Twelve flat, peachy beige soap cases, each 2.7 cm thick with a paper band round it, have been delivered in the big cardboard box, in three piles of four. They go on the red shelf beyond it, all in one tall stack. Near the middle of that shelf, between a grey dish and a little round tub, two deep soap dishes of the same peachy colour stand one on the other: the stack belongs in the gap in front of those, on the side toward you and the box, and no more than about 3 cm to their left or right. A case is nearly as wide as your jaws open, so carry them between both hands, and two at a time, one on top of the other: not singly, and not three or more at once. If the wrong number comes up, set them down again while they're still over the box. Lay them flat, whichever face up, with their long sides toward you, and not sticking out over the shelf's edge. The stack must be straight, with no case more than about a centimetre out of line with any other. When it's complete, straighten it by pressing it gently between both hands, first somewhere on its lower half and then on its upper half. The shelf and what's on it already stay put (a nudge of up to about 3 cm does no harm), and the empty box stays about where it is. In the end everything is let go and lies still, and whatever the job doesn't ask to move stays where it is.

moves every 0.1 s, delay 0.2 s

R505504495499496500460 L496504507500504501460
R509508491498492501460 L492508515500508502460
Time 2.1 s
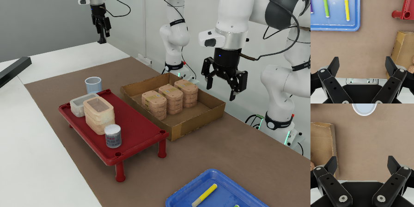C532 R431614602510599503438504578088e516560675 L553610436499600503433497574088e640560514

R516514484496486502460 L486515526499514503460
R523518478494482503460 L482519535499519505460
R525517480494483502465 L485518537499518506467
R529516481494482503475 L486517541499519507474
R530516482493481503490 L487517543499519507486
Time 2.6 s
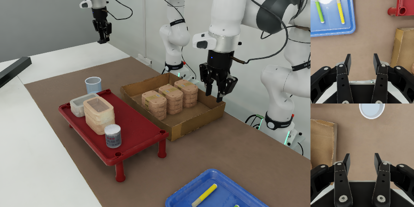C532 R434620596508600502427505568031e518559675 L547615442498600503446496584035e641560516

R527513484493483503500 L490515539499517507500
R528515484493482503500 L489517541499518507500
R529516482493481503500 L487518543499520507500
R526514484493483502500 L489516539500518507500
R527516483493482502500 L488517540500518507500
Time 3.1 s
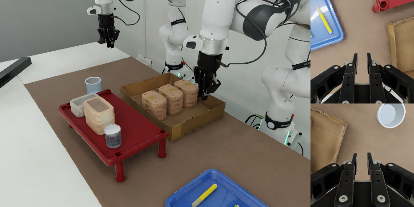C532 R442626589506600497414506550021e522558677 L541622455493600502467495594021e644559521

R528517482493481503500 L487518541500519507500
R525515484493483503500 L489516537500518507500
R527516483493483503500 L488517540500519507500
R529516483493481503500 L487518541499520507500
R526514485493483502500 L489515537499517507500
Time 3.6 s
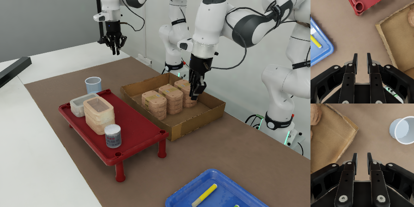C532 R450633581505600492405507530021e525558678 L535629467489599504490495599021e646559524

R527515485493482502500 L488517539500518507500
R527516483493481503500 L488517541500519508500
R525514485493483503500 L489515536500517507500
R527516484493483503500 L489517538500518507500
R528517484493482502500 L488518540500519507500
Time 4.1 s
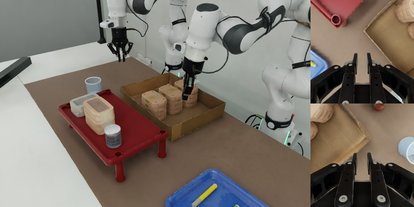C532 R458640574505599487400506507021e527558678 L528637480485599506514496599021e647559526

R525514487493483502500 L490516536500518507500
R525516486493482502500 L489518537500518507500
R526518485493481503500 L488520538500520507500
R524516486493483503500 L488518535500517507500
R525519485493483503500 L487521536500518507500
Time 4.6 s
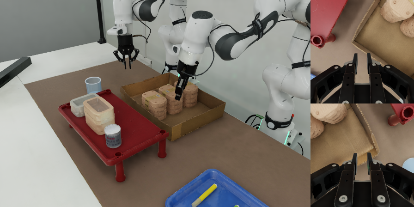C532 R466647568506598482401504485021e527558678 L523644492481598509537499593021e647559527

R526521484493482502500 L485524537500519507500
R522519486493483502500 L486522533501518506500
R523522486493482502500 L486526534501519506500
R521523485493482502500 L486527533501519506500
R520523485494483502500 L486526531501517506500
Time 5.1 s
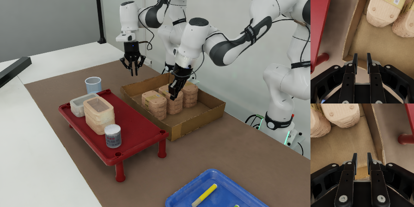C532 R474654563508597477407499464021e528558677 L519652504478597512557503582021e646559527

R518522487495485502500 L488525528501515505500
R515520488495488501500 L490521524501513505500
R512517490495490501500 L492518520501511504500
R510514492496491501500 L494514516501509504500
R508511493496493501500 L495512514501507504500
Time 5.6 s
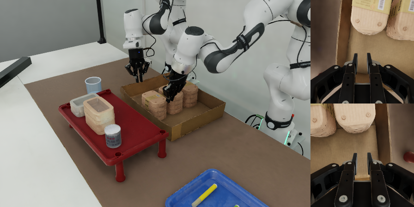C532 R480662560510596474415495448021e527558676 L516661512477596516572506569021e642559526

R507507494497495500500 L495508511502505503500
R506506494497496500500 L496507510502504503500
R506506494497495500500 L496507510502504503500
R507507494497495501500 L496508510501504503500
R507509494497495501500 L496509511501505503500
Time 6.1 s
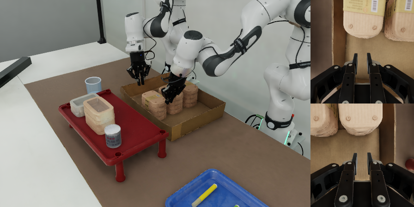C532 R482665559512596473418494443021e527558675 L516664515477596517576507564021e640559525

R506508494497496500500 L496508510501504503500
R505506495497497500500 L496506508502503503500
R504503495 L496504507502501503500
R503502496 L496502506502501502500
R503501496 L497501505
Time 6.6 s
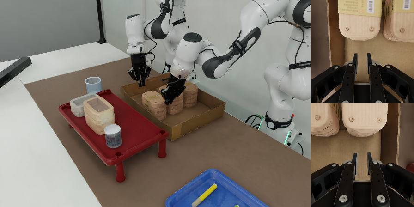C532 R483667559512595473421493440021e526558674 L515666516477596518579508561021e639559525

R503501496 L497501505
R503501497 L497501505
R502501498 L497501504
L498501503
hold
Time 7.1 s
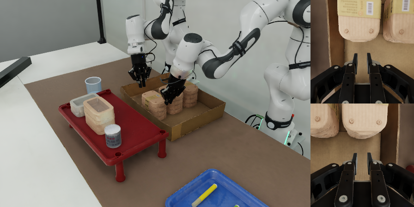C532 R483667558512595471421492439021e526558674 L515667517476595519579508560021e639560525

hold
hold
hold
hold
hold
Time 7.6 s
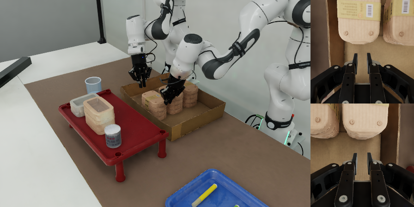C532 R484667558512595471421491439021e526559674 L514667517475595520579508561021e639560525

hold
R502514496500501500500 L498514500
R504526493500502500500 L495526499500502500500
R505530492 L494530499
R506532491 L493532502
R506528490 L492528505
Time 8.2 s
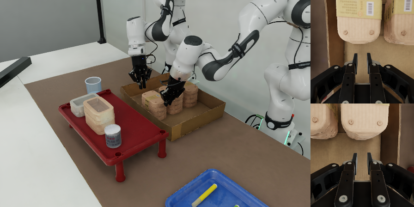C532 R484671557512595470421491440021e525559672 L514671517475595519580509560021e637560524

R505521491 L492521507
R505514492 L493514509
R506509491 L493509509
R506503491 L492504509
R506500490 L492501509
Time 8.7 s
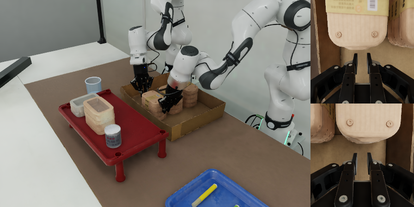C532 R486680554512595471421491440021e522561666 L512680519476595520580508559021e631562522

R506499490 L491499509
R505498489 L491498509
R504498489501503499500 L490498509
R504498489501503499500 L490498508
R503499489 L489498508
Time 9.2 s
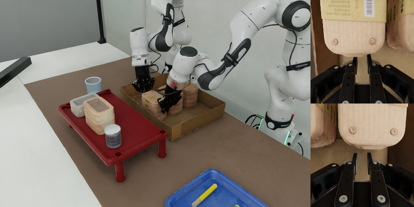C532 R488681553512595470421491439021e522561665 L511681521475595520581509558021e630562522

R503499489 L489498508
R502499491 L490498507
R501499492 L490499506
R501499492 L490499506
R501499492 L491499506
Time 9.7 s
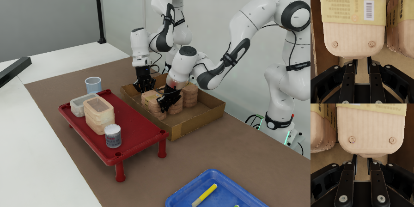C532 R489681551512595470420491440021e522561665 L511681522475595520581509558021e629562522

R501499492 L491498506
R502499492 L491498506
R503498493 L492498507
R504498494 L492498507
R504498495 L492498508
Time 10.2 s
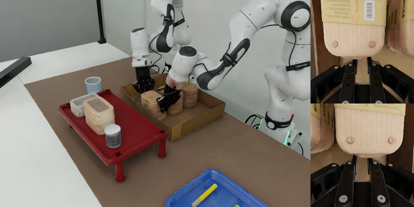C532 R488681551511595471420492441021e521561664 L510681521475595520580509559021e629562522

R504498495 L492498508
R504498495 L492498508
R504498495 L492498508
R504498495 L492498508
R504498495 L492498508
R504498495 L492498508
R504498495 L492498508
R509492489499500499500 L487493515500501500500
R514487482498500498500 L483487521501501501500
R514474482 L482474521
R514461481 L483462522
R514445477 L483446517
R514432472498499498500 L484433513
R513431460497498499500 L483432500501500501500
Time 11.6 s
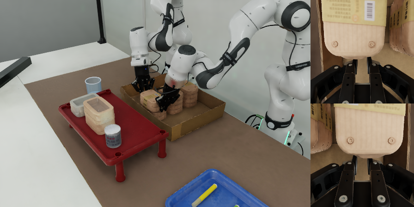C532 R487677549512595472419492441021e521561664 L509677520475595520580508559021e630562522

R511436449497498499500 L483437488
R507451442497498498500 L480453481501499501500
R504467438498498497500 L477467477
R504482443498498497500 L478479481500500500500
R498493443499498497500 L472489481
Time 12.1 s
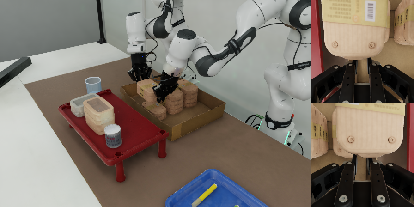C532 R483658540510595471420490441021e521562664 L506659510473594520579509561021e634561522

R493498444499498497500 L465494482
R494498451499498497500 L465496488
R489498453498499497500 L459499488
R484499454498499497500 L454500490
R489498461498499497500 L458499496502502500500
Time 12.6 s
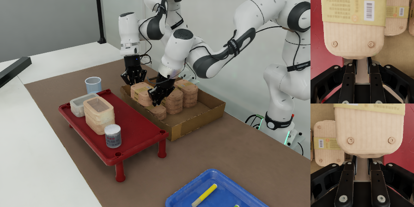C532 R476657524511595472421491439021e512568652 L499657496473595518577510563021e628563517

R486500460498499497500 L456502495502502500500
R485502460498499498500 L455505495502502500500
R492500465497499498500 L462502500502502500500
R494502466497499498500 L464504500502502500500
R497503468497498497500 L467505502502503500500
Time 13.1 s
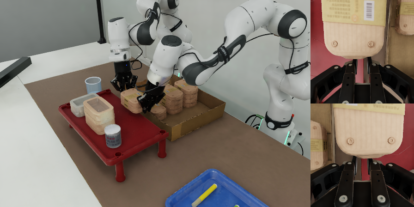C532 R466660517511595472421492440021e506575644 L489660488473595518577510563021e618568511

R499502470497498497500 L469504504502503500500
R499501474497498498500 L473503504501502500500
R501499477498498498500 L476501505
R503497481498497498500 L480499506
R504495483498497499500 L483498507500502499500
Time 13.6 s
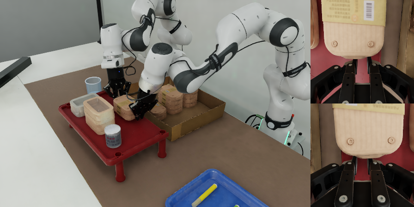C532 R459666511511596473420492441021e501582637 L482665482474595519578509562021e610573507

R507493485498497499500 L486495508
R508493489497497499500 L490495508
R508494492497497499500 L493496508
R507495495498497499500 L496498506
R506496496498497499500 L497498505
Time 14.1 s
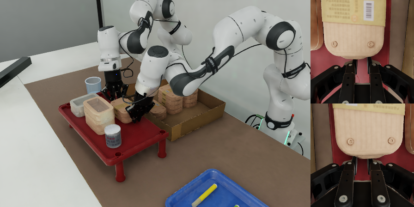C532 R457667509511596473420492441021e500585635 L480666481474595518578509562021e608575505

R506496496498497499500 L497497506
R506496496498497499500 L497496506
R506496496498497499500 L496496505
R506496496498497499500 L496495505
R506496496498498498500 L496495505
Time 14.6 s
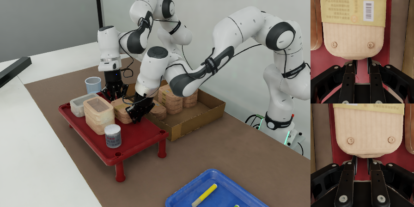C532 R457667509511596473420492440021e500585635 L480667481475595518578509562021e608576505

R506496496498498498500 L496495505
R506496496498499498500 L497496505
R506496496498499498500 L497497505
R506496496498500498500 L497497505
R506496496498500498500 L497497505
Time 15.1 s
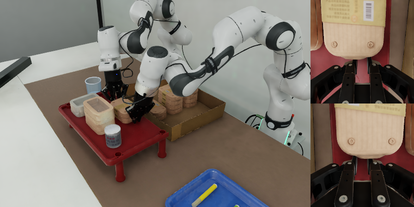C532 R457667509511596473421492439021e500585635 L480667481475595518578509562021e608576505

R506496496498500498500 L497497505
R506496496498500498500 L497497505
R506496496498500498500 L497497505
R508499493498499498500 L495500508
R510503491498499498500 L493504511501500500500
R508504493498499498500 L495505508
R506506496498499498500 L497506506
R502506501498500498500 L500505501
R498506506498500498500 L504505496
R494504512498500498500 L509503490
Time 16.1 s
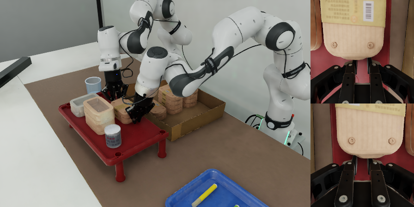C532 R457667509511596473422491438021e500585635 L480667481475595519578508562021e607576505

R489502518 L513501485
R488491521 L515490482
R486481525 L517479481
R497475534 L528473490
R511470543 L539469501
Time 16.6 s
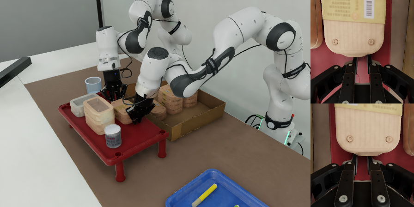C532 R455666509512595470422491439021e500584637 L481667478475595519578509561021e609575505

R517475545 L541472507
R525480552 L549478514
R528485555 L555484518
R531489558 L560488521
R522493550 L552491514
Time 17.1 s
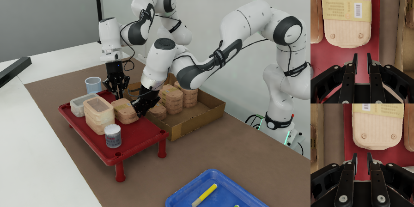C532 R462658516513594470422491438021e503577643 L488658482475595519579509561021e616570508

R521494553 L551492515
R521495554 L549493517
R524495558 L551493521
R518496551 L543495515
R518497554501502500500 L543495517499499501500
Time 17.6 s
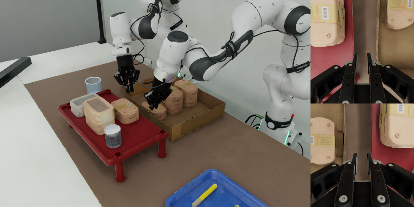C532 R473655526514595471422492438021e511568653 L500655492476595520579507561021e627564515

R519498556502503500500 L542496521500500501500
R521499560502503500500 L543497526
R515499552501503501500 L537498520
R516499554501503501500 L537498521500499500500
R517500556501503500500 L538498524
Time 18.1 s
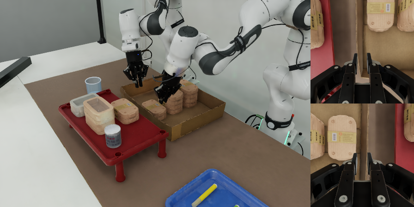C532 R483654538515595472422494438021e519562663 L510654502477595522580506559021e636560521

R520501560501503500500 L540499529500499500500
R514501552 L535499523
R515500554501503501500 L537498524
R518500555501503501500 L538498525500497500500
R521501558501503500500 L540498529
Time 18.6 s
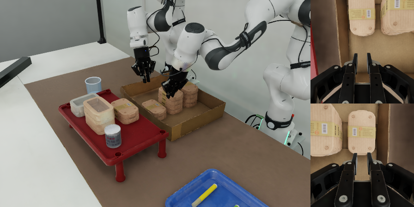C532 R491654550516595473421496439021e527559673 L518654513478595522582505557021e645559527

R516501551 L535499522500497500500
R518505552 L535503523500497500500
R521509553501503500500 L536507524500497499500
R524513554501503500500 L537511527501497499500
R521525546 L532523523
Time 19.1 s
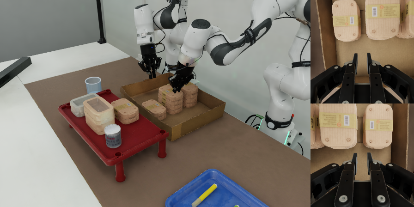C532 R498655560516595473420497440021e535557682 L525654523479595523583504556021e652559532

R515535537500503501500 L525534516500497501500
R510540529499503501500 L520540509500496501500
R505546521 L514545505500496501500
R502546515 L509545502500497500500
R500540511 L504539500
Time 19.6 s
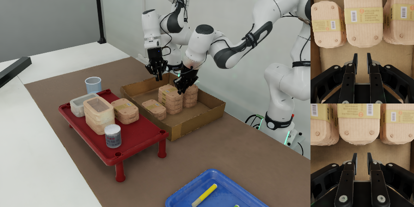C532 R506665570516595473419497442021e539557687 L532664533480595524583503556021e655559534

R500537506 L501536500
R500532503 L498531501
R500526502 L499526501
R500520502 L499520502
R500515502 L499516502
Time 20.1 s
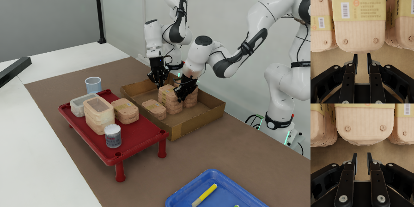C532 R508677569515595473419496442021e536557683 L532676536481595523582503556021e650559532

R500510502 L499510502
R500506501 L499507503
R500504500 L498504503
R500503500 L498503502
R501503499 L497503503
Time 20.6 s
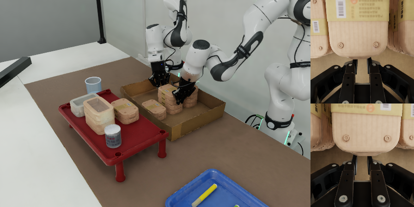C532 R509681568515595473419496441021e534558679 L531679538481595523583503556021e646559531

R502503497 L496503505
R503503496 L494503507
R504503494 L493503508
R504503494 L493503508
R504503494 L493503508
R504503494 L494503508
R504503494 L494503508
R504503494 L494502508
R504503494 L494503508
R504503494 L494503508
R504503494 L494503508
R504503494 L494502508
R504502494 L494503508
R504502494 L494503508
R504503494 L494502508
R504502494 L494502508
R510497486499502498500 L488497516502498502500
R515491478498502498500 L482491524503498503500
R514477475498501498500 L481477522503499503500
R512463473498501497500 L480463520503499503500
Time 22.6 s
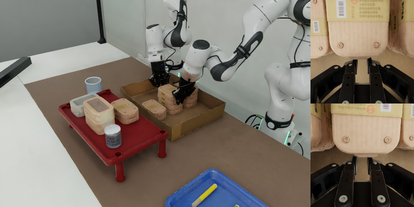C532 R509681568515595473419496442021e534558679 L530679538481595523582503557021e646559531

R506447463497501497500 L474447511504499503500
R502435455496500497500 L469435503504499503500
R496432446495500497500 L464433492504499504500
R502447454496500497500 L470449500504500503500
R499454451496500496500 L468457495504500503500
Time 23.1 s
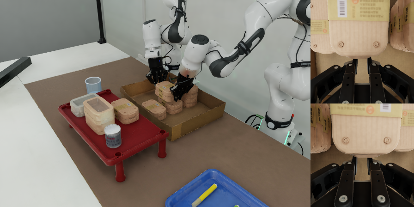C532 R504669561515595472419496442021e533558679 L525667531479595524581503558021e647559531

R499464450497500495500 L468466493504501503500
R496467445497500495500 L465469488504501503500
R495470446497501495500 L464472488505501502500
R493472446498501495500 L463475487505501502500
R492472447498501495500 L462476487505501502500
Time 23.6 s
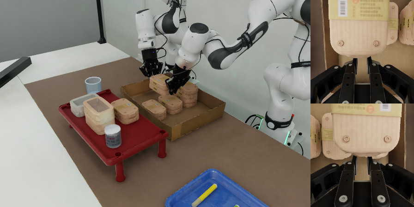C532 R498657551516594469420494441021e530558676 L519655521476594525580505559021e647559529

R492472449498501495500 L463477488505501501500
R491471449498501495500 L462477487505501501500
R490471449498501495500 L462478486505502501500
R490473451498501495500 L463480487505502501500
R487477450498501495500 L460485486504502501500
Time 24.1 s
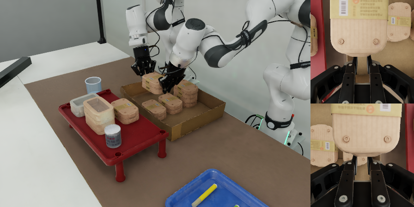C532 R489649537518593467420495440021e522561666 L510645508473592528580505560021e640559524

R484481450498501496500 L457489486504501501500
R486484454498501496500 L458493490504501501500
R482490455498501496500 L455498490504502500500
R480494455498501496500 L452503490503502500500
R484495459499501496500 L456504494503502500500
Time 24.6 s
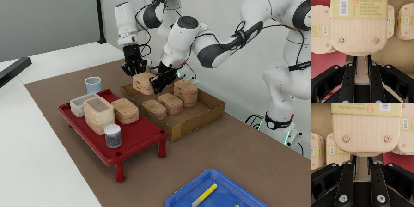C532 R478644525520592466420495440021e513566656 L500641496472591529580505560021e631562517

R481499459499501497500 L454508494503502500500
R481501459499501497500 L454511494503502500500
R487500463499501497500 L460509498503501500500
R489502465498501497500 L463511500503501499500
R493502468498501497500 L466511502503501499500
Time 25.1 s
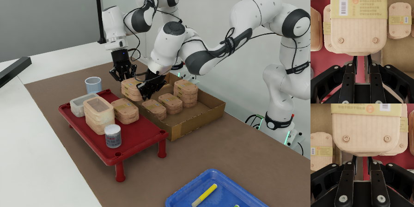C532 R468647517521592466420496440021e506573647 L489643488472591529580505560021e620567510

R495501470498501498500 L469510504503501500500
R500498475 L474507509503501500500
R502497478 L479506510
R504496481 L483505510502501499500
R505495483499500498500 L485504510
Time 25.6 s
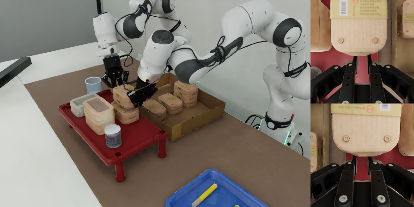C532 R459652510521592466420496441021e500580640 L481648481472591530580505560021e612573505

R504495485 L486503509
R504494486500500499500 L487503509
R504493489 L491502508
R504492493 L494501507
R505491496 L497500506
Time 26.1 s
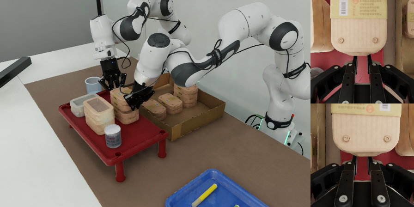C532 R457653509521592467420497440021e498583638 L479650480473591530580504559021e609575503

R506491496 L498500507
R506491496 L498499507
R506491496 L498499507
R506491496 L498499507
R506491496 L498500507
R506491496 L498500507
R506491496 L498500507
R506491496 L498500507
R506491496 L498500507
R506491496 L498500507
R506491496 L498500507
R506491496 L498500507
R506491496 L498500507
R509492495499499499500 L498504512501499499500
R511493493499497499500 L497509517501497499500
R511495494499497499500 L498511517501497499500
R510497494 L498513516501497499500
R508498496 L499511513
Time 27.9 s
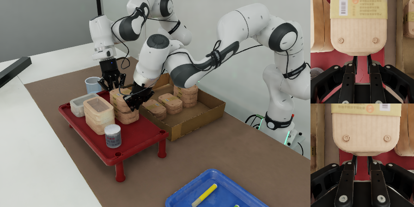C532 R457654509522592467420497440021e498584638 L479651480473591530580504560021e609576503

R505498499 L500509510
R502497503 L503506505
R498497508 L507504500
R494495514 L511502494
R489493520 L516499488
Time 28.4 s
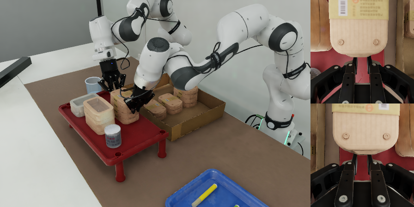C532 R457654509522592467421497439021e497584638 L479654480474592530580503560021e609576503

R489488530 L525492485
R489483541 L534486482
R505483548 L545484493
R520484553 L554483507
R533487555 L560485520
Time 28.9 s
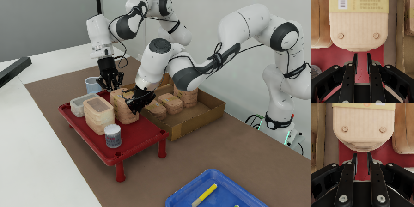C532 R455651512524591465421497438021e498581641 L482653477473591530579503561021e611574504

R528492547 L551489518
R528495549502501502500 L551492519
R527497551 L550494519
R529498553 L552496521
R522499548 L545497515
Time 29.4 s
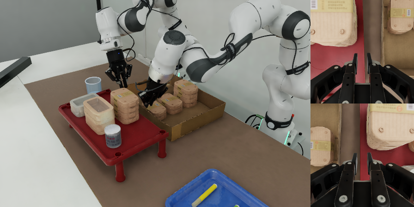C532 R467647521524591466422497438021e505571651 L495648486474591531580502560021e622566510

R523499551502502502500 L546497517
R523499553502502502500 L546497520498498501500
R527500556502502502500 L548498524
R520500550502502502500 L542498519
R520501552502503502500 L542499521498498500500
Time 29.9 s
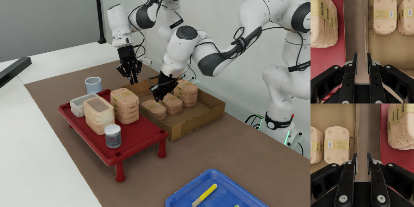C532 R478646531524591467422498437021e514564660 L506647496475592531580502560021e632562517

R521502554502503502500 L543500522
R524503557502504502500 L544501527498498500500
R518503550502503502500 L538501521
R520502551502503502500 L539500522498497500500
R521502552502504502500 L541500524499497500500
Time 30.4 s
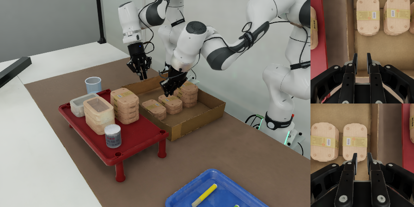C532 R488647543523592469422499438021e523560669 L516647506477592530582502558021e642559524

R525503555502504502500 L543500528499497499500
R520503548502504502500 L538500522499497500500
R522502550502504502500 L540500523499496499500
R524502551502505502500 L541500524499496499500
R527502554502505502500 L544501528499497499500
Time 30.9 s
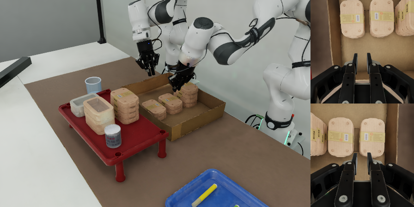C532 R497647554522593471422499438021e533558679 L525647516478593529583501556021e652559531

R521502547502505502500 L539501522499497499500
R523502549502505501500 L541501523499497499500
R525502551502506501500 L543501524499497499500
R529503555502506500500 L546502528499497499500
R523503549502506500500 L539501522499496499500
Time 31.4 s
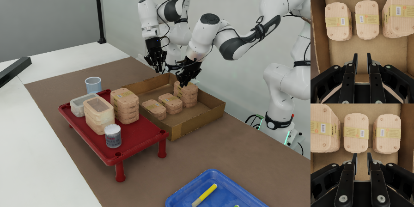C532 R507647564520594472421499438021e542558690 L534647527480594528583501555021e662560537

R524503551502505501500 L541502522499496499500
R526503552503505501500 L542503523499496499500
R530505555503505500500 L544504527499497499500
R523504547502505500500 L538504520499497499500
R521515544502505500500 L535514518499497500500
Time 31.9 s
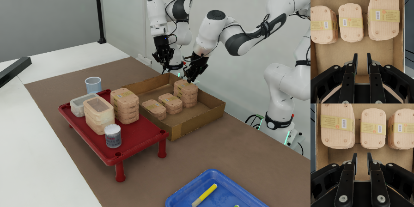C532 R517648576519595474421500439021e550561701 L544647538482595527584500555021e672562541

R519525541501506500500 L533525516499496500500
R519534539502505500500 L531533516500496499500
R512542531501505501500 L523542510499496500500
R505547522500505501500 L516547504499496501500
R500548516500505501500 L510548498499495502500
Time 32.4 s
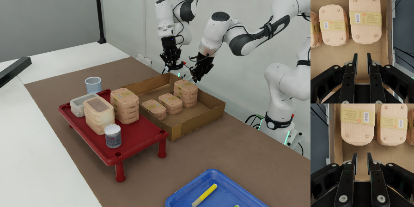C532 R526655585519595476420501440021e555563709 L552654548485595527585499553021e679564544

R499551511500505500500 L506551498500496501500
R499551507500504499500 L503550499500497501500
R499544505 L502543499
R499539503 L500539501
R499533501 L498533501
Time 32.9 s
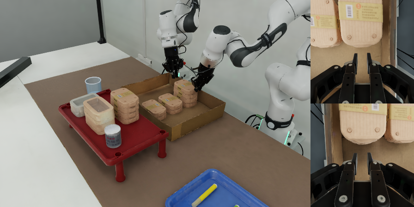C532 R528670586517595474418499443021e554563707 L554670549482595525583501556021e676564543

R499527501 L498527501
R500522501 L499522501
R501517501 L499517501
R501512500 L499512502
R501508499 L498508502
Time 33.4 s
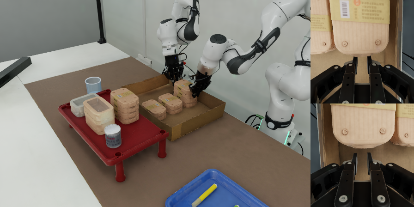C532 R530679584517595475418500443021e550560699 L552678552483595525583500556021e669561541

R500505499 L497506502
R500504499 L497504502
R500503498 L496504504
R500502496 L496503505
R501502495 L495503507
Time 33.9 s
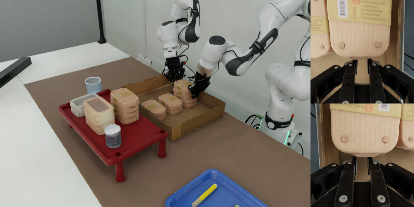C532 R531680583517595475418500442021e549559697 L551679553483595524583501555021e667561541

R502502493 L494503509
R502502493 L494503509
R502502493 L494503509
R502502493 L494503509
R503502493 L494503509
R503502493 L494503509
R503502493 L494503509
R503502493 L494503509
R503501493 L494503509
R503501493 L494503509
R503501493 L494503509
R503501493 L494503509
R503501493 L494503509
R503501493 L494503509
R508496485499502499500 L489497517503498500500
R513490477497502498500 L483491525504498501500
R512476475497502498500 L481477523504498501500
R510462473497501497500 L479464522505499502500
R502446464496501497500 L472448513506499503500
R496432457494500496500 L466435506506499504500
R500438460494500496500 L470442509505499504500
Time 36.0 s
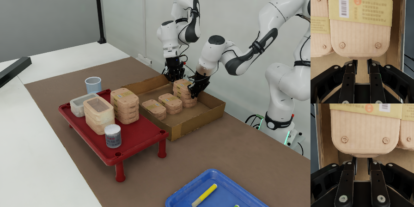C532 R530678582517596476418500442021e548559697 L550677552483595525582500557021e667561541

R498443457493500495500 L468448506506499504500
R497450456493500495500 L467457505506499505500
R496455454493499495500 L466462504507500504500
R493457450493499494500 L463464500507500504500
R491460447493498493500 L461466497508500504500
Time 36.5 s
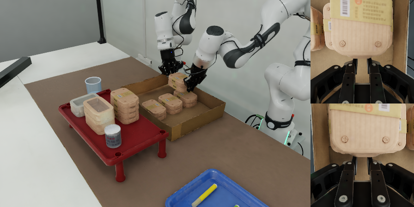C532 R521664574518594472418499443021e547559695 L542663544479594527581501558021e667561540

R490465448494498493500 L460470497508500503500
R488466447494498492500 L458472496508500503500
R488467447495498492500 L457473496508500502500
R489468449495498493500 L459475497508500502500
R489468449495498493500 L459475496508500502500
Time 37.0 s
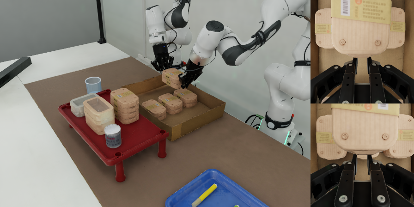C532 R512654562522592467419498441021e542558689 L533653533474591531580503560021e663560537

R489467449495498493500 L459474496508500502500
R491469451495498493500 L461475497508501501500
R490468451495498493500 L461474496507501501500
R489469451495498493500 L460474495507501502500
R489471454496498494500 L461475497507501502500
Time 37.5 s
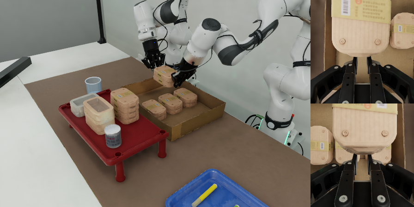C532 R502645551526589463420498440021e534558681 L523645522470589534579502562021e655559532

R488471453496498494500 L461475496507501502500
R488471453496497494500 L460474494508501502500
R489472455496497493500 L462475495507501502500
R487474454496497493500 L461475494507501502500
R485475454496497494500 L459476493507501502500
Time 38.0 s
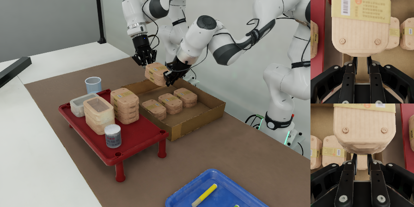C532 R492636540529587459421498439021e526559672 L514638511467587538578502563021e647559526

R487478456497498494500 L461477494507501502500
R484482455497498495500 L458481493506501502500
R482486454498498495500 L456484491506501502500
R485491458498498495500 L458487495506502501500
R483497457499498495500 L456492494505502501500
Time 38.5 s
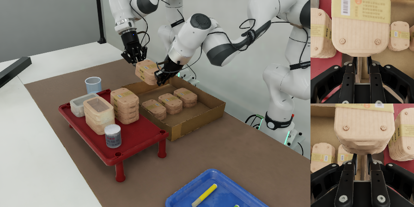C532 R482629529532584457421498438021e518562664 L504632501464584540577502564021e638560520

R481501456499499495500 L454496492504502501500
R485502461499499496500 L458497497504502501500
R484505460500499496500 L457501496504502500500
R483507460500499496500 L456503495503502500500
R489505464500500497500 L462501500503502500500
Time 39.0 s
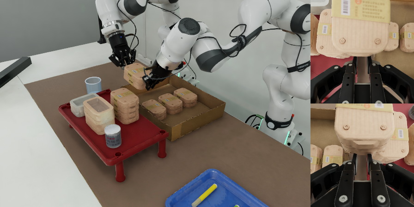C532 R469630518534583456422498437021e507570653 L492633491463583541576502565021e626564512

R491508466500500497500 L464503501503502500500
R494508469500501497500 L468504503504502500500
R497507471500501497500 L471503505504502500500
R503504475500501497500 L477500510503502500500
R504503479501501497500 L481499510
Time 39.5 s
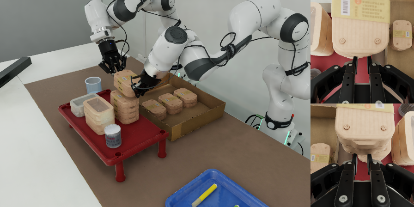C532 R460634511534583456423498436021e499578644 L482638483464583542577501564021e616570506

R506502482 L484498510
R506501484 L487497510
R506502485 L488497510502501500500
R507502486 L489497510
R507501490 L493496509
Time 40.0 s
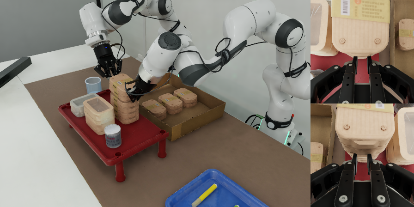C532 R456637508535583457423499436021e496582641 L479640480464583542577501564021e612573503

R506499494 L496494508
R506498496 L498493507
R507497497 L499493508
R507497497 L499493508
R507497497 L499494508
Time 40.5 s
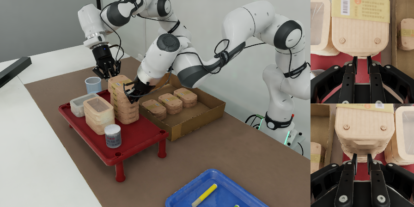C532 R456637507535583456423499436021e495584640 L478640480464583542577501564021e611574502

R507497497 L499494508
R507497497 L499494508
R507497497 L499494508
R507497497 L499494508
R507497497 L499494508
R507497497 L499494508
R507497497 L499494508
R507497497 L499494508
R507497497 L499494508
R507497497 L499494508
R512503497502502499500 L499495513501503499500
R517508497502503499500 L499496518501504499500
R517510497502503499500 L499499517501504499500
R515511497501504499500 L498501516501503500500
R512508500501503500500 L499502513502503500500
R510504502 L501503511
R506500507 L505503506
R503499512 L509503501
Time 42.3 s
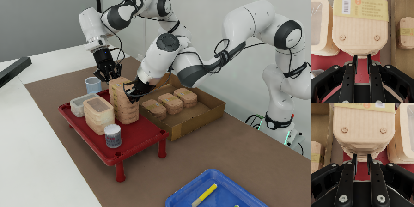C532 R456642508535583457422500437021e495584640 L479641480465584542578501563021e611574502

R498497518 L513501495
R494495523 L518499489
R492489533 L525492485
R490484542 L532486481
R504484549 L542483493
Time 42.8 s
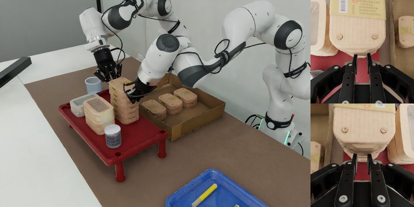C532 R456641509535583456422500438021e496582642 L480641479466584543579501561021e612573502

R519486553 L549483507
R531489554 L554485519
R538493554 L558489527
R539496555 L559492529
R538499557 L559495528499498500500
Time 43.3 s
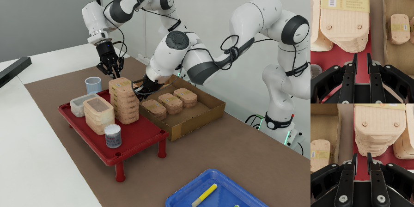C532 R462636518536582456422501437021e502574650 L490637482467583545580499560021e619569506

R535503559503502501500 L558501528498497500500
R533507560504502502500 L556505528498497499500
R531509559504502502500 L554508529498497499500
R530513558504502502500 L552512529498497498500
R529516558505503503500 L550514530497497497500
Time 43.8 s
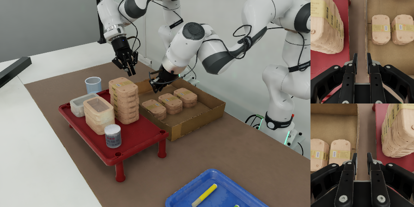C532 R477635530536584459423502437021e513564661 L505636495470584544581498559021e633562516

R528517558505503503500 L548516530497496497500
R528518558505503503500 L547517531497496497500
R528518557505503503500 L546518531497495496500
R527518557505503503500 L546518530497495496500
R528518556506503502500 L546517530496495496500
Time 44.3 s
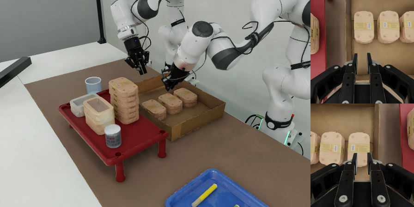C532 R489641544535587464423504436021e523560671 L518642508474587543581496558021e644559524

R528517556506503502500 L546517529496496496500
R529517554506504502500 L546517529496496496500
R530517554505504502500 L546518528496496496500
R530517554505505502500 L546518528496495497500
R529517554505505503500 L545519528496495497500
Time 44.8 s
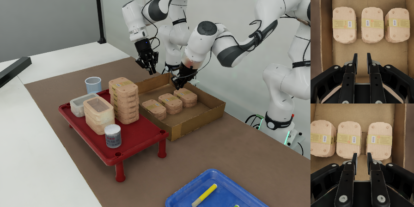C532 R500647557534590471424508435021e533558680 L529648521481589540581492558021e653559532

R529517554505505503500 L545518528496495497500
R529517554505505503500 L545518528496495497500
R529517553505505503500 L544518528496495497500
R528518552505505503500 L543520527496496497500
R528520552505505503500 L542521526496496497500
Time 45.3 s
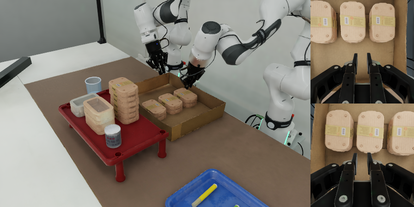C532 R512653571532592477424510435021e542558689 L542654534487592537581489558021e663560538

R527521551505505502500 L540522525496496498500
R522529545504504502500 L535530520496495499500
R518536538503504502500 L529537516497495499500
R513539532502505502500 L525540510497495499500
R507545524502505502500 L518545504498495500500
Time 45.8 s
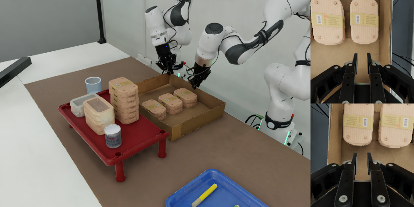C532 R523662582530594483425513436021e549559697 L552663547491594533581487557021e670562542

R503548518501505501500 L512548500499495500500
R500546513501504500500 L507547498499496500500
R500549508501503499500 L503551499500497500500
R500550505 L500550500
R499543504 L500544500
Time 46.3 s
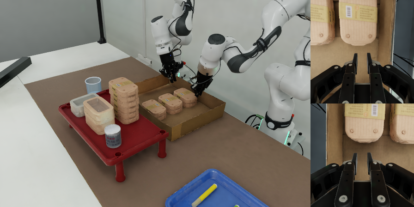C532 R526676586528595483422511438021e548559695 L555677549490595531579489560021e667561542

R501539503 L500539501
R501533502 L499533501
R501526502 L499526501
R501520502 L498520502
R502514500 L497515502
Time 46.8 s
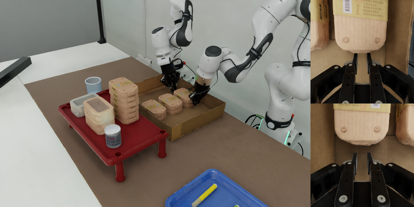C532 R528689584528594484422513438021e542558686 L554690552491595531579488560021e656559538

R501509499 L496510503
R501506498 L495506503
R501505499 L496504503
R500504500 L496503502
R501503499 L495503503
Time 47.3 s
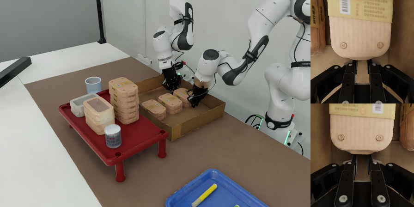C532 R529692582528594484423512438021e539558681 L553693554491595531579488559021e652559536

R502503498 L494503504
R504503496 L493503506
R505503495 L492503508
R505503495 L492503508
R505503495 L492503507
R505503495 L492503507
R505502495 L492503507
R505502495 L492503507
R505502495 L492503507
R505502495 L492503507
R505502495 L492503507
R505502495 L492503507
R505502495 L492503507
R505502495 L492503507
R505502495 L492503507
R505502495 L492503507
R511497487499502499500 L486497515502497501500
R517491480498502498500 L480491523503497502500
R517477480498502498500 L480477523503497502500
R518463480498502497500 L480463523503498502500
R518443480498501497500 L479444523503499503500
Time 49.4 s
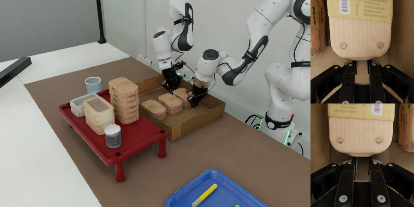C532 R529692582528595483422512438021e539558682 L553693554491595531579488560021e653559537

R517425479497501497500 L478424521503499503500
R517431479496501498500 L478430521503499504500
R514426474494501497500 L474425516504499506500
R511426470493502496500 L472424512505499507500
R503427460492502493500 L463425503508498509500
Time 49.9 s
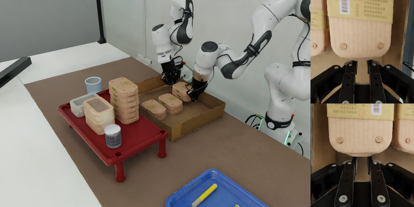C532 R528679581528595483422512439021e543558688 L551680553492594532578486561021e659560538

R496429452490502491500 L456426495510498510500
R490435446489502489500 L450430489512498511500
R488442443488502488500 L447435486514499511500
R487448442488501487500 L446439484514499510500
R486454441489501486500 L446443484515499510500
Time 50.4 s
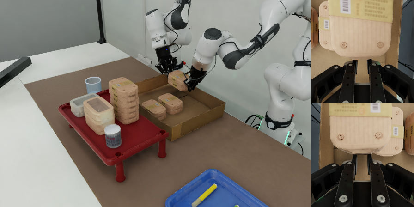C532 R519657571531591473421509439021e544558692 L542660543483591538578489562021e664560538

R485457441489501485500 L445446484516499509500
R484458441489501484500 L445448484517499509500
R483457442489500484500 L445449484518499509500
R482456443489500485500 L445450484518499509500
R482454443488500485500 L446450484517499509500
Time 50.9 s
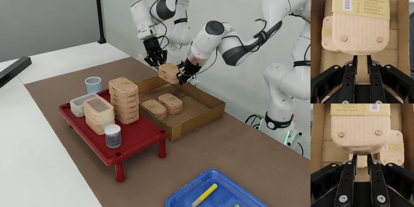C532 R506642555538584461420509440021e535558684 L529643527473584547578491562021e658559533

R482453444488500486500 L447451483517499509500
R483452445488500486500 L448451483517500509500
R483451445488500486500 L448452482517500509500
R484455448489500487500 L450456484516500508500
R486460451490499488500 L452461487514501507500
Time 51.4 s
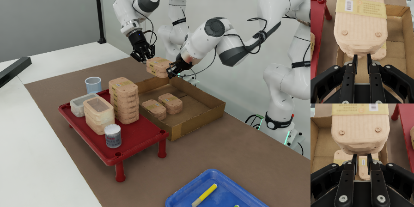C532 R492628539545574450420509441021e525559674 L515627512463574556577491563021e648559525

R490466457492498489500 L457468492513501506500
R489472458493498490500 L456474493512501505500
R487476457493498490500 L454479492511501505500
R490479460494498491500 L457483495510502504500
R487485459495498492500 L455489493508502504500
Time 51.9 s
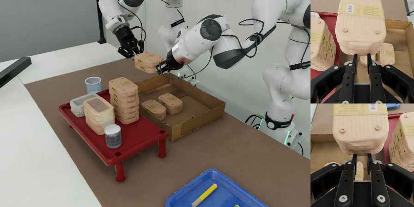C532 R481620527549567444420510441021e515563664 L503617501458566562577490563021e637561516

R485489459496498493500 L452494492508502503500
R489490463496498493500 L457496497507502503500
R487495463497498494500 L455500496507502502500
R486498463498498495500 L455503496507502502500
R493497467498498495500 L461501501506502502500
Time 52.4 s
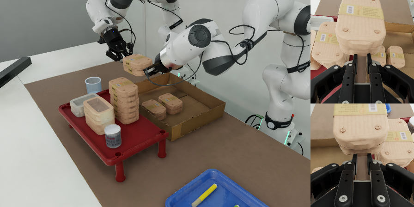C532 R470620518551563442420510441021e505569655 L492618491457564563577490563021e625565508

R495499469499498496500 L463504502506502501500
R498501472500498496500 L467504505506502501500
R500500474500498496500 L470504507505502501500
R506498478500498496500 L475501510505502501500
R507497482501498496500 L479500511504502500500
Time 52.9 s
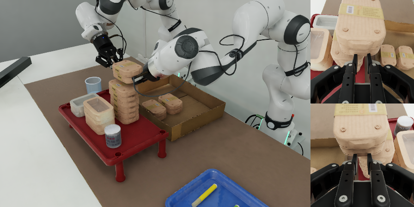C532 R460624511552562441420510440021e498576647 L482622484456563564577490562021e616571502

R509496485501499497500 L483499511504502500500
R510495487502499497500 L485498511504502500500
R510495488502499497500 L487498510503502499500
R510495489502499497500 L489498510503501499500
R510495492502499497500 L492498509503501499500
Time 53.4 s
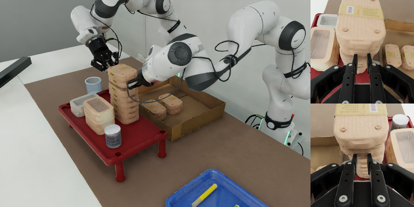C532 R457626508552562441421510440021e494581644 L479624481457562565578490562021e612575499

R509494496502499497500 L496497508503501499500
R510494498502499497500 L498496507503501499500
R510493499502500497500 L498495508
R510493499 L498495508
R509493499 L498496508
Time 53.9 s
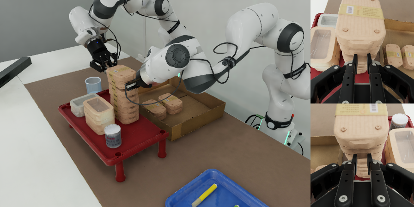C532 R456626508553562442421510439021e493582643 L478625481457562565578490561021e610576498

R509493499 L498496508
R509493499 L498496508
R509493499 L498496508
R509493499 L498496508
R509493499 L498496508
R509493499 L498496508
R509493499 L498496508
R509493499 L498496508
R509493499 L498496508
R509493499 L498496508
R511495496 L497499510
R514496494502499498500 L495502513
R514498494 L496506513
R514499494 L496509514502500499500
R512499497 L498509511
R510500500 L501508508
R506500505 L504505503
R503499510 L507503498
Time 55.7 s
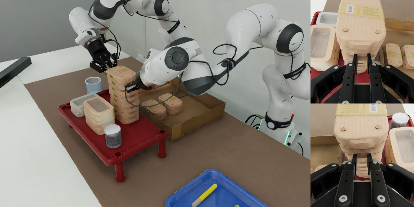C532 R456627508553562442421511439021e493583643 L478627481458562566578488561021e610577498

R498497515 L511499492
R493495521 L516496486
R492490530 L525490483
R490484539 L533485479
R504482546 L542483491
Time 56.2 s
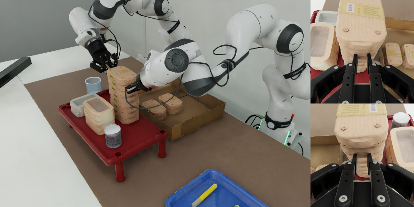C532 R456627509554562443422512439021e494582644 L479628480458562566579488561021e611576498

R519483550 L549483505
R532487550 L552486517
R540492552 L555490526
R542495553 L557493529
R539499553502502502500 L556496529499497501500
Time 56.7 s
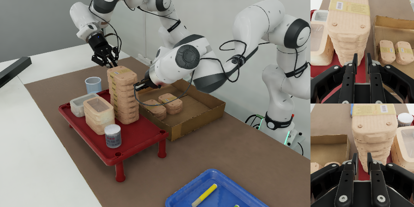C532 R461622518556561444423513437021e498575650 L489623482460562567580487559021e618571501

R536506555503502504500 L553503529497497500500
R534513556504502506500 L550510530494497499500
R532517555504502507500 L548515530493498499500
R528524555506503509500 L545524529490499498500
R526530555508503511500 L543530527487499496500
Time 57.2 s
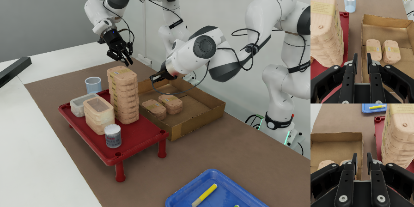C532 R475622530554564446423512437021e510565661 L503623494461564566580488559021e631563511

R523533554509502512500 L542534524485499495500
R522534554509502513500 L541535523484500495500
R521535554510502514500 L541535523484500495500
R519534553510502514500 L540533521484499495500
R519534553510502514500 L540533521484498494500
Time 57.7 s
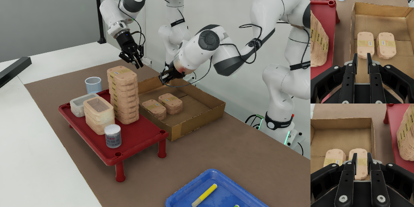C532 R484632541547574451422508438021e521560671 L511633506465574558581493558021e640560520

R520533554510503514500 L540533521484498494500
R519532553510504513500 L540533520484498494500
R519532554510505513500 L540533519484498495500
R519532554510505513500 L540533519483498495500
R518531553510505513500 L539532517484497495500
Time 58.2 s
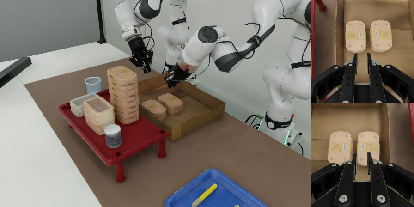C532 R493644552536584459422503438021e530558678 L520645518471584546582497557021e648559527

R517533552510505513500 L538534517484497495500
R516535551510505513500 L537535515484497496500
R514535549509505513500 L535535512484497496500
R510539543508505511500 L531539508486497497500
R507543538507505510500 L527543504488497497500
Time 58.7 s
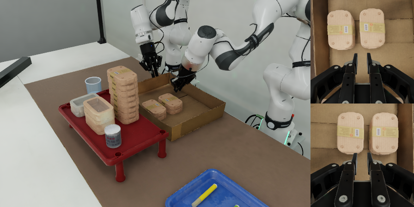C532 R501655562525591467421499439021e538557684 L527656528476591535583501556021e653559533

R503542533506504508500 L523543499490497498500
R499545527504504506500 L518546495492497498500
R496547521503504504500 L512549493494497499500
R495546515503503503500 L508547492496498499500
R496550510502503501500 L504551494498498498500
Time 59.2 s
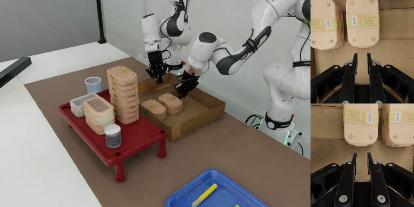C532 R506670570516594471420495440021e540558685 L533671534477594525582505557021e653559535

R498550506502503500500 L502550496
R498543505 L501543497
R499538503 L500538499
R500532502 L499531500
R500525503 L499524500
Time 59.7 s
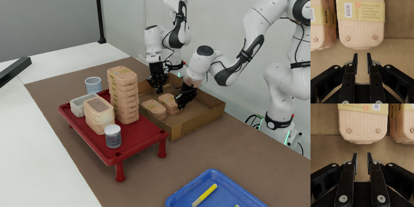C532 R507685569514595472419495441021e535558677 L532687534479595523582504558021e643559531

R500518502 L499518500
R500513501 L498513500
R499508500 L497509501
R499506499 L496506501
R499504499 L496504501
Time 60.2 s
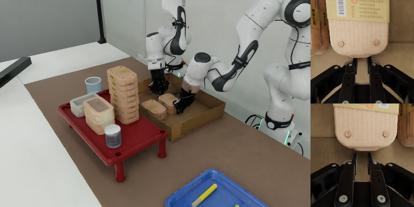C532 R509692568514595472420495441021e530559671 L531693537479595523582504557021e637560528

R499504500 L496503500
R500503499 L495503502
R501503497 L494503504
R503503495 L493502505
R504503494 L492502507
R504503494 L492502507
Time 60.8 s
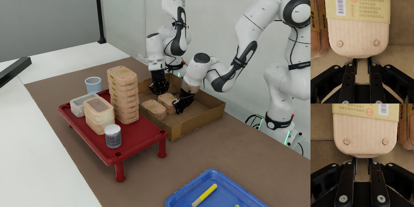C532 R509692567514595472420495441021e530559671 L531693537479595523582504557021e636560528

R504503494 L492502507
R504503494 L493502508
R504503494 L493502508
R504503494 L493502508
R504503494 L493502508
R504503494 L493502508
R504503494 L493502508
R504503494 L493502508
R504503494 L493502508
R504503494 L493502508
R504503494 L493502508
R504503494 L493502508
R509497486499501499500 L487496516501499502500
R515491478498501498500 L481490524502499502500
R515477478 L481476524502500502500
R515463478 L481462524502500503500
R515443478498501498500 L481443524502500503500
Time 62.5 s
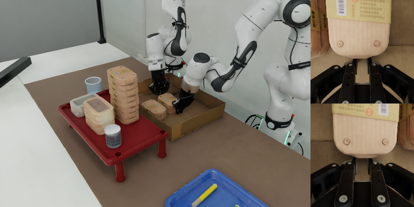C532 R509692567514595472419495441021e531559672 L531693537479595523581504558021e637560528

R516425478498500498500 L482425524502500503500
R518433480497500498500 L484433526502500503500
R518429477496500498500 L484428523503500504500
R517428475495500497500 L483427521504500504500
R512426467493500495500 L478425514506500505500
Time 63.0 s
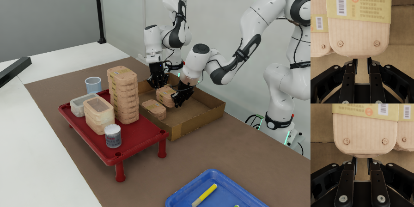C532 R507677565515595472419495441021e535558678 L528678535478595523581505559021e644559531

R506423461491500493500 L472423507508500507500
R502425456490500492500 L468424502510501508500
R500428454489499490500 L467428499512501509500
R499431453489498489500 L467430498513501509500
R498434453488497488500 L467431498515501509500
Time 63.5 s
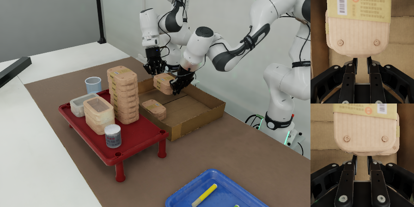C532 R502654557517592465419493442021e538557683 L523656528473592527580506559021e652559533

R497437453489497487500 L467432497515500509500
R496441453489497487500 L467432496516500509500
R494444453490497487500 L466433495516501509500
R492445453490497487500 L465434494516501509500
R492445453490497487500 L463435493516501509500
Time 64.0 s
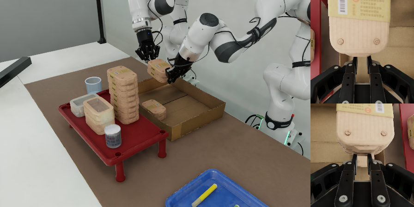C532 R495630545525585454420492441021e534558681 L516635517464586537579507561021e652558530

R491444454489497487500 L463436493516502509500
R490444454489496488500 L462438492516502509500
R489445454490496488500 L461439491515502508500
R486455454491496489500 L459449491514502507500
R484465454493497490500 L456458491512502506500
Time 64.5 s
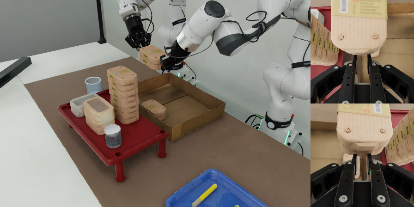C532 R486610533533576444420492441021e525559673 L508614505456577546578507562021e646559524

R486477458495497491500 L459469495511502505500
R484489459496497492500 L456480495510503504500
R481497459497497493500 L453487494509503504500
R485500464498498493500 L457489499508503504500
R483505463499498494500 L456493498507503503500
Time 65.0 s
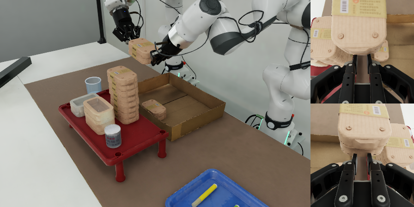C532 R475601522537571440420492440021e515563663 L497607494453573550578507563021e635561516

R483508463500498495500 L455496498507503503500
R490506468500498496500 L462494503506503503500
R491510470500498497500 L464497504506503502500
R495511473501498497500 L468497506505503502500
R498511475501498497500 L471497508505502502500
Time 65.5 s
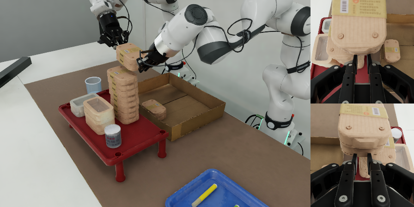C532 R464604513539569439420493440021e505570654 L485611486453572551578506563021e624566509

R503508479501498497500 L477494512505502502500
R505508482501498498500 L481493512504502502500
R506507486502498498500 L485492513503502501500
R507507488502498498500 L487491513503502501500
R507507489502499499500 L488491512503502501500
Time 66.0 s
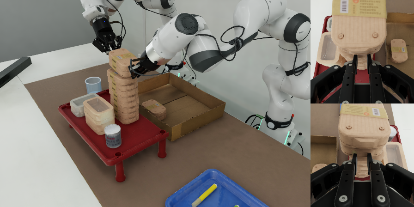C532 R458608509540569439420493440021e500575648 L480614482453571552578506563021e618570504

R507507490502499499500 L489492512502502501500
R507506494503499499500 L493491510502502501500
R507505497503499498500 L496491509502502501500
R507504499502499498500 L499491508502502500500
R507504499 L499491508502502500500
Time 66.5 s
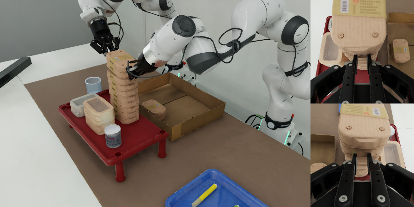C532 R457609508540569440421493439021e498577647 L478615481452571552578506563021e616571503

R507503499 L499491508
R507503499 L498491508
R507503499 L498492508
R507503499 L498492508
R507502499 L498492508
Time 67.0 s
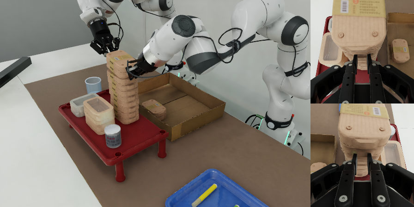C532 R457609508540569440421493439021e498577647 L478614481453571553578506562021e616571503

R507502499 L499492509
R507502499 L499492509
R507502499 L499492509
R507502499 L499492509
R507502499 L499492509
R507502499 L499492509
R507502499 L499492509
R512510498502498498500 L500494514502500501500
R516517497502497499500 L501495519502499501500
R515519497502497499500 L501498519
R515519498502497499500 L501499519
R512516500 L503500516
R510512503 L505501513
R506508507 L508501508
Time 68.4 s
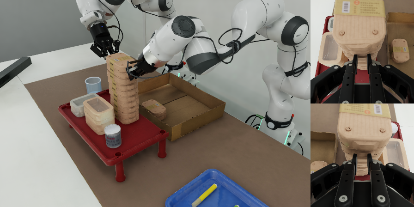C532 R457613508541570442422494438021e498577646 L478615481453571553578505562021e616571503

R503506511 L511501503
R498504517 L516499497
R494501523 L520496491
R492494532 L529490487
R492487542 L538484484
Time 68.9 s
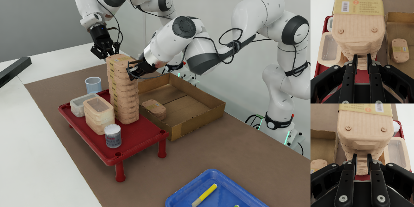C532 R457615508542570442422494437021e498577647 L479615481453570553578506562021e617570503

R506485549 L548482496
R522486553 L554484509
R534490553 L556487520
R541496555 L558494527500498500500
R541502556503501501500 L558499529
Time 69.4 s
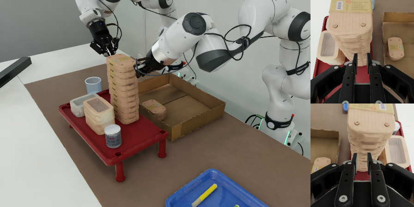C532 R458610516543569442423495436021e501572653 L488611481453570554579505561021e624567507

R538506557503502502500 L557503530499497499500
R531519556505503504500 L549515528496497498500
R525530554506504506500 L542526527494497497500
R519537551507504508500 L536535524492497497500
R513545548508504509500 L531544519489498495500
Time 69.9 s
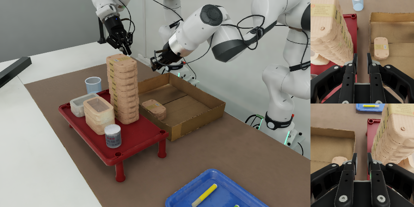C532 R473611529543571445424496435021e513563664 L502611493455572553579504561021e636561516

R508549546509504511500 L527549514487498494500
R504550543510504511500 L525550511486498493500
R502550542511503512500 L523550510486498493500
R502550542511503512500 L523549509487497493500
R502548541511504511500 L522547509487497493500
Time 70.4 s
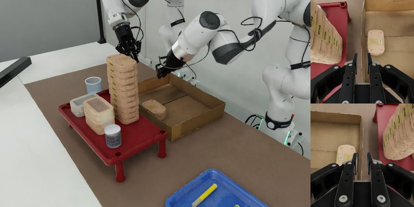C532 R478627537535579450423494437021e521560670 L506627503460580545580506560021e641559522

R503547541511505511500 L523547508486496493500
R503547541511505511500 L523546508486496492500
R503545541511505511500 L523545508486497493500
R503546540511505511500 L522545507487497493500
R502546539511506510500 L521546505487497494500
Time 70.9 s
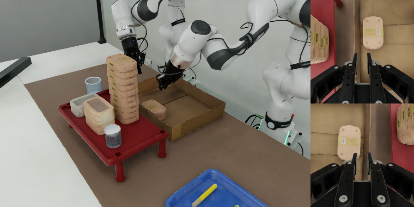C532 R480645544525588459423492437021e524559671 L508645510467588534580508559021e641559524

R502545537510506510500 L519546504488497494500
R501546534508505508500 L516549501489497495500
R499547530507505507500 L512551499491497496500
R498546527506504506500 L509551497493497496500
R496549521505504505500 L507553495495497497500
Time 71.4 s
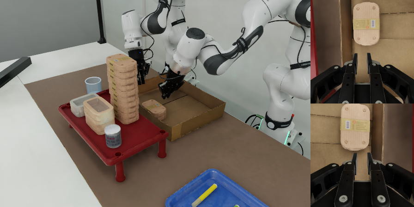C532 R483661551516593466422491438021e525559671 L512660516472593524581510558021e639560525

R496551515504503504500 L505554494496498498500
R495550512503503502500 L504550493496498498500
R496552509503503502500 L503551494496498499500
R496550507503502501500 L502548495497499499500
R496541507503502502500 L502540495497499499500
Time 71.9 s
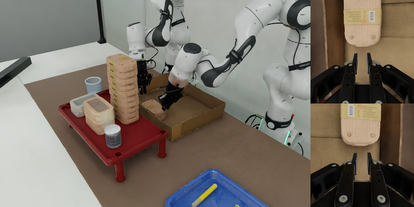C532 R485677552513594468421490439021e522561667 L512678517473594521580510559021e632561522

R497535506503501502500 L502535496497499499500
R497529505502501502500 L501529497497499499500
R497523506 L501523497497499499500
R498517505 L500517498
R498513504502502502500 L499513498
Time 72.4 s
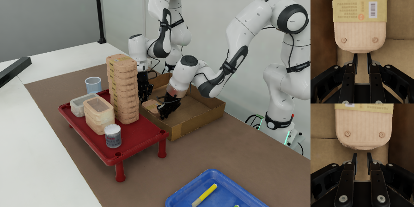C532 R486690550513594468421490439021e516564660 L510690519473594521580509559021e624564519

R498509504502502502500 L498508498
R497506503502502501500 L497505498
R497504502 L496503498
R499504501 L495502500
R500504499 L494502502
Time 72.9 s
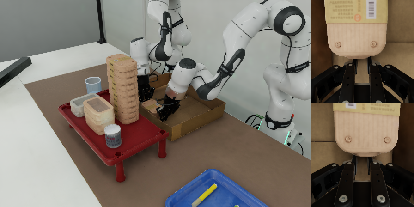C532 R487693550512594469421490439021e515565658 L510693521474594520580509559021e622565518

R501504498 L493502503
R502503496 L492502505
R504503495 L491502506
R504503495 L491502506
R504503495 L491502506
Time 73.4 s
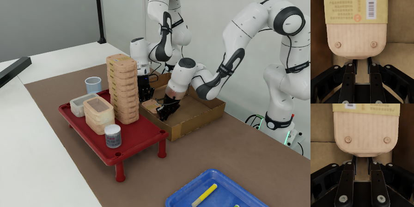C532 R487693549512594469421490440021e515565658 L510693521474595519580509559021e622565518

R504503495 L491502506
R504503495 L491502506
R504503495 L491502506
R504503495 L491502506
R504503495 L491502506
R504503495 L491502506
R504503495 L491502506
R504503495 L491502506
R504503495 L491502506
R504503495 L491502506
R504503495 L491502506
R509498489 L486497513501500502500
R513492482499501499500 L481491519
R514479482 L481478519
R514466482 L481465520
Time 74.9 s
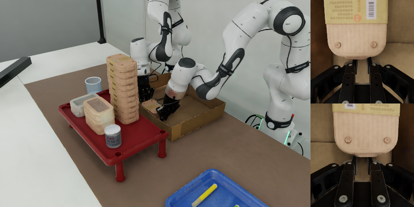C532 R487693549511595469421490440021e515565658 L510693521474595519580510560021e622565518

R516449483 L483448521
R518433485 L486432523
R521421486 L488421525502500503500
R523436488 L490435526502500503500
R524436489 L491435527502500503500
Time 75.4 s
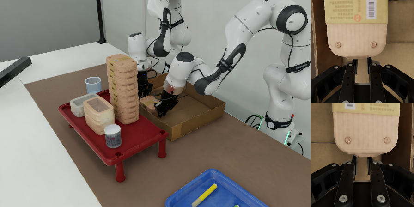C532 R485681548511594469421490440021e518563662 L507681519475595519580509560021e626563520

R523436489497500497500 L491436527504500504500
R521431488495500495500 L489430526507500505500
R519424486492499492500 L487424525510500508500
R520421486489499490500 L487420525513501510500
R520420486486498488500 L487419525516502511500
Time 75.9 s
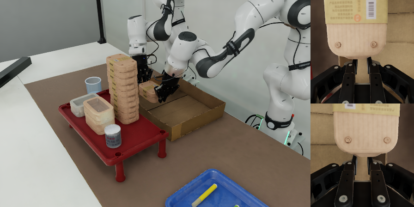C532 R485660547512594467421489440021e525559670 L507660518472594520580510560021e637560524

R521421486485498487500 L488419525517502512500
R521422486484497487500 L488420526518503512500
R521422486484497486500 L488421526518503512500
R521423486484497486500 L488422525518503512500
R521422485485497486500 L488422524518503512500
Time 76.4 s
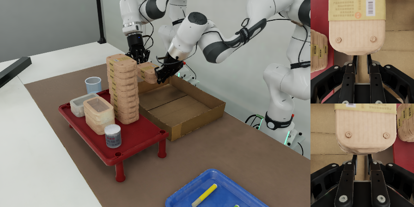C532 R483634546522586453420488441021e529558677 L505634517462586534579511560021e644559527

R521424479485496486500 L489424519518503512500
R521426474485496486500 L489425513518502511500
R521431465486495486500 L490430503517502511500
R520437457487494486500 L490433496517502510500
R516445449488494486500 L487438488516502510500
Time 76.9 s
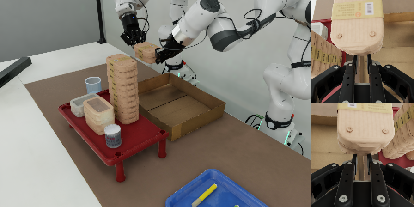C532 R482608542532574440420487442021e529558679 L503609514452574547578512561021e647558526

R511452443489493487500 L483443483515502509500
R501465441491494488500 L474456481513502508500
R494475442492494490500 L466468480511502506500
R495483451494495491500 L466480488510503505500
R491490454496496492500 L460490490508503503500
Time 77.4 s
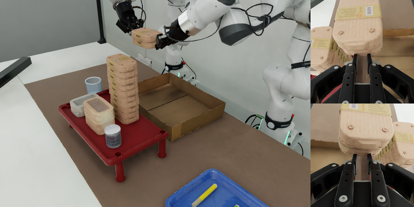C532 R480593529540564434421487440021e522559672 L502592502445564554576513563021e645559522

R489493457497496494500 L457496491507503503500
R494493464497497494500 L461497498506503502500
R491496465498497495500 L459501498506504502500
R491499466499497496500 L458504498506504502500
R498497471499497497500 L464502503505504502500
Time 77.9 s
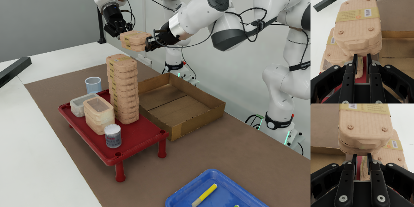C532 R469594516543559432421488440021e510566659 L491591490443561555576512564021e633562514

R499500472500497497500 L466505503505504502500
R502501474500497497500 L470506505505503501500
R505501476500497497500 L472506507505503501500
R510498480500497496500 L478503511504503501500
R511497483501497497500 L481502511504503501500
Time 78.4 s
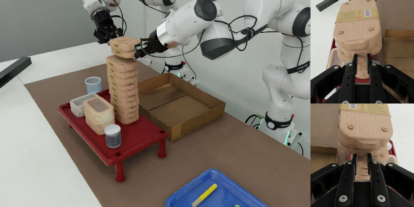C532 R460598509543559432421487439021e502572652 L483595483443560556576512564021e624566507

R512496486501498497500 L485501511503503501500
R512496488501498497500 L486500511503503501500
R512496490501498497500 L488501510503503500500
R513496491502498497500 L489501510503503500500
R512495494502498498500 L493500509502503500500
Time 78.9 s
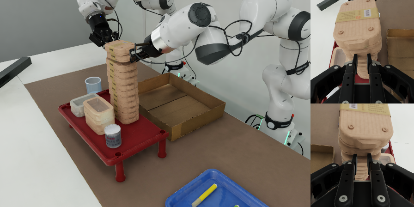C532 R457600507544559432422488439021e499575649 L479597481443560557576512564021e621568505

R512494497502499498500 L496499508502502500500
R511493499501499498500 L498498507502502500500
R512493500502499497500 L499498507502502500500
R512493500502499497500 L499498507
R512493500 L498498507
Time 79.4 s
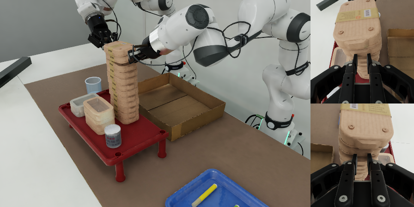C532 R456601506544559433422488438021e498576648 L479598481444560557576511563021e619569504

R511493499 L498498507
R511494499 L498498507
R511494499 L498498507
R510494499 L498498507
R510494499 L498498507
R510494499 L498498507
R510494499 L498498507
R510494499 L498498507
R510494499 L498498507
R510494499 L498498507
R512496497501501498500 L494505509502503501500
R513498495501503498500 L490512510502505501500
R511500498501503498500 L493513507502505500500
R509501500501503498500 L495511505502504500500
R507500506501502498500 L500505502502503500500
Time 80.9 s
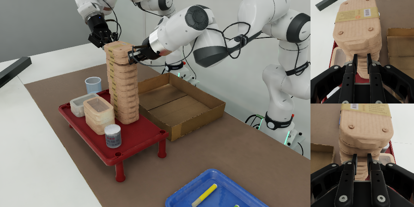C532 R456601506544559433422488438021e498576648 L478600480445560558577512562021e619569503

R504499511501502498500 L505500498502502501500
R499497517501502498500 L511497493502502501500
R495495523501502498500 L515495487502502501500
R491505527501502498500 L517504483
R488516530502502498500 L517514478
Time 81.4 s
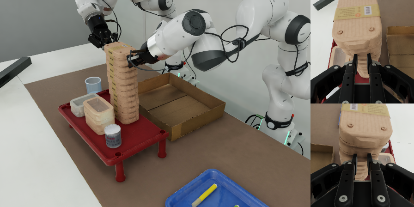C532 R456601506545558432422488439021e498576648 L479602480446560559579511560021e618570502

R489531528 L514528480502500500500
R491542524 L511540484503499500500
R493539520 L508538488503499500500
R494540516502501499500 L505540490503498500500
R494541513 L503540490503497500500
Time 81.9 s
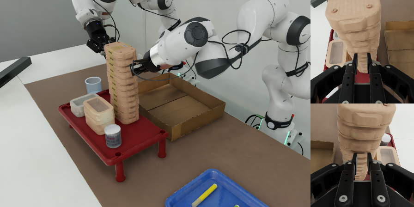C532 R453609510545558433422490439021e497576649 L481609476448560561580510559021e618571501

R493539511 L502538491502497500500
R491543509501500499500 L501541491502497500500
R491546507 L500543492502497500500
R491543506501500498500 L500541492502497500500
R491539505 L500537494502497501500
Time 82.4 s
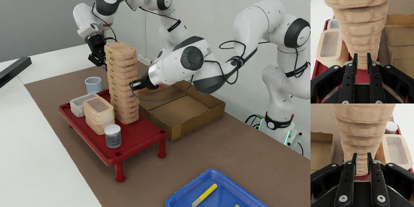C532 R453626510547560435422493438021e496577648 L480627475449560562580507559021e615573499

R492533505 L500531494502497501500
R493526505 L501526495501497501500
R494521506 L501520495
R495516507500501499500 L502516495
R495511509 L503510494
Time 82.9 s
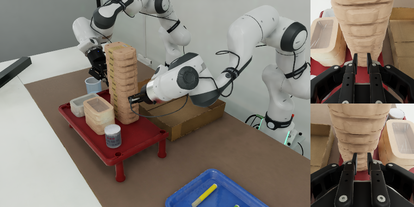C532 R452639508548559435422495437021e493581645 L479639476449560562580505560021e612575497

R497506508 L502506496
R498503506 L502503499
R501502505 L501502501
R502502504 L501502503
R503503504 L501502503
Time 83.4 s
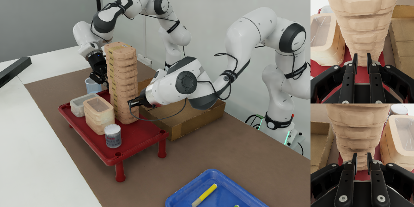C532 R453642508549559436422496437021e493582644 L478642477449560562580505560021e612576497

R501503505 L502501500
R498502506 L504500497
R496502508 L505500495
R496501508 L505500495
R496501508 L505500495
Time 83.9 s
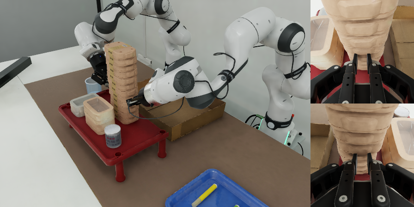C532 R455642506549559436423495437021e493582644 L477643479449560562580505560021e611576498

R496501508 L505500495
R496501508 L506499495
R497500508 L507498496
R498499508 L507497496
R499497507 L506496497
R500497505 L504497498
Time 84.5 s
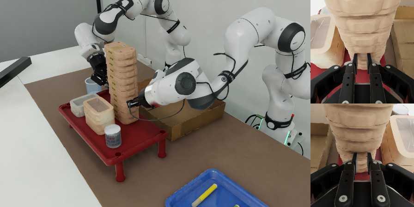C532 R454643507548559435422496438021e493581645 L477643478447559561578506562021e612575498

R501498503 L502498499
hold
hold
L499502501
hold
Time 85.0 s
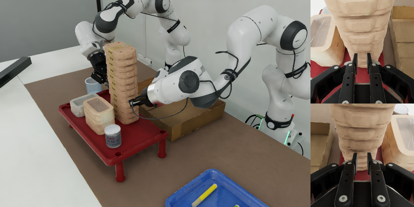C532 R454642509548559435422495438021e494580646 L478642478447559561578506562021e613574499

hold
R499500498
R499500498
R499500498
R499500498
R499500498
R501500497 L497500503
R503500496 L497500505
R505500495 L496500508
R507500495 L496501509
R509500494 L496501510
R509501494 L496501509
R509501494 L497501508
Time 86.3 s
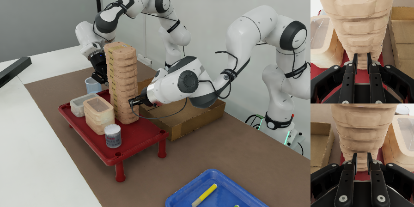C532 R455642508548559435422495438021e494580646 L478642480447559562579506561021e613574499

R509502494 L497501508
R507502495 L497501507
R506502496 L497501507
R506502496 L497501507
R506502496 L497501507
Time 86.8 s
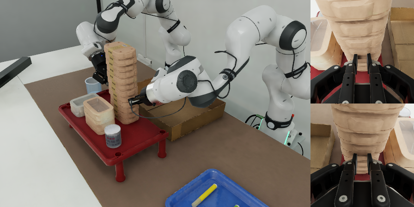C532 R456642508548559435422495438021e494580646 L478642481448558562579506561021e613574499

R506502496 L497501507
R507502496 L497500507
R507502496 L498500507
R507501496 L498500508
R508500497 L498500508
R508500497 L498500508
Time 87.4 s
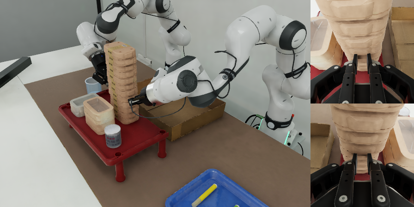C532 R456643507547559435421495438021e494580645 L477643480447559561578506562021e613574499

R508500497 L498500508
R508499497 L498500508
R508498498 L498500508
R508498498 L498500508
R508498498 L498500508
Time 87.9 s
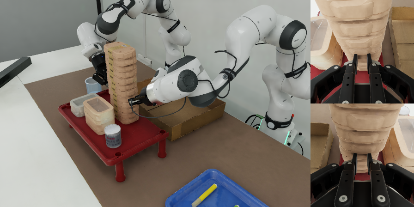C532 R456643507547559435421495439021e495580645 L477643480447559561578506562021e613574500

R507497498 L498500508
R505495498 L499500507
R505495498 L499500507
R498495501 L500500499
R492495504 L501500492
R484495508 L503500484
R477495512 L505500476
R474485516 L508490472
R472475520 L511480469
R476460518 L510462473
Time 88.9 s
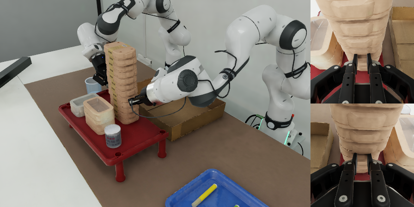C532 R455643508547559435421495439021e495580646 L478642479446559561578507562021e613574499

R480448516 L508448478
R486438513 L506438484
R489435511 L506433488500501497500
R491439510504500501500 L507437490499501496500
R491445509504500501500 L508443491498501495500
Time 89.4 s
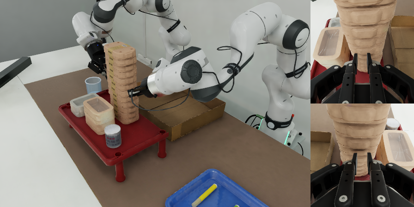C532 R453624508549556433422494438021e495578647 L477625477445555563578507562021e615573499

R495465505504501501500 L506464494497500495500
R498484502505501501500 L505482497496500495500
R499499501505500501500 L504497498496500495500
R498506502505500501500 L504504498496500495500
R497506502504500501500 L504505497497500495500
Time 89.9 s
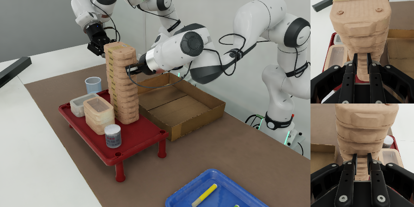C532 R456609507548556433422494438021e496577648 L476609480445555563578507562021e616572500

R499506501504500501500 L504505499497500495500
R501506500504500501500 L503505502497500495500
R503506500504500501500 L503505504497500496500
R505506499504500501500 L502505506497500496500
R506506498504500501500 L502505508497500496500
R508506497504501501500 L501505509497500496500
R508506496504501500500 L501505509497500496500
R508506496504501500500 L501505509497500496500
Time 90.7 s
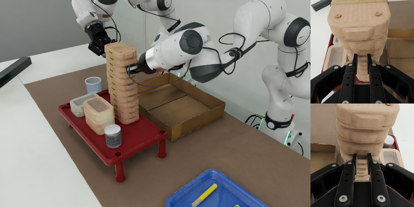C532 R456609507548557433422493438021e496577648 L477609480445555563578507562021e616572500

R508506496503500500500 L501505509498500496500
R508506496503500500500 L501505509498500496500
R507506496503500500500 L501505509498500496500
R507506496503500500500 L501505509498500496500
R507506496503500500500 L501505509498500496500
R507506496503500500500 L501505509498500496500
R507506496503500500500 L501505509498501496500
R507506497503500500500 L500505509498501496500
R507506497503500500500 L500505509498501496500
R507506497503500500500 L500505509498501496500
R507506497503500500500 L500505509498501496500
R501506500503500500500 L502505502498501496500
R494506503503500500500 L503505495498501496500
R487506506503500500500 L505505487498501496500
R479506510503500500500 L506505478498501496500
R474504518503500500500 L513503471498501496500
R468503527503500500500 L519502463498501496500
R476500539504500501500 L533500467497500495500
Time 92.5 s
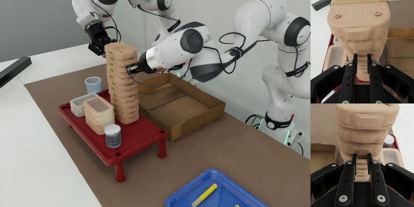C532 R456609508548557433422494438021e497576649 L477609480445556563578507562021e617571501

R486498549505500502500 L544498475495500495500
R494498546505500503500 L542499483494501495500
R506497551506500504540 L551498494493501494540
R514498555506500505540 L557499500492501494540
R515500556506500505540 L559500501492500494540
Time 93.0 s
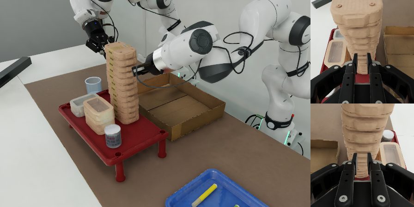C532 R453607516548559434421495439022e498573653 L484607475446557562578505562022e621569502

R516501560507500505540 L563500502492500493540
R516501561507500505540 L565501502492500493539
R513502559506501505529 L562501501492500494527
R511503556506501505516 L558502500493500494514
R508504551506500504500 L553503499494500494500
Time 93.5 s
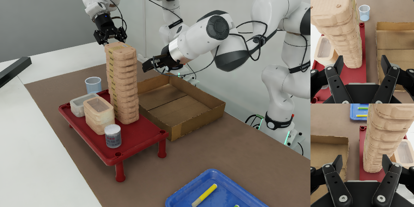C532 R462604529546563437422495438084e509565663 L499604481448562559578506562086e632563510

R505504545506500504500 L547504497494500494500
R502505540505500504500 L541505495494500495500
R499506536505500504500 L536505493495500495500
R495506531505500503500 L530505491495500496500
R493506529504500503500 L527504490495501496500
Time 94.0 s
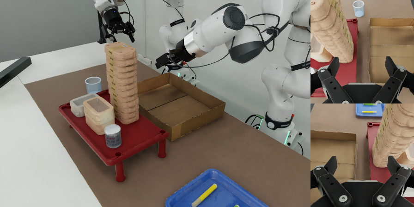C532 R469603538544565439421495438088e517560671 L510603485449565557578506562088e641560517

R493505527504500503500 L526504489495501496500
R493505527504500503500 L526504490495501496500
R494504528504500503500 L527503490495501495500
R494503528504500503500 L528503490495500495500
R493503526504500503500 L525502489496500496500
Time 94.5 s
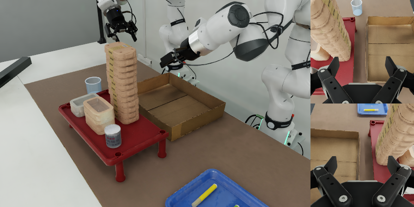C532 R470603541544566439421495439088e520559673 L513603486450565557578506562088e644559519

R491504524504499503500 L523503488496500496500
R490505522504499503500 L520503488496500496500
R489505521504499503500 L518504487497500496500
R488505520504500503500 L517504487497500496500
R488505519504500502500 L517504487497500496500
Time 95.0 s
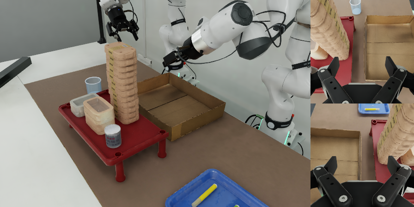C532 R472603543543567439421495439088e522559675 L515603486450566556578506562088e646559521

R490503517503500502500 L515502489497500497500
R494501511 L510500493498500498500
R498500505 L505499498
hold
R502501499
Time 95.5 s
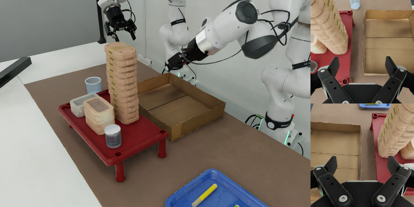C532 R468604548542570442421495438088e522559676 L520604483452569554578505562088e646559521

R501501498 L498501501
R501501498 L498501501
R501500497 L498501501
R501500497 L498501501
R501500497 L498501501
R500500498 L498500500
R499500498 L498500500
R499500498 L498500500
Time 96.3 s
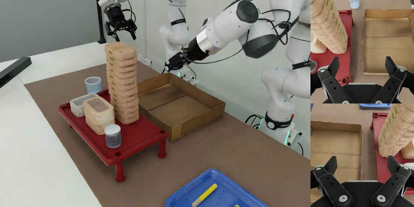C532 R469604548542570442422495438088e523558676 L520604483453569554578505562088e647559521

R499500498 L498500500
R499500498 L498500500
R499500498 L498500500
R499500498 L498500499
R499500498 L498500499
R498500498 L498500499
R498500499 L498500499
L498500499
L498500499
L498500499
L498500499
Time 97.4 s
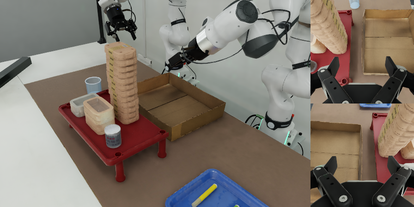C532 R469604548541570442422495438088e523558676 L520604483453569554578505562088e647559521

done
